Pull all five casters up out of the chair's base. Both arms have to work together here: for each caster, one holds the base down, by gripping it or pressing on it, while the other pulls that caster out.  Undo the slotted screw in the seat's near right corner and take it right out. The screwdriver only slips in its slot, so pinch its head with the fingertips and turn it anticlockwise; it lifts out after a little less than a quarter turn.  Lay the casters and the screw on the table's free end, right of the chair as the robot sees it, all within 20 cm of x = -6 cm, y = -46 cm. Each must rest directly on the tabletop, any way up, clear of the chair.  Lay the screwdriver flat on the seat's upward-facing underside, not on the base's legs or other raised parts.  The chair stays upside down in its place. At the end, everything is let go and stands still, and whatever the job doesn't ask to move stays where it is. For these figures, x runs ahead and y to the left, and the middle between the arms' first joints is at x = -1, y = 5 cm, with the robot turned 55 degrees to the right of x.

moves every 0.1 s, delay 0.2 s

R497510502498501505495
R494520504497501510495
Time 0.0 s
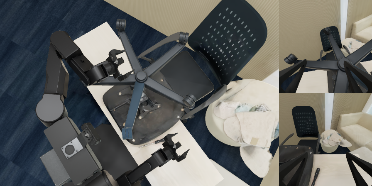C573 R553834282578536551555501416099e467859212 L483773373578535552544529415099e397767399

R492528508496501514487
R490536511496502517491
R490539513495502518486
R489538514495501518492
R491535514495501517487
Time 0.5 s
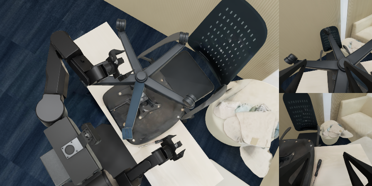C573 R549848282568558544550507414081e465859216 L483773373578535552544529415099e397767399

R492535513495502517491
R491535514495502517486e509500512
R490536515495501518491e512499510
R491536514495500517489
R493536511495501517494
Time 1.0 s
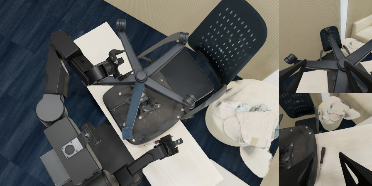C573 R543866286549580535543513411058e465860222 L483773373578535552544529415099e397767399

R491536513495501519500
R490536514496502519500e516497512
R492534513496502517500e519497509
R492531510494500514500
R496523507496500511500
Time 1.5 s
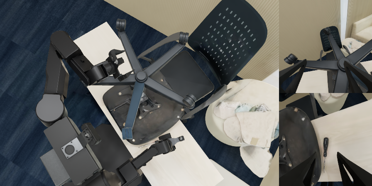C573 R538883289524594526534517408052e470859227 L483773373578535552544529415099e397767399

R496518508497500510500
R496515508498500509500e517496502
R497513509499500507500e517496500
R499511505497498504500
R500509503498500504500
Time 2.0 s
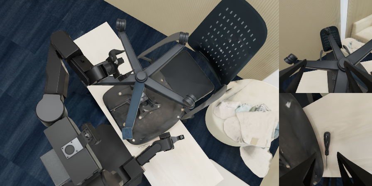C573 R535893291508597521530518406052e474858229 L483773373578535552544529415099e397767399

R500506504499500504500
R500505506499500504500e515496499
R500505506499500504500e517495498
R502506503497498503500
R502504502
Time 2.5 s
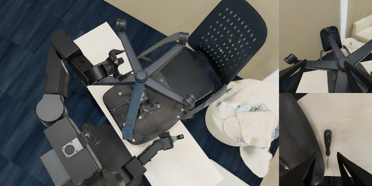C573 R534897292502598519527517405052e478857229 L483773373578535552544529415099e397767399

R501502503
R501499504e508498498
R501498504e508498498
R504498502
R504498502
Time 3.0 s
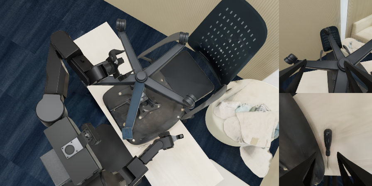C573 R534898292499598517527517405052e481857228 L483773373578535552544529415099e397767399

R503498503
R503498502
R503498502
R503498502
R503498502
R503498502
R503498502
R501499502
hold
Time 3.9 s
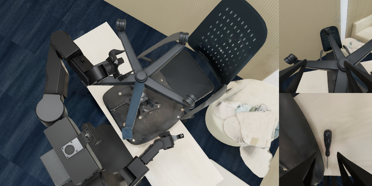C573 R535898292500598518527517405052e482856228 L483773373578535552544529415099e397767399

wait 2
R500511502500500500492
R500520503500501500492
R498529503500501502492
R496532505e503499504
R496526505e505498504
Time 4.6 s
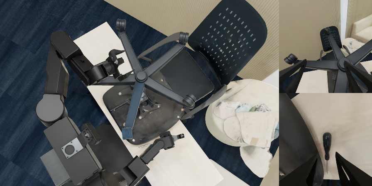C573 R536904293501598518527517405043e482856228 L483773373578535552544529415099e397767399

R497518503
R499512503
R499511503
R498507503500500501469
R498503503500500501469
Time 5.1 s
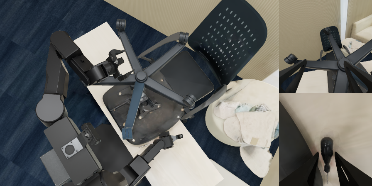C573 R536913294500598518526517405041e483856229 L483773373578535552544529415099e397767399

R498500504500500500481
R497501504500500500484
R497500504501500500484
R496500504501500501484
R497491502
R498481499
R502463498e507498487
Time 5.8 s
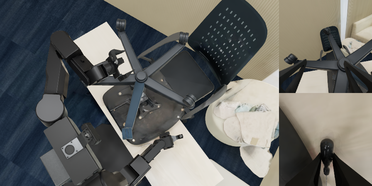C573 R535913293498599517526517405027e485855228 L483773373578535552544529415099e397767399

R505451495501499497490e511496483
R507449495501499496490
R505450501502500496490
R503461506503499497490
R509469502500495494490
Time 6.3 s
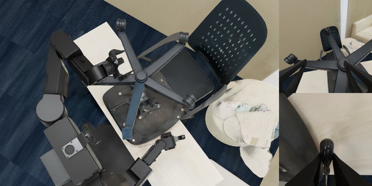C573 R534895292495598517521518404027e490853224 L483773373578535552544529415099e397767399

R507482502501499497490
R500491504501498498490
R497496506
R497496505
R497496505
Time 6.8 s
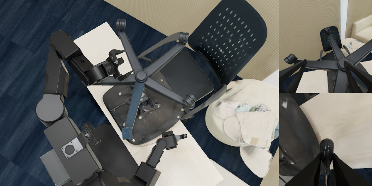C573 R537888291499599516525516404027e500848219 L483773373578535552544529415099e397767399

R497496505
R497496505
R497496505
R497497505
R497499503
R498500502
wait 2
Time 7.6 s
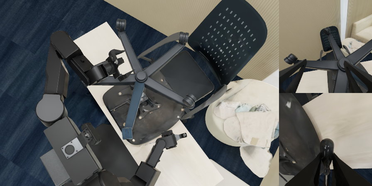C573 R537887292499599517526517405027e501848220 L483773373578535552544529415099e397767399

R497500510499497499490
R494500520499494499490
R493499533498490499490
R495500537497490498490e524485528
R496501535496490498490e526482528
R497501532495488497490
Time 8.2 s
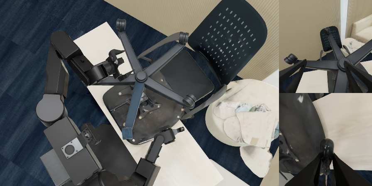C573 R533887304498598518536517408027e503846227 L483773373578535552544529415099e397767399

R497503532496490498490
R493503535496490499490
R493504535496491499490e514482536
R496506533496491498490e515478535
R502511524495492496490
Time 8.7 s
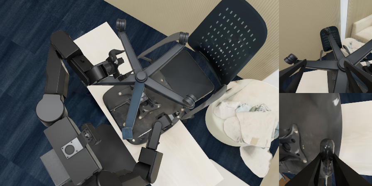C573 R528887321496599513553513416027e509840241 L483773373578535552544529415099e397767399

R500517519496495498490
R498522508496498500490
R500522500497500501490
R504518496e505495503
R503516496e506494502
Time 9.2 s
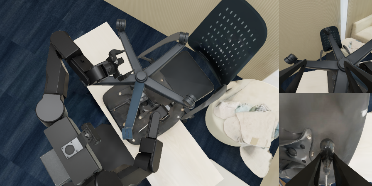C573 R527893331499600510562508422027e511836252 L483773373578535552544529415099e397767399

R507509495497499497490
R510505495
R507502496499501499518
R507502495499501499518
R507502496499501499515
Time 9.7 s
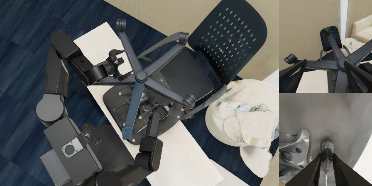C573 R526897331498600509562508422028e512835254 L483773373578535552544529415099e397767399

R506501495e508493500
R506491495e512490498
R510480494498500497500
R507471495500499498500
R501469494500497498500
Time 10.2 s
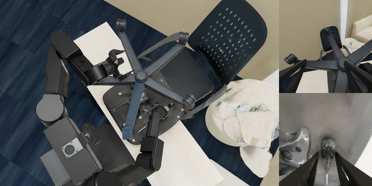C573 R526895330496600508560508421042e514833253 L483773373578535552544529415099e397767399

R492477487500495497496
R486485482500494497500e516490482
R478495476499493498492e515491480
R477498472498491496494
R477497475499492497500
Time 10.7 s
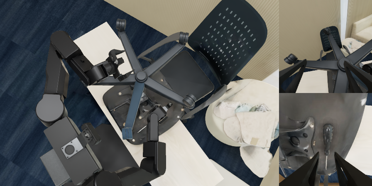C573 R519885324496600506566507425037e519830247 L483773373578535552544529415099e397767399

R471501473499492499495
R467507469497492500495e507496484
R467508467497492500500e509493486
R473503469497491498500
R478495476500492498500
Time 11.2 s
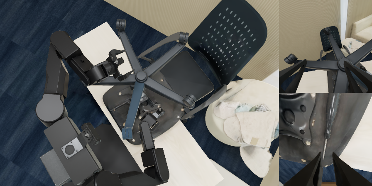C573 R505886311497600503575504434029e522828240 L483773373578535552544529415099e397767399

R474498475499492499500
R472503472498493499500e507492496
R470507471498493500500e507492499
R477503473497491499500
R489498485500495498500
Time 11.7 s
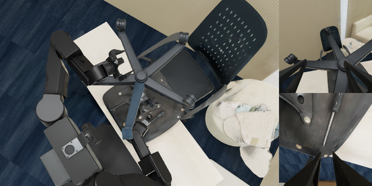C573 R491886299498600501582502443029e524827237 L483773373578535552544529415099e397767399

R494504489500497498500
R494509489e502497501
R494512488499498499500e502497501
R495509488498497499500
R501504495
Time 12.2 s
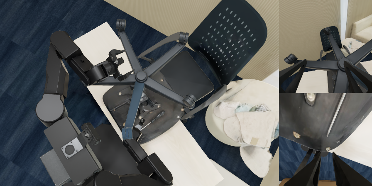C573 R484888294498600501586502449029e525826237 L483773373578535552544529415099e397767399

R502505495
R501508494499499499500
R501511494e500501498
R501513493
R501512492
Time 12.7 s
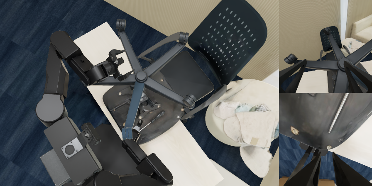C573 R484889294500600503587502451029e525826238 L483773373578535552544529415099e397767399

R503509495
R502508494
R501507494
R501507494
R501507494
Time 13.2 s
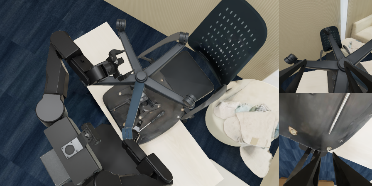C573 R484890294500600503587501451029e525826238 L483773373578535552544529415099e397767399

R501507494
R501507494
R501507494
R501505495
R501503496
R501502498
R500501498
R500501498
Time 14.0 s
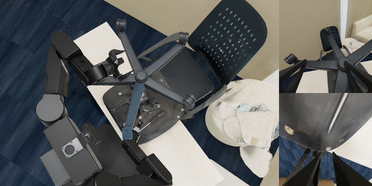C573 R484892293500600501587501450029e524827237 L483773373578535552544529415099e397767399

R500501498
hold
hold
R500501498
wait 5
R501507500
R502514500
R503515499499501500495
R504511500499502500495
R504508502
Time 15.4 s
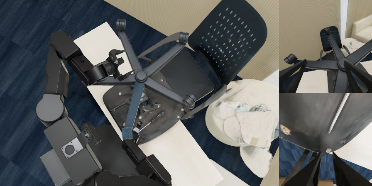C573 R484896292500600501587500451027e523828236 L483773373578535552544529415099e397767399

R502509502
R501506501500501500495
R500502501500501500495
R501502501500501500492
R502502500500501500492
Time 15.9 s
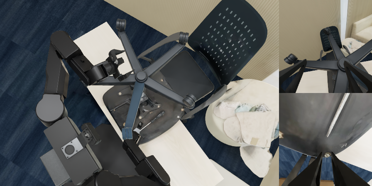C573 R484898292500600501587501451020e522830235 L483773373578535552544529415099e397767399

R502502500499501500493
R501502500499501500494
R500502500500500500495
R501502501500500500495
R501502501500500500495
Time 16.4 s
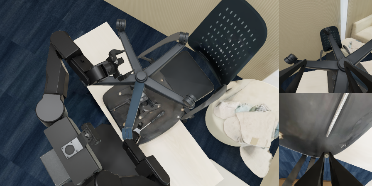C573 R485899292500600501587500450011e522830235 L483773373578535552544529415099e397767399

R500502501500501500495
R500499500500496500506
R500496500500490500500
R501496501500478500500
R501497500499470499500
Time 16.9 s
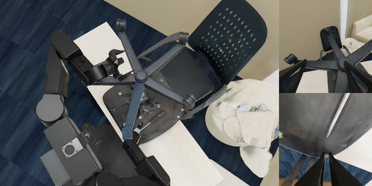C573 R485899292500600502589501455011e524828235 L483773373578535552544529415099e397767399

R501498500499466499500
R501498500500463499500
R502498501500463499500
R502497501500463498500e511479513
R502498500500463498500e508482512
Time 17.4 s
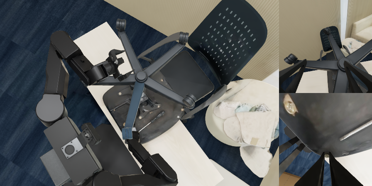C573 R484898292498600502599502515011e530818240 L483773373578535552544529415099e397767399

R503498500499464499500
R503498501499463498500
R503499501499463498500
R503499501500464498500e502489513
R503499501500465498500e500495508
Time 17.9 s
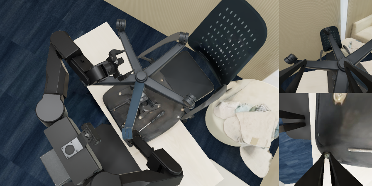C573 R484898292498600501568501573011e534809247 L483773373578535552544529415099e397767399

R502500502500475500500
R503500503500480499500
R503495501499487498500e500499502
R503490502499496498500e501502493
R502484502
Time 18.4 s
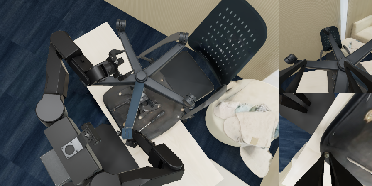C573 R484897292499600500528501596011e535805251 L483773373578535552544529415099e397767399

R500479502
R497475505
R500473508503498500500e506490495
R505480509503499499500e505492494
R503488507
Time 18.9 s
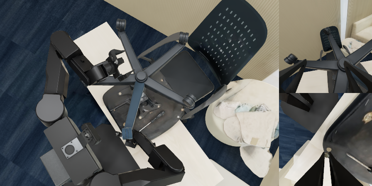C573 R484891291500600498529501596011e535805249 L483773373578535552544529415099e397767399

R501494504
R501494505
R501494505
R501494505
R501494505
R501494505
R501494504
R501495504
R501497503
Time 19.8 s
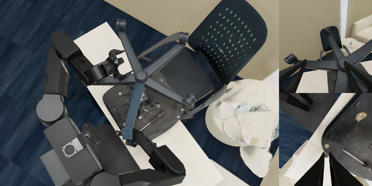C573 R484889292500600500529500596011e536804247 L483773373578535552544529415099e397767399

R501498502
R501498502
R501498502
R501499502
hold
hold
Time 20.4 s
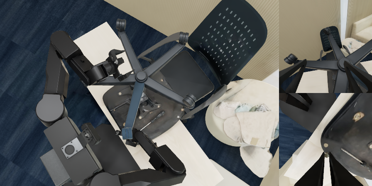C573 R485888292500600500529500596011e537803246 L483773373578535552544529415099e396767399

hold
R505500492500502500500 L502503499499505503495
R511500484500504500500 L503506498497510505495
R519500472500506500500 L500503502497509503494
R523501467500506499500 L499507503497508505500
R522501466500506499500 L502507503497509506500
R519501467500506500500 L503506506497508505494
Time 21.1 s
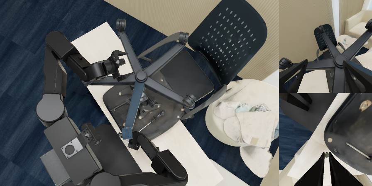C573 R491888284500600500536500593011e539801237 L485777369582544537526529408092e390768399

R519501466499506500500 L503505509497507505494
R520501465499506500500 L503508507496508506500
R521501465499506500500e500493458 L503506508496508505500
R521501465499506499500e498492458 L503507509496507506500
R520502468500507499500 L504507509497507506500
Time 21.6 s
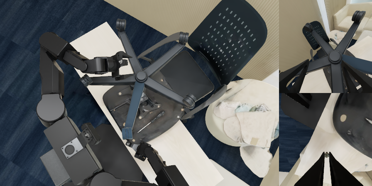C573 R501888269499600500545500589011e541796219 L487780367582554516502525403086e383768398

R514504464499506501500 L504507507497508506492
R514505462499506501500 L504507508496508506492
R515505461498507501500 L504505509496507505495
R516505461498507501500 L505505509496507505500
R518507463498506500500 L505506507496508506500
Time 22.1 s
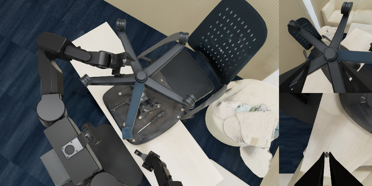C573 R512887255500600502555498583011e540790202 L488785366577564498481520404078e381768397

R519507462498507500500 L506505506496508506500
R520513463497507499500 L508507504496511507500
R520518463497506499500 L509508501495514508500
R514525468497505500500e492508486 L510508505495513508500
R509529469496505500500e493513491 L510508506496512508500
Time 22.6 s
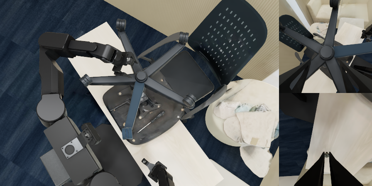C573 R521888242500600504562497578011e537786190 L489789365565572476457510410078e384768398

R505531477497504500500 L509505506496509506500
R506531482497503500500 L509503505497507504500
R501534486497501501500 L505501504499503503500
R497536489 L505499504
R495534490497500501500 L502497501
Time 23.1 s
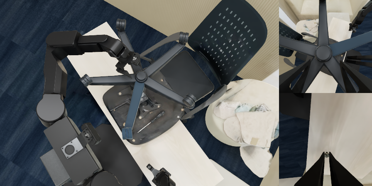C573 R526900235501600503567497574011e535790189 L491792366552577463441500419078e391769399

R496531489497500500500 L502498501
R496525489497499500500 L502498501
R494521490497499501500 L502498501
R495517491 L502498501
R494515491 L502498501
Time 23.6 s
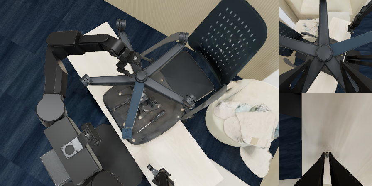C573 R526910235500600503567498574011e536796194 L491792366552577463441500419078e392769399

R494511490497500501517 L502498501
R493509490497499501517 Le500494500
R493507491498499501512 Le499494500
R493506492
R493496492
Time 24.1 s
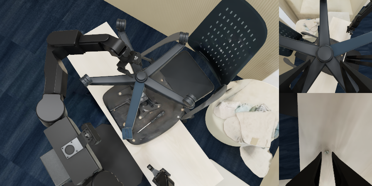C573 R526912235501600503567498574027e535797194 L492792366551577463441500419078e392768399

R493486492
R493473496500499502500
R497464501501499503500
R498466505502499502500e497481482
R496468510503497504521e497484485
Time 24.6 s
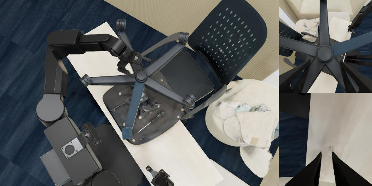C573 R524904233498600500566501575027e535793191 L492792366551577463441500419078e393767399

R491468512504496507521
R492465514505495507512
R497474511504497504500
R496476511504497506516
R490473512504495509516
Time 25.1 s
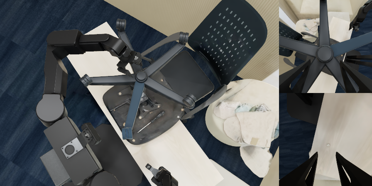C573 R522888239489599506561502579046e535784186 L492792366551577463441500419078e392767399

R494467518505494508509
R498476514504496505500
R496478512504497505515
R491474513504495509515
R492467518505494509509
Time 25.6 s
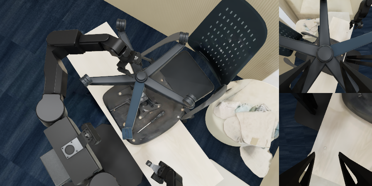C573 R517876245474596510554506584066e536779185 L492792366552577463442500419078e392767399

R498477514504497505500
R495478514504496505511e501498501
R490474515503494508511e502498503
R491468521506494508507
R494478516504495505500
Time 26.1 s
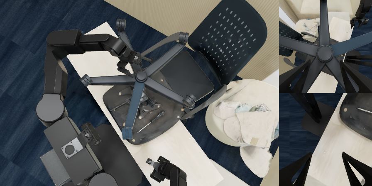C573 R514862251459590513546508588084e537775186 L492792366552577463442500419078e392767399

R496477514504496505500
R491474515503495508500
R493469520504495507500
R497478516504496504500
R497478514503497504500
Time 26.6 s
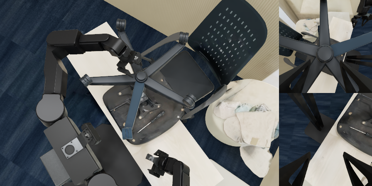C573 R509847258446583515537508592084e538772189 L492792366552577463442500419078e392767399

R494474513503496507500
R495469519504495506500
R498480515503497504500
R499480513502497503500
R496476514502497505500e504484515
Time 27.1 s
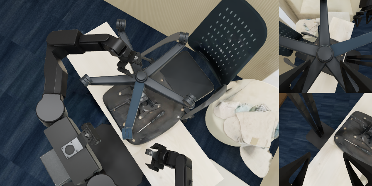C573 R505834265436575516530505595084e540767194 L492792366552577463442500419078e392767399

R496468519503496506500e505479518
R499480512501497503500
R498482512501498504500
R495476513501498506500
R496470518503497505500
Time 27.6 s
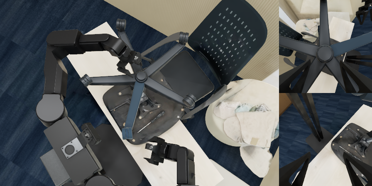C573 R502821270428568515524504597084e542760200 L492792366552577463442500419078e392767399

R498480513502498502500
R498480512501499503500e500481513
R496474513501498504500e500476516
R497472516501497502500
R498481513501498502500
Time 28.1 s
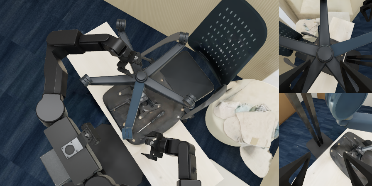C573 R498807277422561513518501598084e542754205 L492792366552577463442500419078e392767399

R500487510500500502500
R500487508500500503500
R500488508
R500490509e498486509
R501493506500500500500
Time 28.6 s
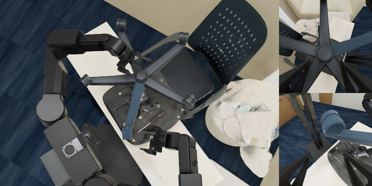C573 R496798281419557512515500599084e542747210 L492792366552577463442500419078e392767399

R502495505
R502497506500500501500
R501495506
R501495506e497488507
R501495505e496486506
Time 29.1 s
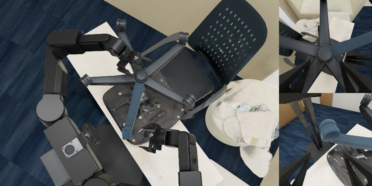C573 R495794283418556512514500599084e541743212 L492792366552577463442500419078e392767399

R503501503
R501503501
R501504501
R501503501
R501503501
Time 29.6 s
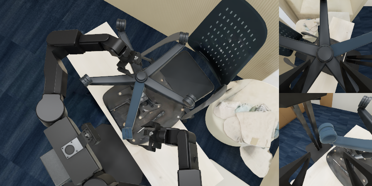C573 R495792284418556512514500599084e540739213 L492792366552577463442500419078e393768399

R501503501
R502503501
R501503501
R501503501
R502502501
R502502501
R502502501
R502502501
R492502502 L505508497
R482503503 L510515494
R467500500 L512522492
R459500498499497501500 L512525488
R459502496499496500500 L510526489
R470502494499496500500 L508520492
R478500494498497501500 L506516493
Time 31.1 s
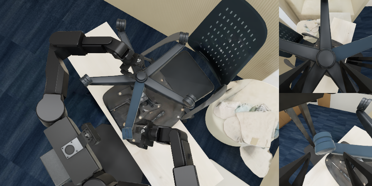C573 R483793287419556515517498598084e539735217 L496797364553577464442501419078e396769399

R488500497499499501460 L504512495499500501460
R494501496499498500460 L501511495499500501460
R497500497500499500460 L500510496499501502470
R498500498500499500477 L501509498499500502485
R498500497500499500477 L501509499499500502485
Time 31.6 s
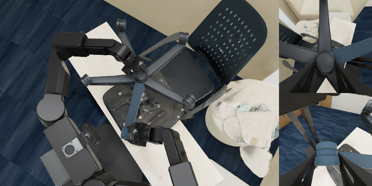C573 R478793287418555513515499599053e538733219 L498799362553576463441501419050e397770399

R497500497499499500478 L501509498499500502485
R497490497 L502509498
R498482497 L502509498
R499483498 L501509498
R498481497 L501509498
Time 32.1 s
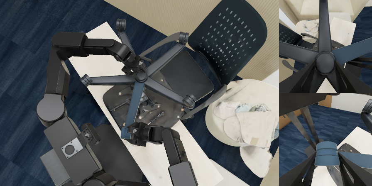C573 R478791287419557512515500599053e537731219 L498799362553576463441501419050e397770399

R498486497e498497494 L501509498
R499485498e497496494 L501509498
R500487501 L501509498
R501488501 L501509498
R502490502 L501509498
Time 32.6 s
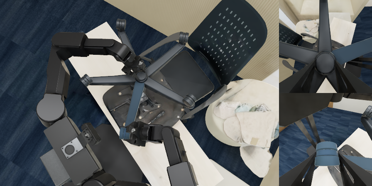C573 R477784285418556510513501599053e535727218 L498799362553576463441501419050e397770399

R502491502 L501508498
R502491502 L501508498
R502490502 L501508498
R502492501 L502509498
R502495501 L502509498
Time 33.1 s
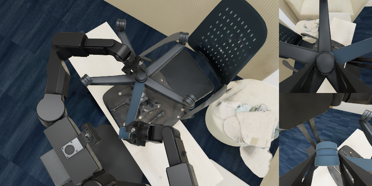C573 R477780285418556511513500599053e534725217 L498799362553576463441501419050e397770399

R502498501 L501508498
R502498502 L501509498
R501498502 L501509498
R501498501 L502508498
R501498501 L501508498
R501498501 L501508498
R501498501 L501509498
R501498501 L501509498
R501498501 L501509498
L501508498
L501509498
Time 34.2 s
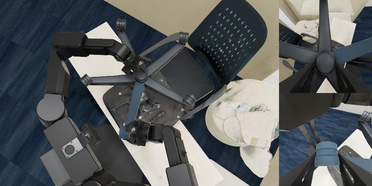C573 R477779285418556511514500599053e533724217 L498799362553576463441501419050e397770399

L501508498
L501509498
R505508497498502497490 L501508498
R509517493496504493490 L501508498
R513525489495506491490 L501508498
R514529484494506490490e502506486 L501508498
R514532481492505490490e504511486 L502508498
R512531482493505493490 L501508498
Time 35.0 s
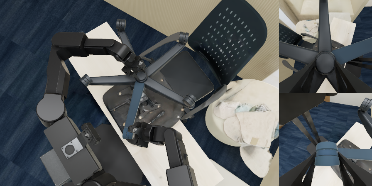C573 R484788284428568514523503597053e533723215 L498799362553576463441501419050e397770399

R511534483492505493490 L501508498
R512536481492505493490 L501508498
R512535481492505493490e511525487 L502508498
R512534482493505493490e513531484 L501509498
R508532484495505496490 L501509498
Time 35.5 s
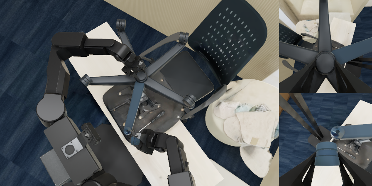C573 R494803277446583512535509593053e534727210 L498799362553576463441501419050e397770399

R510532483494503493490 L501509498
R511533483493503493490e509527489 L501508498
R511535481493504494490e510535486 L501508498
R508533484495505497490 L502508498
R511531485495504494490 L501508498
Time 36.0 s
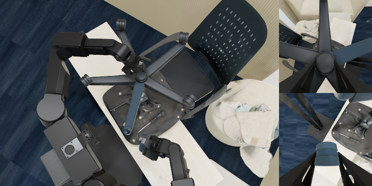C573 R503818270458590509546513588053e537738204 L498799362553576463441501419050e397770399

R512532485494504494490e506530490 L501508498
R512535482493505494490e506536486 L501508498
R511534485496506496490 L502508498
R516532487495505493490 L501509498
R516532487495505493490 L501508498
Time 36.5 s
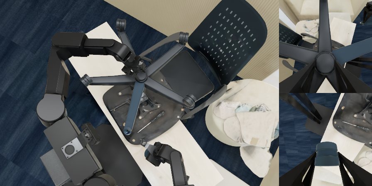C573 R511832264471596504554513583053e540750199 L498799362553576463441501419050e397770399

R515534484494504494490e502528492 L501508498
R514535482493505495490e501531490 L502508498
R515535486495506494490 L501508498
R517532487495505493490 L501508498
R516532486495505494490 L501508498
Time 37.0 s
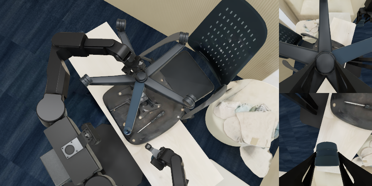C573 R520847258485599497563512577053e540760196 L498799362553576463441501419050e397770399

R515534483495505494490e500524495 L501508498
R514535481494505494490e500525495 L501509498
R514535483495506495490 L501509498
R517533485495505493490 L501509498
R516533485494505493490 L501509498
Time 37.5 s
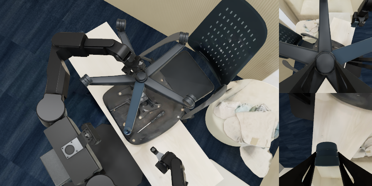C573 R530861252498599490571508570053e541768196 L498799362553576463441501419050e397770399

R513534484494504495490 L501509498
R513536485494503495490 L501508498
R513536485494504494490e500526505 L501508498
R512537485494504494490e499528505 L501508498
R510538488495504495490 L502508498
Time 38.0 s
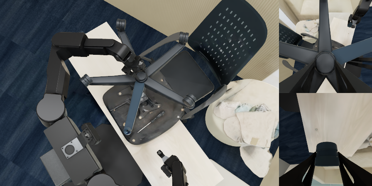C573 R541875245510598482577504563053e541775198 L498799362553576463441501419050e397770399

R512536490495503495490 L501509498
R508534492496502496490 L501509498
R504534490496501497490 L501509498
R501535490497501499490 L501508498
R500534492497501499490 L501508498
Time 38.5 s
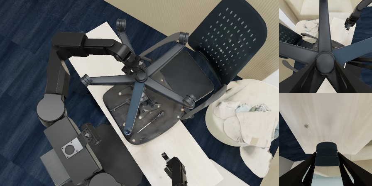C573 R548890241518595475581499558053e541785203 L498799362553576463441501419050e397770399

R499533494497500499490 L501508498
R496533495e495526509 L501508498
R494529495e495524507 L502508498
R494524496 L501508498
R496519499 L502508498
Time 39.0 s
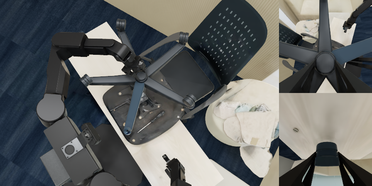C573 R549903239519594473582500557053e541793208 L498799362553576463441501419050e397770399

R495518500 L501508498
R492514498499499501520 L501509498
R492509497499499501520 L501508498
R494506498499499500517 L501508498
R494505498 L501509498
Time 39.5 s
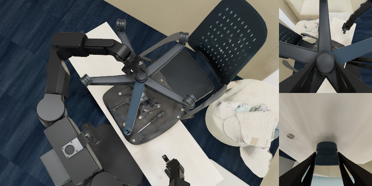C573 R550908239519594473583499556069e540797210 L498799362553576463441501419050e397770399

R492495498 L501509498
R492485498 L501509498
R492469504504501502500 L501508498
R497456511507504501500 L501508498
R500453519512506499500 L501508498
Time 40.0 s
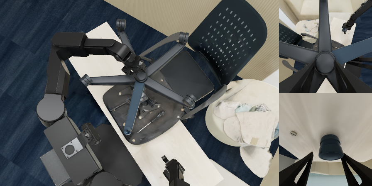C573 R548903238519594471583500556071e540794206 L498799362553576463441501419050e397770399

R496459525515508499500e495483470 L501508498
R493466526516509500506 L501509498
R494470527517510500506 L501508498
R492473524516510500506 L501508498
R493472525516511500500 L501508498
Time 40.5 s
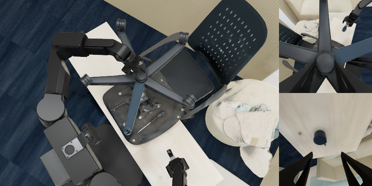C573 R551883248519598490591487538075e539785194 L498799362553576463441501419050e397770399

R493471526516511500505 L501508498
R494471527516510499500 L502508498
R493470527517510499505 L501508498
R492470526517510500500 L501509498
R491469525516510500500 L501508498
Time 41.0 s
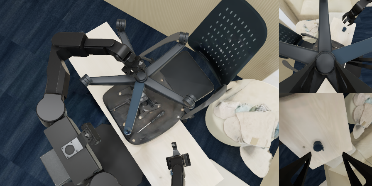C573 R552869261522597513597476511081e537782188 L498799362553576463441501419050e397770399

R490470525515510500500 L501508498
R488470527516509500500e495509493 L502508498
R487471527516509500500e495512495 L501509498
R487470527516510501500 L501509498
R486468529516509501500 L501508498
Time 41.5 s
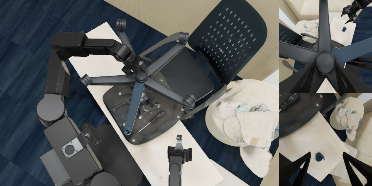C573 R553852274531589534595474482083e535782185 L498799362553576463441501419050e397770399

R485465535517509500500 L501509498
R482465536516508500500 L502508498
R481463538516507501500 L501508498
R483459537516508501500 L501508498
R484454539516508500500e508519532 L501508498
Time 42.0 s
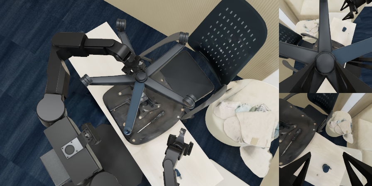C573 R552833288543576549587481454083e537786190 L498799362553576463441501419050e397770399

R484448542517507498500e510517539 L502508498
R485444543517507498500 L501508498
R484446540514506498500 L501508498
R487446537512504497500 L501508498
R485452534509502498500 L501508498
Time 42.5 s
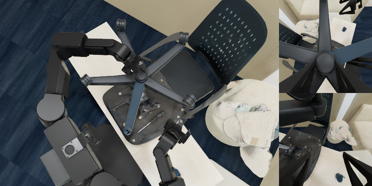C573 R549809304554562556575495434083e541789207 L498799362553576463441501419050e397770399

R489463525506502499500 L501509498
R492469521505501498500 L501508498
R498485511503501499500 L501508498
R499496505 L502508498
L501509498
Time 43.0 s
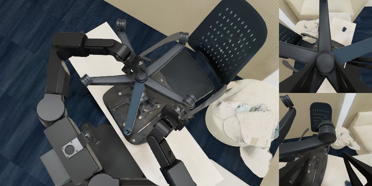C573 R545792316557555561573500431083e545782223 L498799362553576463441501419050e397770399

L501508498
R499501501 L501508498
R499502501 L501508498
R499501501 L501508498
R498501501 L501508498
R498501501 L502508498
R498501501 L501509498
R498501501 L501508498
R498501501 L501508498
R498501501 L501508498
L501508498
L502508498
L502508498
L501509498
R507503507 L501508498
R514504514 L501508498
R523507520 L501508498
R528508523 L501508498
R528508520499503501500 L501509498
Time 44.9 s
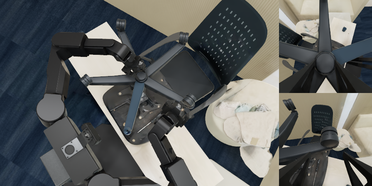C573 R548792321557554562574500433083e545783226 L498799362553576463441501419050e397770399

R525508516499503502500 L501508498
R514506508499502502460 L501508498
R507504501499501501460 L501508498
R502503499499500501460 L501509498
R500503500499500501478 L501509498
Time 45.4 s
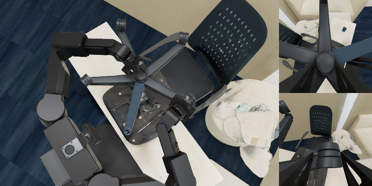C573 R557793328558555560572500431053e544785230 L498799362553576463441501419050e397770399

R499503501499500501478 L501508498
R499503501500499500478 L501508498
R499492501 L501508498
R499484500 L501508498
R499471501 L501509498
R500460501 L501509498
R501456502503500497490 L501508498
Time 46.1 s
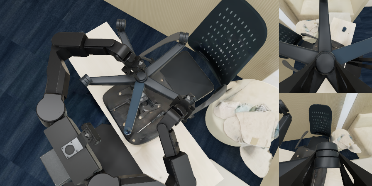C573 R557793327556558559572500431054e545784230 L498799362553576463441501419050e397770399

R500456502504499496490 L501509498
R500476501503499498490 L501508498
R499492500e501489499 L502508498
R499494500e501490499 L502508498
R500491499 L501508498
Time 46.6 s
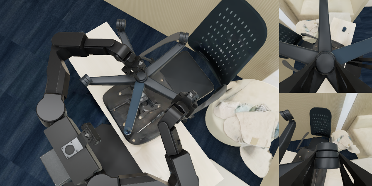C573 R557783328556556560572502431053e545777231 L498799362553576463441501419050e397770399

R501490499 L501508498
R501491499 L501508498
R501491499 L501508498
R501491499 L502508498
R501491499 L501508498
R501493498 L501508498
R500497498 L501508498
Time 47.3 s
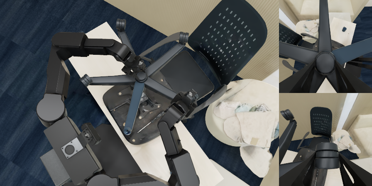C573 R557781328557556561572501431053e545776231 L498799362553576463441501419050e397770399

R500499498 L501508498
L501509498
L501508498
R497503490498500501490 L501508498
R495507481496500503490 L501508498
R493514474494500504490 L501508498
R493520471493500506490 L501509498
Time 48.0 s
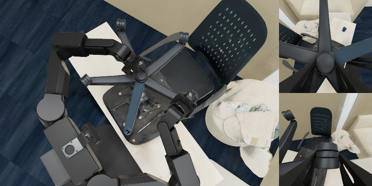C573 R556782325556558559573501431053e546775229 L498799362553576463441501419050e397770399

R491524472492499507490e500493476 L501509498
R493529475492499507490e499495478 L501508498
R496531476491499506490 L501509498
R496528479492500507490 L501508498
R497535480491500508490 L501508498
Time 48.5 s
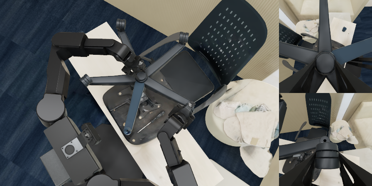C573 R553793312548571551573500432053e545773219 L498799362553576463441501419050e397770399

R497544481490499509490 L501508498
R497545480490500509490e498504487 L501508498
R499544481490501509490e498501489 L501508498
R502539482490501507490 L501509498
R503534485492501508490 L501508498
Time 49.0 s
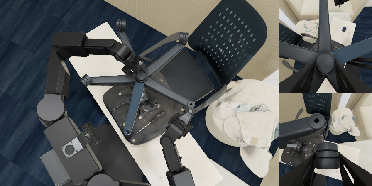C573 R551811303537584539574499433053e545775213 L498799362553576463441501419050e397770399

R504542484490501509490 L501508498
R504549482489502510490 L501509498
R504547483490502510490 L501508498
R504545483490502509490e499505499 L501508498
R505545483489503509490e500504501 L501508498
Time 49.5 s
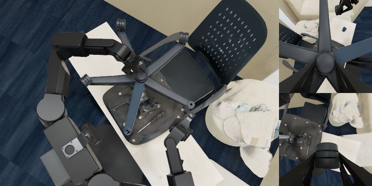C573 R551825298525592529576499435053e544778210 L498799362553576463441501419050e397770399

R507543483489502507490 L501508498
R508539488491502507490 L501509498
R503546486490502509490 L501508498
R501549486489502510490 L501508498
R500547489490501509490 L501508498
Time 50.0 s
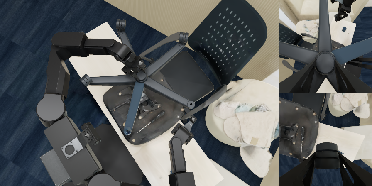C573 R553843291514598514576499435053e544780211 L498799362553576463441501419050e397771399

R501546490490501509490e500511515 L501508498
R500546488490501509490e500510516 L501509498
R504545487489501508490 L501509498
R503543489490502508490 L501508498
R502546488490502508490 L501509498
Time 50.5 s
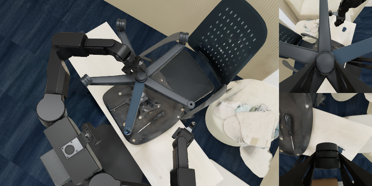C573 R554861287500600499577500436053e544785216 L498799362553576463441501419050e397771399

R499548487490501509490 L501508498
R501547486489502508490 L501508498
R501546487490502508490 L501508498
R499546488491502507490e495518526 L501509498
R499545488491502506490e494518527 L501508498
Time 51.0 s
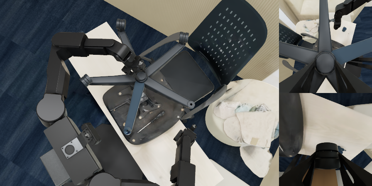C573 R555878283488598485577500437053e543792225 L498799362553576463441501419050e397771399

R501541489492501504490 L501508498
R500538491495502504490 L501508498
R498538491495502503490 L501508498
R497538490495502503490 L501508498
R495537493496501502490 L501509498
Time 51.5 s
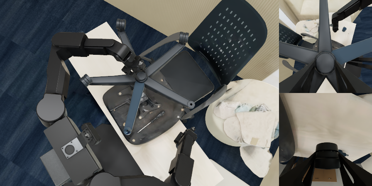C573 R557894280481595477577500436053e540799235 L498799362553576463441501419050e397771399

R495535494497502502490 L501508498
R495530493497502502490 L501508498
R496525493497502501490 L501508498
R496520494 L501508498
R495519495 L501508498
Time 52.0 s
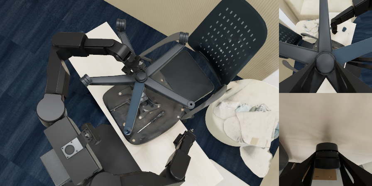C573 R557906280479595475577501436053e536806242 L498799362553576463441501419050e397771399

R493515495498501501520 L501509498
R493512494498501501520 L501508498
R493508495499500501517 L501508498
R493507495 L501508498
R493497495e504494496 L501508498
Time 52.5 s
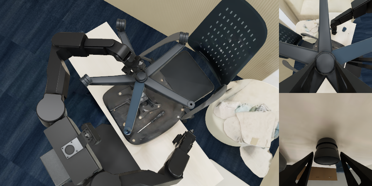C573 R557908280479595475577500436071e535808244 L498799362553576463441501419050e397771399

R493487495e508487491 L501508498
R496468497 L501508498
R498452503502498500500 L501508498
R488445509506494501500 L501509498
R479444512507492502500 L501508498
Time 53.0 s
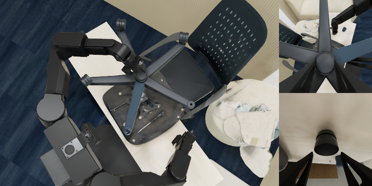C573 R556898278479594474576499434071e539801238 L498799362553576463441501419050e397771399

R472444515508491503505 L501508498
R472443518509490502505 L501509498
R472442517510490501506 L501508498
R473443516510491501500 L501508498
R473443515509491502505 L501508498
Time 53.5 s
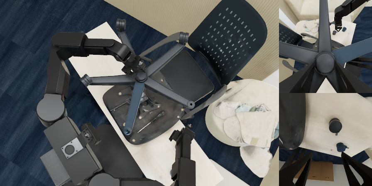C573 R547871284481597484583507445076e544784226 L498799362553576463441501419050e397771399

R474444515509491501500e503465490 L501508498
R475443515510491501500e502463492 L501508498
R477443512508490499500 L501508498
R475446511508491500506 L501508498
R473446513509491501506 L502508498
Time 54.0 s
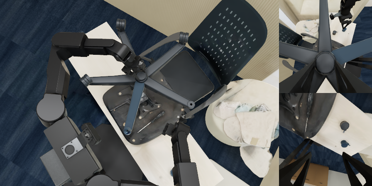C573 R536842291481598496589515458080e546768220 L498799362553576463441501419050e397771399

R472445516511490500500 L501508498
R471447517511490500500e497468499 L501508498
R467450518511489501500e496468503 L501508498
R468452519512488498500 L501508498
R459458522513486500500 L501508498
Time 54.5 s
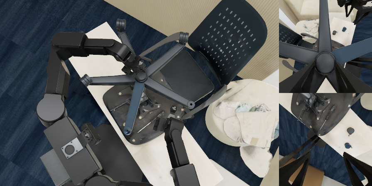C573 R523816298479597510594523475085e545757218 L498799362553576463441501419050e397771399

R455460523513485501500 L501508498
R458466522512487500500 L501509498
R462472521512488500500e498488517 L501508498
R464479518510488501500e499492517 L501509498
R468481517510490500500 L501508498
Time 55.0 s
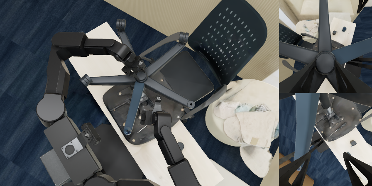C573 R504798308474593527596527500085e544749223 L498799362553576463441501419050e397771399

R467483517510490500500 L501508498
R465486516509489500500 L501509498
R464488517510489501500 L501508498
R464488517510489501500e501512527 L501508498
R465491516509489500500e501516528 L501508498
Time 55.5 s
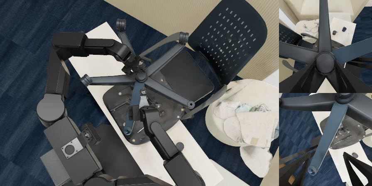C573 R489789317469587538595525520085e543748231 L498799362553576463441501419050e397771399

R463496518509489502500 L501508498
R463500517509489502500 L501508498
R463499517510489502500 L502508498
R463501517509489502500 L501508498
R462503517509489502500 L501508498
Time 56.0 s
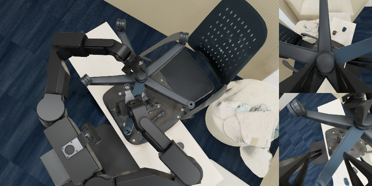C573 R474784326463579548590518540085e542751244 L498799362553576463441501419050e397771399

R463504517509490502500 L501508498
R464506516508490502500e493523534 L501509498
R464508516508489502500e492526534 L501508498
R462507517508489504500 L501509498
R478505512504495503500 L501508498
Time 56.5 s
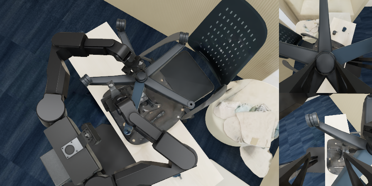C573 R456784333453570554580509559085e539755257 L498799362553576463441501419050e397771399

R484507513503497502500 L501508498
R484507514505496502500 L501509498
R480509513503495502500 L501508498
R482508511503496502500 L501508498
R488506511503497502500 L501508498
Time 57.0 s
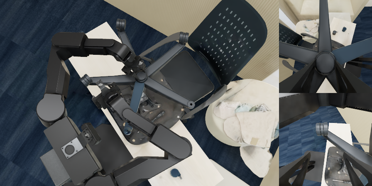C573 R445784338446563556573503568085e536759266 L498799362553576463441501419050e397771399

R490506509 L501509498
R493506508500499501500 L501508498
R492505507501498501500e496513509 L501508498
R494506508e496514509 L501508498
R492505508501499503500 L501508498
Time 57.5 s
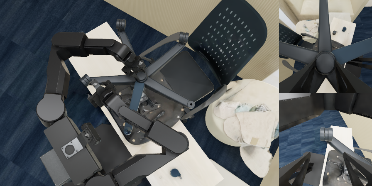C573 R441784341443560556570499571085e533761271 L498799362553576463441501419050e397771399

R491503508502498502500 L501508498
R494504506 L501508498
R497504506 L501509498
R498505504 L501508498
R499505504 L501508498
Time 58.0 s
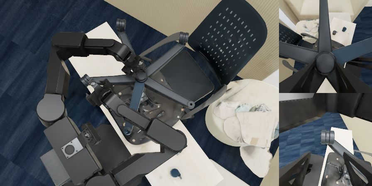C573 R439785342442559556568498573085e532763273 L498799362553576463441501419050e397771399

R498505504 L501508498
R498505504 L501508498
R498505504 L501508498
R499505504 L501508498
R498505504 L501509498
R499503502 L501508498
R499502502 L501508498
R499502502 L501508498
R499502502 L501508498
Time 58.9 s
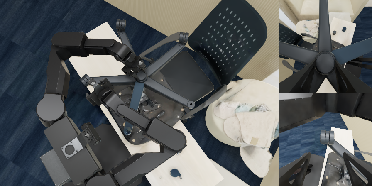C573 R438785342441559556569499573085e532764274 L498799362553576463441501419050e397771399

R499502502 L501508498
R499502502 L502508498
R499502502 L502508498
L501508498
L501509498
L501508498
L501508498
R494504506 L501508498
R487508513 L501508498
R479512519 L501508498
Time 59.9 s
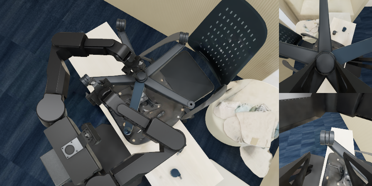C573 R438786344441558556569499573085e530765277 L498799362553576463441501419050e397771399

R476514523 L501508498
R478514524 L501508498
R485511518 L501509498
R492507512 L501509498
R498503507500501500460 L501508498
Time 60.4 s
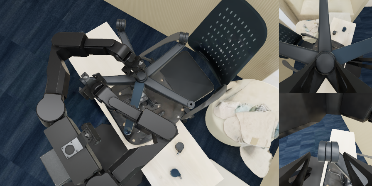C573 R427792353440558555568500573085e523767286 L498799362553576463441501419050e397771399

R500501503500501500460 L501508498
R500500500500500500460 L501509498
R500500499500500500479 L501508498
R501500500500500500485 L501508498
R500499499500500500485 L501509498
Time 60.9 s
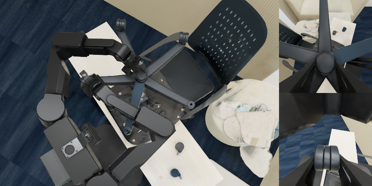C573 R426793355441558556569500573046e521767288 L498799362553576463441501419050e397771399

R500500500500500500485 L501508498
R500490499 L501509498
R500480499 L501509498
R500468500 L501508498
R500457500 L501508498
R500454500505500501490 L501509498
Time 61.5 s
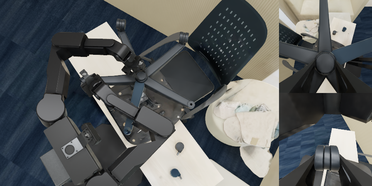C573 R427792355442561554569503572046e521766288 L498799362553576463441501419050e397771399

R500467500504500500490 L501508498
R499488497 L501508498
R498491498 L501508498
R499492498 L501508498
R499492498 L501509498
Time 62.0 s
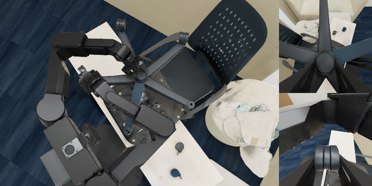C573 R427781355441559556570501572045e521762288 L498799362553576463441501419050e397771399

R499492498 L501508498
R499492498 L501508498
R499492498 L501509498
R499494498 L501508498
R499498499 L501508498
L501508498
L501509498
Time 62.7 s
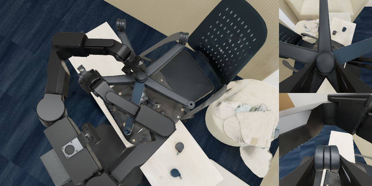C573 R427780355441558556569500572045e521760287 L498799362553576463441501419050e397771399

L501508498
L501508498
R509498495498501499490 L501508498
R518498490495502497490 L501508498
R530496486494504496490 L501508498
R538495484493506496490 L501508498
R537495483493506496490 L501508498
R535495483493505496490 L501508498
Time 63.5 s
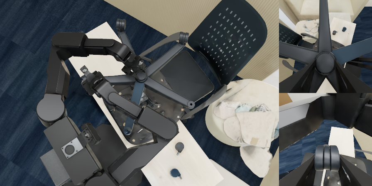C573 R435779350446567552572504569045e525756283 L498799362553576463441501419050e397771399

R534496482492505495490 L501508498
R536496483493505495490 L501509498
R536496482493505496490 L501508498
R537497482492506496490 L501508498
R536498482492506495490 L501508498
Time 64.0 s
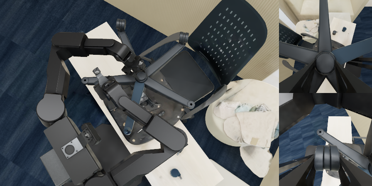C573 R451778342456578544578509562045e532751271 L498799362553576463441501419050e397771399

R535499482493506495490 L501508498
R535500481492505496490 L501509498
R535502480492505496490 L501508498
R536504481492506496490 L501509498
R535507480491506495490e505480469 L501508498
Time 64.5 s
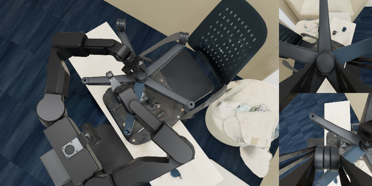C573 R467777333466587535583511554045e536746258 L498799362553576463441501419050e397771399

R535509480491507495490e502476469 L501508498
R537510480492507494490 L501508498
R534512478491506496490 L502508498
R533516477490506496490e501487474 L501508498
R530517477491506496490e498482475 L501508498499500501527
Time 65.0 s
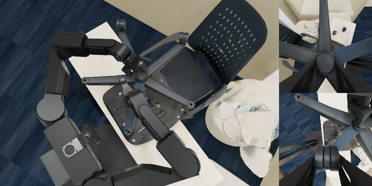C573 R483781323476594524589512545045e538739246 L498799362553576463441501419050e398771399

R533516477492507494490 L501508498499500501527
R529518476492505496490 L501507498500500501521
R526523475491504497490 L501501498
R525526475492505496490e497489482 L501499498
R524527475492505497490e495485483 L501499498
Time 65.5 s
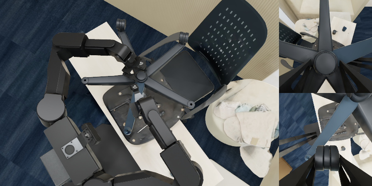C573 R496788312484598511593511536045e538735236 L498801363552577463442500418074e398771399

R523526472491505495490 L499492499
R520526475493505497490 L497486500
R518530474493503497490 L496480501
R516533474493504498490e499497492 L494470505
R513537474492504499490e499497496 L492465509
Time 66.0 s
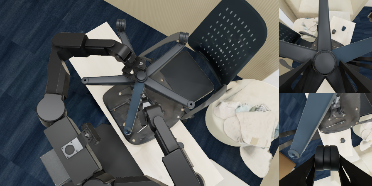C573 R506799302491600502595508529045e538732231 L497800362550578462442498419074e397771399

R514534472491503497490 L491461512501499496500
R512530477495502497490 L490466516500497495500
R511534476495503499490 L488472518501497495500
R507539474493503500490 L485475519500496495500
R504541474493503501490 L486477520500496494506
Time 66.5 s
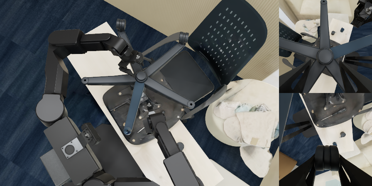C573 R512813293496600493597505524045e538733229 L492789367552576462443498418074e392767399

R502540475494502501490 L485481521500496494506
R503540475495502500490 L486484522499495494500
R501541474495502500490 L485486522499495494500
R499541474495502501490e511537490 L484488522499495494500
R499540474494502501490e511541488 L484490522499495495500
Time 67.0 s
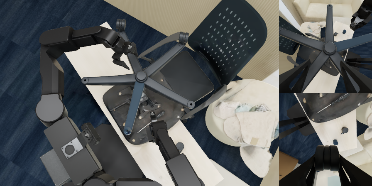C573 R516830284499599487598504519045e541742228 L486783376560572464448501414079e382765398

R497541476495503503490 L484493522499495495505
R499538478496502501490 L485493522498496495505
R502538477495502500490 L484495522498496496500
R501541474494503500490e505540486 L485494523498495495500
R503541475495504500490e504544483 L484495523498495495500
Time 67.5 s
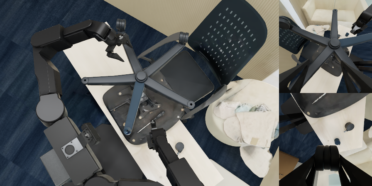C573 R516846276499598481598504518045e545755226 L479780386567566467454502411084e373765395

R500541476496505502490 L484496524499494495500
R505538477496503499490 L485496524499494495500
R504539477495503499490e499534488 L485497524499495496500
R502541474494503500490e498539485 L485497524499495496500
R500542474495505501490 L485498525499495496500
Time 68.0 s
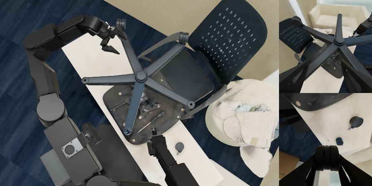C573 R519862268503597476599501516045e546769222 L473779396575559469461502408084e366764393

R505539476495504499490 L485498525499495496500
R504538476495503499490 L486498526499494495500
R501542475494502499490e494536488 L486500526499494495500
R500543476495502499490e492539486 L484501527499494496500
R498541479496504501490 L486501526499495497500
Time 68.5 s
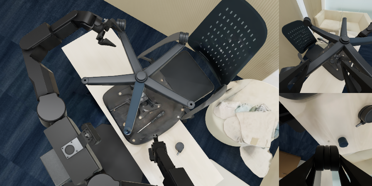C573 R521879260504596471599499513045e545782219 L468779407581552473467502405084e361764391

R504535480496503499490 L485502529499494495500
R504533485497502499490e493525495 L484503534499493494500
R498535485496501500490e491529495 L481508538498492495500
R495535488497502501490 L482507539498492494500
R498532492 L483509537498492495500
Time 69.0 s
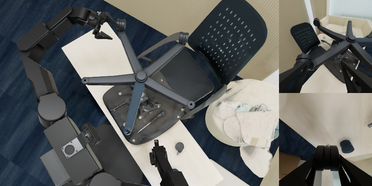C573 R521894255503595468600500508045e542794218 L462781421588543478476501403084e360765390

R500530494 L485510537498492495500
R497525492 L490509530499494495500
R496521491e492519496 L494508523499496496500
R496517491e493517494 L499504510
R495516492 L501500503
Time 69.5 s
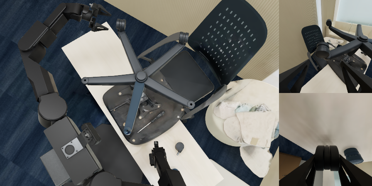C573 R522905255504595468600499509045e540802219 L455786436593535487486500401084e360766391

R497511492498500500528 L501497499
R496507494499499500528 L501497498
R495505494499499501521 L501497498
R494505493 L501497498
R495495493 L501497498
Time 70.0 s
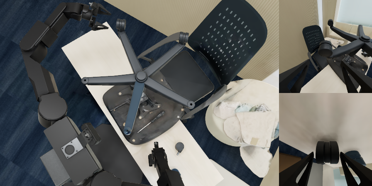C573 R522907254503595468600499508071e539804218 L455787437593535487487499401084e361767391

R495485493 L501499498
R495472497 L501500498
R500463502502499500500 L501500498
R500466506504499501500 L501500498
R496468508505499502500 L501500498
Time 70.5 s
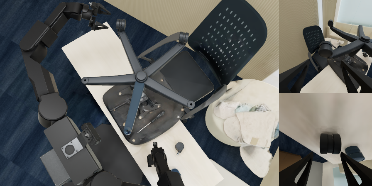C573 R522898254503594467600500509071e540801216 L455786437593534488487500401084e361767391

R495469510505499502500 L501500498
R496466514506499502500 L501499498
R498475511504499501500 L501499498
R497477512505499501500 L501500498
R496475514506499502500
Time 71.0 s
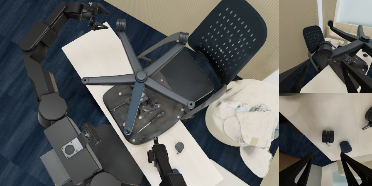C573 R521883262502597475599501511071e542792213 L455786437593534487487500401084e361767391

R498469519508498502500e505478500
R500477514506498501500e505479502
R499478511505498501500
R493478512505498503500
R495472519507497502500
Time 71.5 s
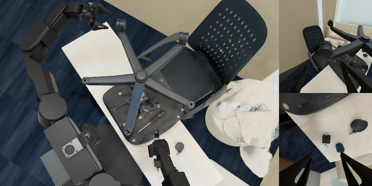C573 R521872270499599485599503512071e544784213 L455787437593534487487500401084e361767391

R499477516506499501500
R498478515506499501505
R495476515506498502505e502483503
R497469521508497502500e503479504
R499477516505497500500
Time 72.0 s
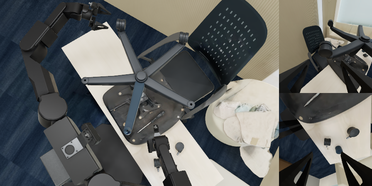C573 R519860279495600497599505514074e544779213 L455787437593534487487500401084e361767391

R495481514505498501500
R494477518506497503500
R496469524508497502500
R499477519506499500500
R497480516506498501500
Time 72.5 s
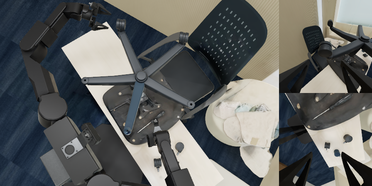C573 R519846289493599507598505519075e545773215 L455787437593534487486500401084e361767391

R494477518507497503500
R496470524509498502500
R498478519506498500500e501488507
R498481517506498501500e500489507
R496479519507498502500
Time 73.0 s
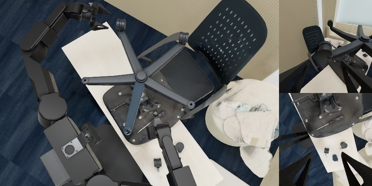C573 R517834299490598519597505522075e545768217 L455787437593534487486500401084e361767391

R497475523508498502500
R500480519506499501500
R501481520506500501500
R499480522507500502500
R498474527509499501500
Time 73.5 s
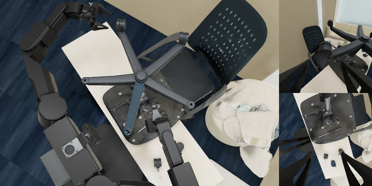C573 R514824307485594530596506527075e546764220 L455787437593534487486500401084e361767391

R499480520507499501500
R499482520507499502500
R499480524508499503500
R497475529510498502500e500505513
R499481522507499501500e500506510
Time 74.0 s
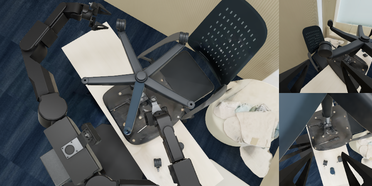C573 R512813319481588542595506531075e546763224 L455787437593534487486500401084e361767391

R497486522507500503500
R496489524508499504500
R493485529510498504500
R495492521507499503500
R495495522507499503500
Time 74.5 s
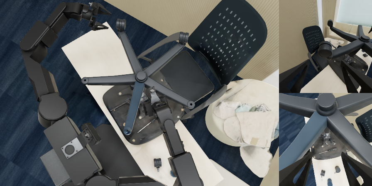C573 R509800332476579556593503536075e545763230 L455787437593534487486500401084e361767391

R493494527509499504500
R492493530509499504500
R494499521506499503500e499518515
R497502517505499503500e499519511
R497504516505500504500
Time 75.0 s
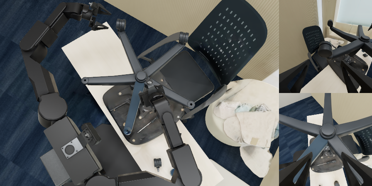C573 R504792344471568567592500540075e545765238 L455787437593534487486500401084e361767391

R497505515504500503500
R496505512503500502500
R499507510503500502500
R499507508
R501508507501501502500
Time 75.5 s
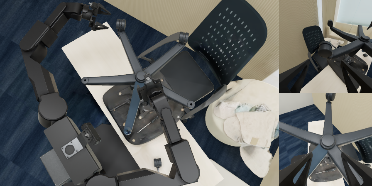C573 R501790350467561572591499542075e544768243 L455787437593534487486500401084e361767391

R500507507502501502500
R499507507502500502500
R500508507
R501509505
R502509502
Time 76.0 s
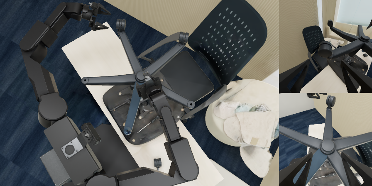C573 R500788353466557575590499543075e544769245 L455787437593534487486500401084e361767391

R503509500
R503509500
R503509500
R503509500
R502508500
R502505500
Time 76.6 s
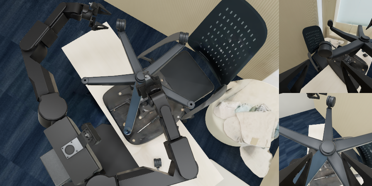C573 R500790354465557574591499542075e544770245 L455787437593534487486500401084e361767391

R502502500
R502502500
R502502500
R501502500
R501502500
R501502500
R501502500
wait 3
R497507505 L510503500
R495514512 L519506499
R491519515 L532509496
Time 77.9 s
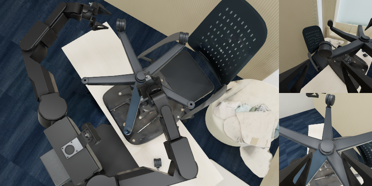C573 R501791355466557575591499542075e543772247 L456787437593535488487500401084e363767392

R489520515 L539510494
R492516513 L538509493
R494515513 L528505495
R494515513 L518502497
R495510508500500500460 L508499501500499500460
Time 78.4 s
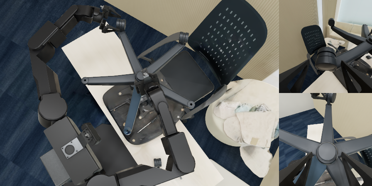C573 R498798361466557575591499542075e542775252 L471792435593535487486499401084e370771395

R497505503500500500460 L504497501500500500460
R499502499499500500472 L502496500500500499460
R500504499498500500486 L502496502500499499477
R500504499498500500486 L502496501500499499477
R500504499498500500486 L502496501500499499477
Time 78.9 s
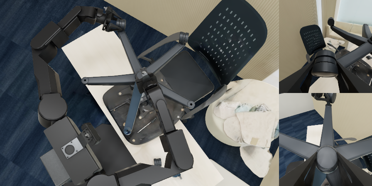C573 R497799364466555576591500542049e541776255 L472793435592536487486499401053e372771395

R500504499 L502486501
R501505499 L502477502
R501504499 L502464501
R501504499 L502452502501500496490
R501504499 L504445499503501493490
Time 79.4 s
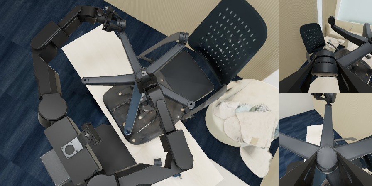C573 R497799364466555576591500542049e541776255 L472793435590541487487497401054e372771395

R501504499 L506441497504502490490
R501504499 L510468487505504494490
R500504499 L515486479506506495490
R500504499499500499528 L521489470508509493490
R501504499499500499528 L524491466509511493490
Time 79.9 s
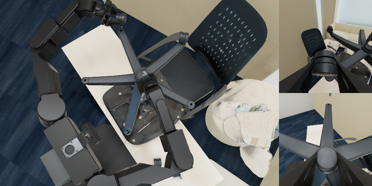C573 R497799364466555576591500542049e541776255 L475778432593534486483504401053e372768395

R499503498499499500522 L525496463508511494490
R499498500501499500505 L525496463508511494490
R502488496 L523496463508511493490
R503479492 L523494465508511493490
R507467486502500501500e505492485 L520496467508510494490
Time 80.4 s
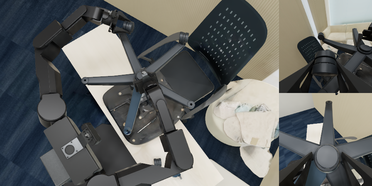C573 R497801363466557574591500542075e541776254 L486775417593526475469523408053e376771396

R511457483504500501500e507489480 L519495469507509494490
R508455486506500501500 L515496475505507496490
R511459486507499502500 L516496475505507495490
R514460485509499506500 L518495474507508494490
R518467488509501505500 L514496476504507496490
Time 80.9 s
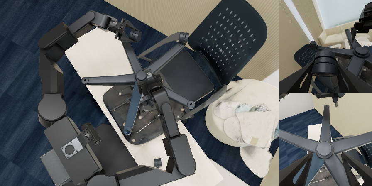C573 R501791357463556574591504542075e543775247 L494775405591523466460537416053e381774397

R524472488510501507507 L516495473505508495490
R525474488512499512507 L518495471508509494490
R537478488514502515508e501524475 L522495465507511493490
R544485488513504516505e500528476 L523495462508511493490
R540485488513503517500 L522494464508510493490
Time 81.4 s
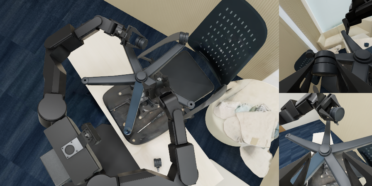C573 R511778351454536581588510546082e545777238 L502774392588520457453550427053e389777398

R538482488513503515500 L521494464508510493490
R537481489512503514500 L521493464508511493490
R536485489511502513500 L521492464508511493490
R526489493508502509500 L521490465508510493490
R519492495505503506500 L521486465509510492490
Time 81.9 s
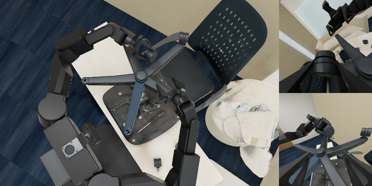C573 R526773345448507585584523549084e544786231 L513776376582519446448565444053e401780398

R508491496504501503500 L519484467509510492490
R505492497503501502500e499505498 L517485470507509493490
R504493498 L514489476506507495490
R502493498 L512491481505505496490
R500494498 L510492484505504496490
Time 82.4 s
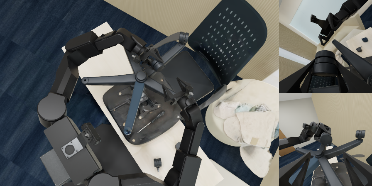C573 R531772344450501587584526548084e544789230 L521774363575519437448576461053e412781397

R500493499 L507492488504503497490
R500493499 L505492489503503498490
R500493499 L506491490503503497490
R500493498 L506492489503503497490
R500493499 L506492489503503498490
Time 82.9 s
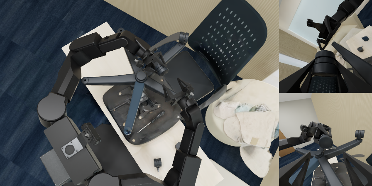C573 R531772344450501587584526548084e544789230 L524774359573519434449579467053e417781396

R500493499 L506492490503503498490
R500493499 L506491491503503497490
R500493498 L505493494502501498490
R500493498 L503494498
R499495499 L502493499
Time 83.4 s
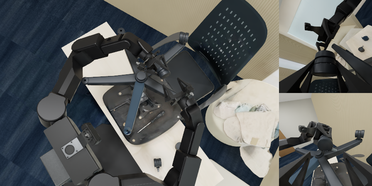C573 R531772344450501587584526548084e544789230 L526774355571520432450581471053e419780396

R499495499 L501493498
R499495499 L501493498
R499495499 L501493498
R499495499 L501493498
R499495499 L501493498
R499495499 L501493498
R499495499 L501493498
R499496499 L501493498
R499497499 L501493498
L501493498
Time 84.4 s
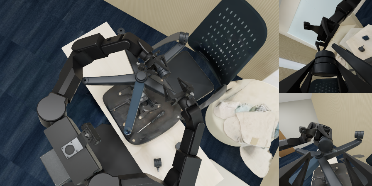C573 R532771344451500587584526548084e544789230 L526774355571520433450581471053e419780396

L501493498
L501493498
L501494498
L501496499
hold
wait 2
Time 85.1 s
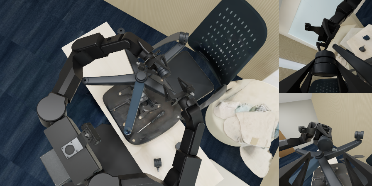C573 R531771344450500587584526548084e544789230 L526772355571520432450582472053e421780395

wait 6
L505503492
L509506484
L513509472
L515511465
L513510466
L510511470499503502490
R500500500500500500460 L504510485
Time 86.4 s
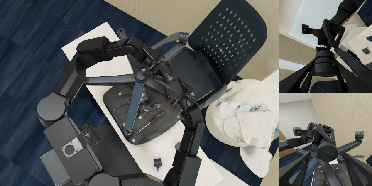C573 R531771344450500587584526548084e544789230 L533772344572519433452583472053e427780394

R500500500500500500460 L501509495
R500500500500500500460 L499508501
R501501500500500500476 L498508501
R501500500500500500477 L498508501
R501501501500500500477 L498508501
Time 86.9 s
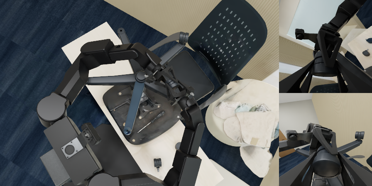C573 R531771344450500587584525548054e544789230 L535772340571520432451582472053e431781392

L498508501499500501523
L498508501499500501523
L498508501500500501520
L498507502
R506501491 L493506510
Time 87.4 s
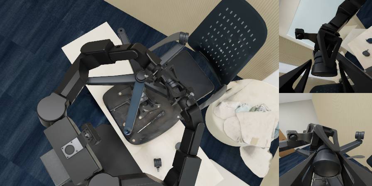C573 R531771344450500587584525548054e544789229 L535773340571519432451582472074e430781392

R510502483499501500490 L488506519
R513509474496503499490 L484505532499497502500
R511515468493504498490 L483502538498495503500
R499522470490503498490 L483497539496493504500
R491527475489503498490 L485493540495492504500
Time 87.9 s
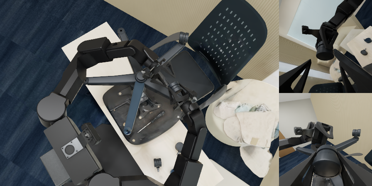C573 R536774336453504588586527544054e543789222 L530773347570519431449581471075e425780394

R485532478488503497490 L489491539494491504507
R486535479487503497490 L492490536493490504507
R488534478487502496490e494505476 L494489532494490504505
R491535479487503497490e494507479 L494490533494490504500
R492534481488504498490 L495490535493489504500
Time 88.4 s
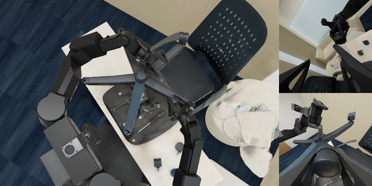C573 R534788325461525589590532530054e542789208 L524770359576518437446572456081e416779397

R493531480489503496490 L496490536493489505500
R493533480488503496490 L497493536493489505500
R494537481487503497490 L499494536493489505500
R493537481488503498490 L499498535493488505500
R494536482488504498490 L501501536492488505500
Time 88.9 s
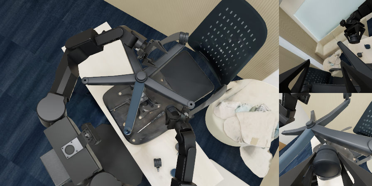C573 R533804317470544584593533516054e539790199 L523767371582518446448560440081e411777398

R494537481488503497490 L502505534492489506500
R494536482488503497490e495508491 L504507534492489507500
R495537482488503498490e495509492 L504508533492489507500
R495535483489503499490 L505508534492489506500
R498533483489504497490 L505509533493489506500
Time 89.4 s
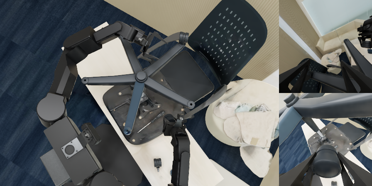C573 R532822309478562575595532501054e538791195 L525768383589519457454545423081e410776398

R498535482488504497490 L506510532493489506500
R494538482488503498490 L507511529493490506500
R495536483488503498490 L508512528492490506500
R496537482488503499490 L511513525492491506500
R498536483489503498490e496512499 L512514523492491506500
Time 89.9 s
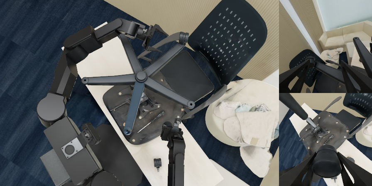C573 R532839301487576563595527487054e536794193 L528772396593523470464530411081e411776398

R498537483488503498490e496514500 L511515524493491506500
R497537485489504499490 L510515524493492505500
R498534488489503498490 L511515524493491505500
R497537487489503499490 L512516523493491506500
R498539486489504499490 L511515520493493505500
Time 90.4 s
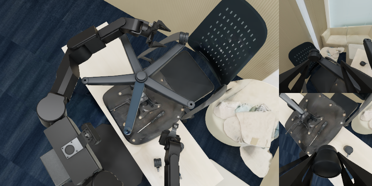C573 R533855293494588548595519476054e535798194 L533778406594528480475515404081e416777397

R499540485488504499490 L511515521493492505500
R499539486488504499490 L511514522494492505500
R499539487488504498490 L508511517496494503500
R499539486488503498490 L506507514496495502500
R498540486489503499490e494520510 L504506512497496502500
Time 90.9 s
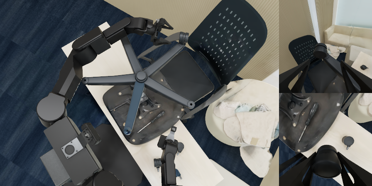C573 R533872286501595531593511465054e534804197 L539785413593533486484503401081e421777395

R499529490492503499490e494517506 L502505510498497502500
R499529492494503500490 L501502506
R503530494494502498490 L500500504
R502539491492503499490 L500500504
R497532491494502500490 L500500504
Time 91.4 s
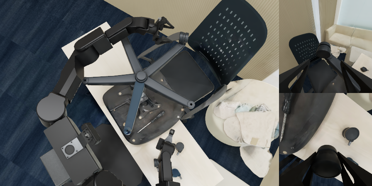C573 R534887282504598518592504460054e532810201 L540786415593534488487500401081e424777395

R499527493496501499490 L500500504
R502526495497501499490 L500500503
R501530497496501499490 L500501502
R497532497497500500490
R498526497
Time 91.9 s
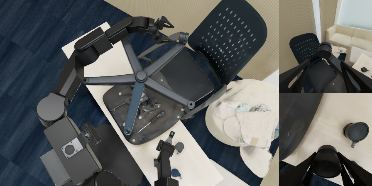C573 R534900279505599512590501457054e531815205 L540786416593534488488500401081e424777395

R500520495
R501516496e494510503
R499515499e494511504
R498510501499500500519
R500503501499500499519
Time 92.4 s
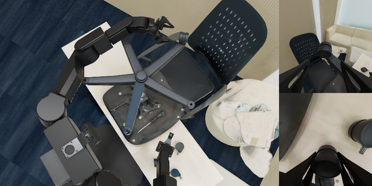C573 R533909278504599511590501457054e529819208 L540786416593534489488500401081e424777395

R502500501500500499516
R501499501
R501489501
R501480500
R501467504
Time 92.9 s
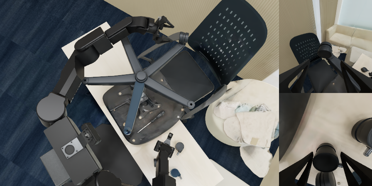C573 R533910278504599509590501457070e528820207 L540786416593534489488500401081e424777395

R504459506502498499500
R506458511504498498500
R505457515505497497500
R499459514504496499500
R499457516505496499500e504490494
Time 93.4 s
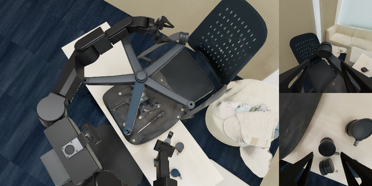C573 R532895279504599510591501458070e530816204 L540786416593534489488500401081e424777395

R502466513505498498500e502493495
R501467513505497498500
R498466512504495498500
R500458518506495497500
R501466515506497498500
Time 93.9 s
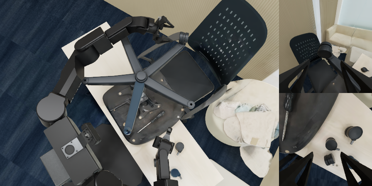C573 R529881284502599516593504463070e532812202 L540786416593534489488500401081e424777395

R499468514505496499505
R498466513504496499505
R500457518506496498500
R500466515506497498500
R498468514505496498500
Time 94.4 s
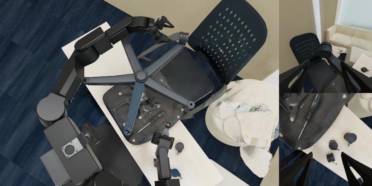C573 R527866291501597523595506469074e534808203 L540786416593534489488500401081e424777395

R495466515505495499500e510483508
R497457520507495498500e512478510
R500466515505496497500
R495472512504496499500
R492469515504495499500
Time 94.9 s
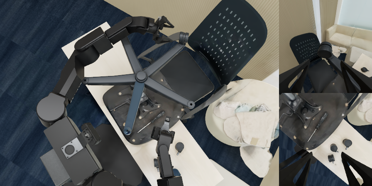C573 R526851297501595531597507475074e538801206 L540786416593534489488500401081e424777395

R493458522507494498500e510479514
R495465519506495498500e510478513
R496469515505495497500
R491471516505495500500
R490462521507493499500
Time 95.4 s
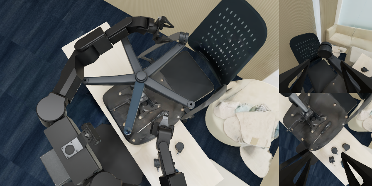C573 R524839303499593536598508481074e541795210 L540786416593534489488500401081e424777395

R495467518506495498500e508478513
R495469517506495498500e508475513
R493469517505494497500
R491465521507493498500
R490472518506494499500
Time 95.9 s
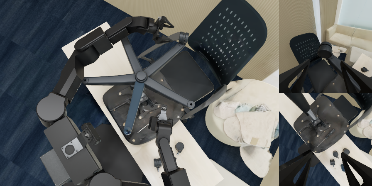C573 R521825310496590544599510489074e543788215 L540786416593534489488500401081e424777395

R494471518506495499500
R493469520507494499500e504480515
R492463527509493498500e505477519
R498473519505496497500
R496480520505496499500
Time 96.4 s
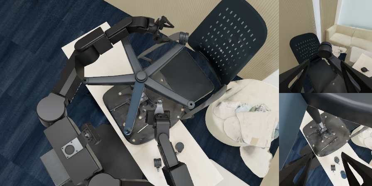C573 R515811320490584554599510503074e544784221 L540786416593534489488500401081e424777395

R493476524507493499500
R492468530510493499500
R496474522507496499500
R496480521507495499500
R494479527509492499500
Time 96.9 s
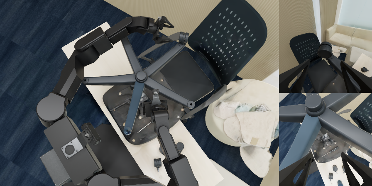C573 R510802330484578561599509514074e545781229 L540786416593534489488500401081e424777395

R492477530509493499500
R492479531510493500500
R493483529510492499500
R496488527508495499500
R499492518505498499500
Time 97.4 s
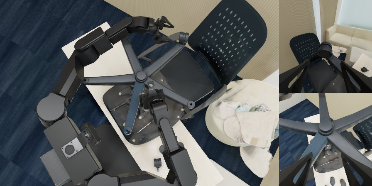C573 R504794342473567569595506531074e544781237 L540786416593534489488500401081e424777395

R499494515504497499500
R499495514505497499500
R499496516504498499500
R498497513503498499500
R500498511503498499500
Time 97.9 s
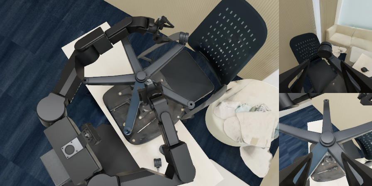C573 R502792349469561573593503538074e543781242 L540786416593534489488500401081e424777395

R501498510503498499500
R501499510503499500500
R500499510502499500500
R499500508502499499500
R500501506
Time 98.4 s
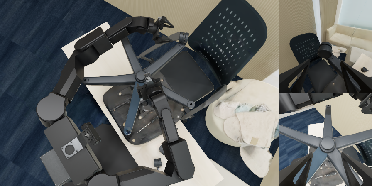C573 R501790352465557574591501542074e543782245 L540786416593534489488500401081e424777395

R501502503
R501502502
R501502502
R501502502
R501502502
R501502502
R500502502
R500502501
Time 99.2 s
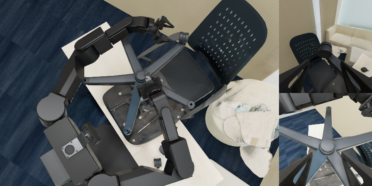C573 R501790354466557575591499542074e543782246 L540786416593534489488500401081e424777395

hold
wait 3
R498508506 L509503499
R495514513 L519506499
R492519516 L531510497
R491519515 L536512497
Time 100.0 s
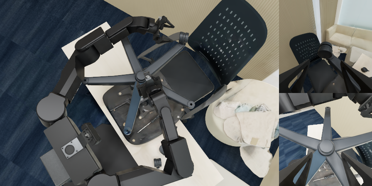C573 R500792356467556576591499541074e542783248 L542787416593534488488500401081e428776393

R495516513 L532513501
R495515512 L521511506499497501500
R495515512 L511509510500497502500
R496510507499500501460 L502505509500498501460
R498505503499500501460 L499502509500497501460
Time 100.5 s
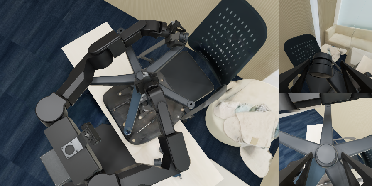C573 R497799363466556576591499542074e540786254 L557792413593534487486500401081e443772387

R500502500499500500473 L499500503500499500461
R501504499498500499486 L499500501500500499477
R501504499498500499486 L499500501500500500477
R501503499498500499486 L499500502500499500477
R501503499 L499490502
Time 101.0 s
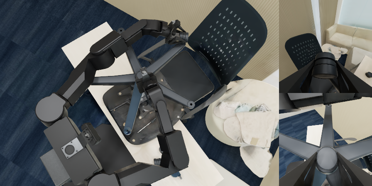C573 R497799364465555576591500542049e539787255 L557792414593535488488500401053e445771386

R501503499 L499480501
R501503499 L499468501
R501503499 L499457501500501497490
R501503499 L498448499501502494490
R501503499 L498442497502502492490
R501503499 L494455486506506491490
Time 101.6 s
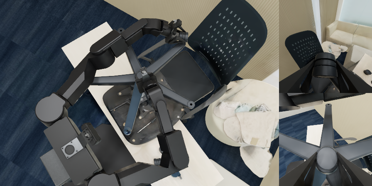C573 R497799364466556576591500542049e539787255 L556788414591540489488499401053e444769386

R501503499 L490482475509510492490
R501503499499500500528 L485498470511512492490
R501503499499500500528 L483507468511513493490
R501502499499500500522 L483506465511514494490
R501497499501500500505 L484503463511514494490
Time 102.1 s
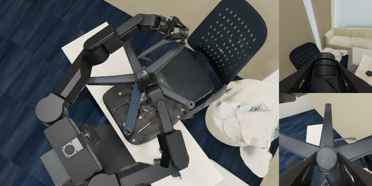C573 R497801364466557575591500542071e539787255 L552773406594527481476517404053e436767390

R503487495 L484501463512514493490
R504478491 L482504464512514493490
R508467486 L483506468510512494490
R512456483504500500500e507489483 L484506471509511495490
R511456485506500500500e506490485 L487505475507509496490
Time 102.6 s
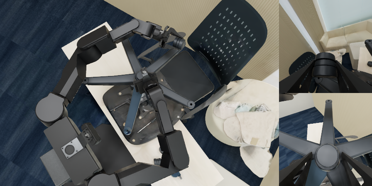C573 R498799361465559573591503542075e540786254 L545772391592520466460539417053e428770394

R513461485508499505500 L487504475507510495490
R517466483509499506500 L485505473509511494490
R521470487508502505500 L487505478506508496490
R524476487509501508507 L485505475507509496490
R525477487512499512507 L483504471510512494490
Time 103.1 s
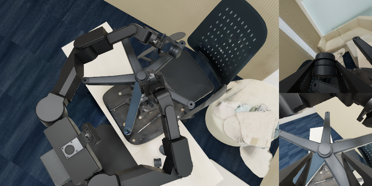C573 R506784355462551578591505541075e542785245 L540771380587518455453554430053e424771395

R538481486513502515508 L480503466511514493490
R546489486512504516505 L481503466511513493490
R541490488511504516500e497524482 L481503467510512494490
R533489490510503513500e496520488 L483504471508511495490
R525488491509501511500 L486505477506509496490
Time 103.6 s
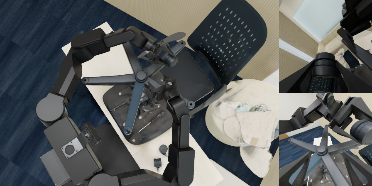C573 R518776349452525584588515545084e543790237 L533771367579518442449572452053e421771396

R517492494505501506500 L491505487503505498490
R517493494504503505500 L491506489503504498490
R515493493505502506500 L491506490504504498490
R516493492505501506500 L490505488503504498490
R516495494504501505500 L492505489503504498490
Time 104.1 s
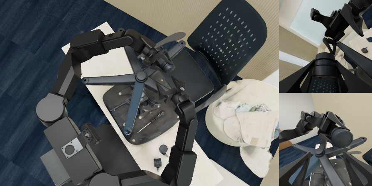C573 R525773347450511586586521547084e542795234 L530770360575518436449578463053e420771396

R514494495504502505500 L492505490503504499490
R512494495504502505500 L493505492502503499490
R510495494504501504500 L493504492502503499490
R511494494504501504500 L492504492502503499490
R511494494503501504500 L493504494502503499490
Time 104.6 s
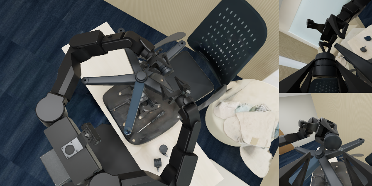C573 R529772345449504586584524548084e541796234 L528770356572519433450581469053e419771396

R508496495502501503500 L494503496
R506497496 L496503498
R504497496 L496503498
R504496496 L496503498
R504496496 L496503498
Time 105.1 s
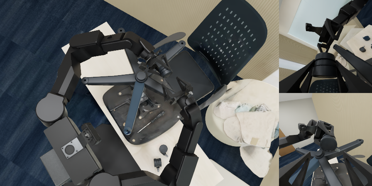C573 R530772345449501586584525549084e541797233 L527771355571520432450582471053e419771396

R504496496 L497503499
R504496496 L499503500
R503497497 L499503500
R501499498 L499503500
L499503500
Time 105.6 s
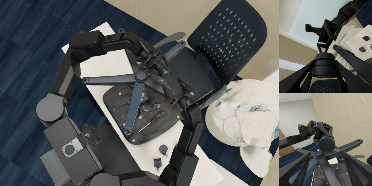C573 R531771344450500587584526548084e541797233 L527771354570520432450582472053e419771397

L499503500
L499503500
L499503500
L499502500
hold
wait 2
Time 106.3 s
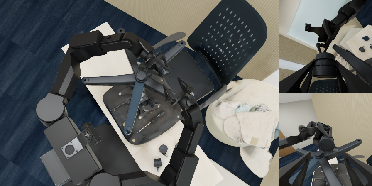C573 R532771344450500587584526548084e541797233 L526771354570520432450582472053e419772396

L505501491
L509501482
L514501470
L517500458
L517499459499503500490
L514500465
L510500477
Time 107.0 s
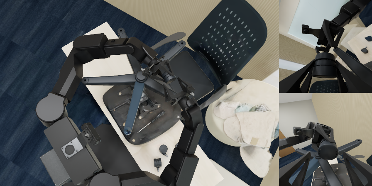C573 R532771344450500587584526548084e541797232 L533772344572520433450582472053e424773395

L506500483
R500500500500500500460 L503500490
R500500500500500500460 L502500493
R500500500500500500460 L501500494
R500499500500500499476 L502500494
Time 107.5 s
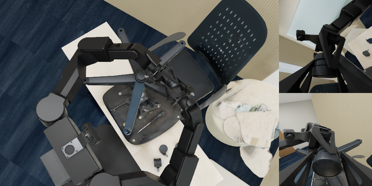C573 R532771344451500587584526548054e541797232 L535772339571520433451582472053e429773393

R499499501500500499477 L501500495
R499499501500500500477 L501500495
L501500495499501500523
L501500495499501500523
L501501496500501500520
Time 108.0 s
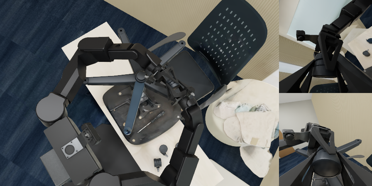C573 R532771344451500587584526548054e541797232 L535772339572520433451582472055e429773393

L500501496
R503500491 L495501505
R508500483 L490501514
R510506471498501498490 L488502522
R508510465495502497490 L488501528
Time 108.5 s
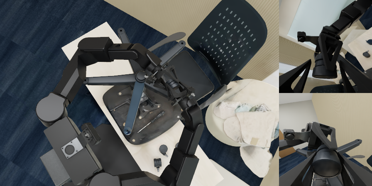C573 R533771341450499587583526548054e541797229 L534771339570519431450582472075e428773394

R502511464495500497490 L490500524
R498515468494500496490 L494500518
R497521472493500495490 L497499514
R496524472492500495490e494505472 L499499512
R499527474491501495490e494504474 L500499510
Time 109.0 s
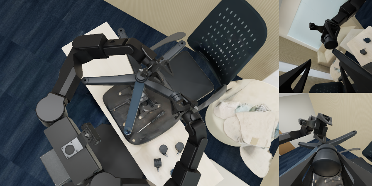C573 R536778325452511587586526544054e541797214 L529772346570519431450582473075e422772396

R500527475492501495490 L501498510
R503527476491501494490 L502498509
R505530477490501495490 L502498508
R504533478490501495490 L502498508
R504534479490501495490 L502498508
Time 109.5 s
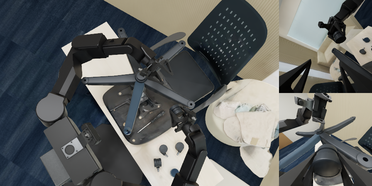C573 R538791313456527585589526538054e538797202 L528772347569519431450582473075e422772396

R505533479489501495490 L502498508
R507533480489501495490 L502498508
R506533481490500495490 L501498507
R508535481490501495490 L501498505
R510535481489502495490 L501498503
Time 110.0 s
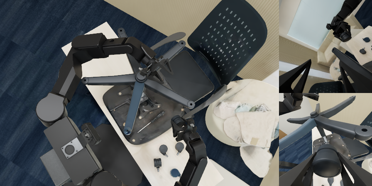C573 R540806303459545580591524533054e536796194 L529772348570519431450582472075e422772396

R512535480489502496490e495505491 L501498502
R514535480489502496490e495506492 L501498501
R514535482490503496490 L500498501
R514532482491503495490 L500498501
R514533480490503496490 L500497501
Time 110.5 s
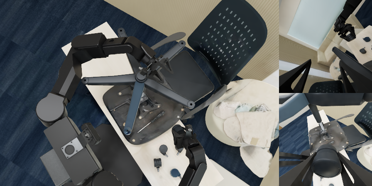C573 R544823295465561571594522527054e534798190 L529772349570520432450582472075e421772396

R514536480489502496490 L500498501
R513536481489502496490 L500498501
R513536481489503496490 L500498501
R514537479489502496490 L500498501
R513536480489502496490 L500498501
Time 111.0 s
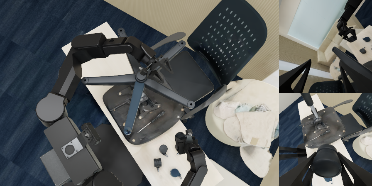C573 R550838287473574561596517522054e533798188 L529772349570520432450582472075e421772396

R514536480489503496490 L500498501
R512535481489502496490 L500498501
R513536481489502496490 L501498500
R512536482490502496490
R511536483490502496490
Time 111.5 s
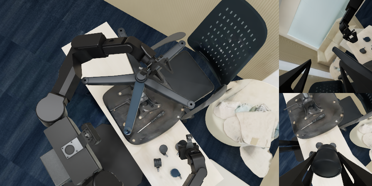C573 R556854277481586547598512516054e532800188 L529772349570520432450582472075e421772396

R508536485490501497490
R508535486490501497490e498514508 L500498500
R509536485490502497490e498515509
R509535486491502497490
R511534486491502496490
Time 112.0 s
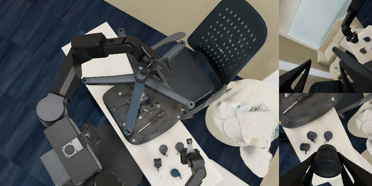C573 R561871268489594532599507513054e531803190 L529772349571520432450582472075e421772396

R510535486491502497490
R507537485490501498490
R505538487491501498490
R505536489493501498490
R503534491494501499490
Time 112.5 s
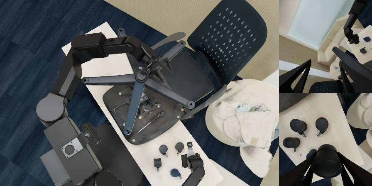C573 R567886261497598519599501510054e531808194 L529772349571520432450582472075e421772396

R502532492495501499490
R502531494496501499490
R500532495496501500490
R499531496497501500490
R498528497
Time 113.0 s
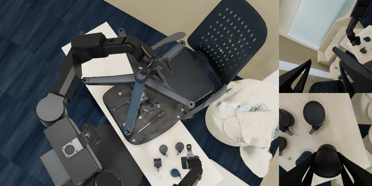C573 R569900259500599513600499509054e531812200 L529772349571520432450582472075e421772396

R498522497
R499517497
R500513498
R500511499
R500507500498499500519
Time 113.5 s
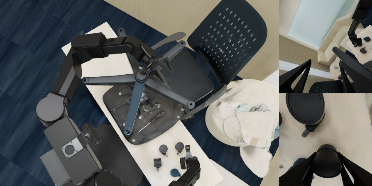C573 R568909258499599513600500508054e531815205 L529772349571520432450582472075e421772396

R500503500498499500519
R501500501499499500517
R502499502
R503489501
R502479501
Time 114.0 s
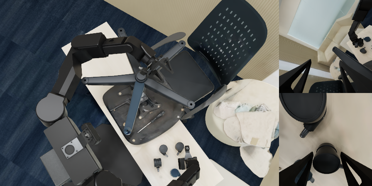C573 R567911258498599512600501508071e530816205 L529772349571520432450582472075e421772396

R503468504e498494481
R505466503e498493480
R501472504
R498482502
R498485502
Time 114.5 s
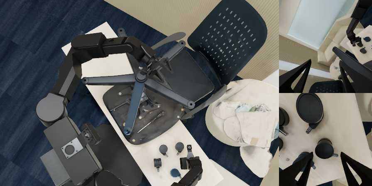C573 R569899257499599510600500508071e530813200 L529772349571520432450582472075e421772396

R499487501
R500488499
R500490499
R500491500
R500491500
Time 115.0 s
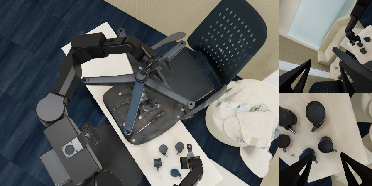C573 R568893258499599511600500508071e530811197 L529772349571520432450582472075e421772396

R501491500
R502491500
R502494500
R502496501
R502497501
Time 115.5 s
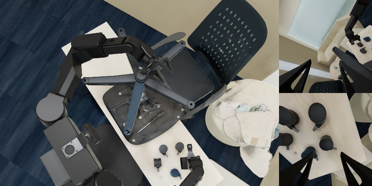C573 R568890258498599511600501509071e530810195 L529772349571520432450582472075e421772396

R502497500
R502497501
R502497500
R502497501
R502498501
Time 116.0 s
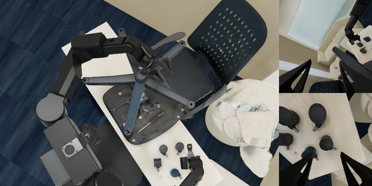C573 R568890258498599511600501509071e530810195 L529772349571520432450582472075e421772396

R502498501
R502498501
R502498501
R502498500
R502498501
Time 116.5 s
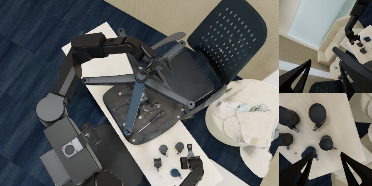C573 R568890258498599511600501509071e530810195 L529772349571520432450582472075e421772396

R501498500
hold
hold
R501498500
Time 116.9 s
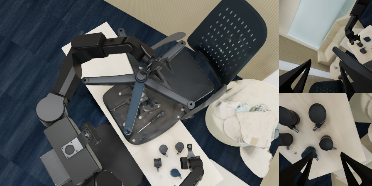C573 R568890258499599511600501509071e530810195 L529772349571520432450582472075e421772396

R502498500
done
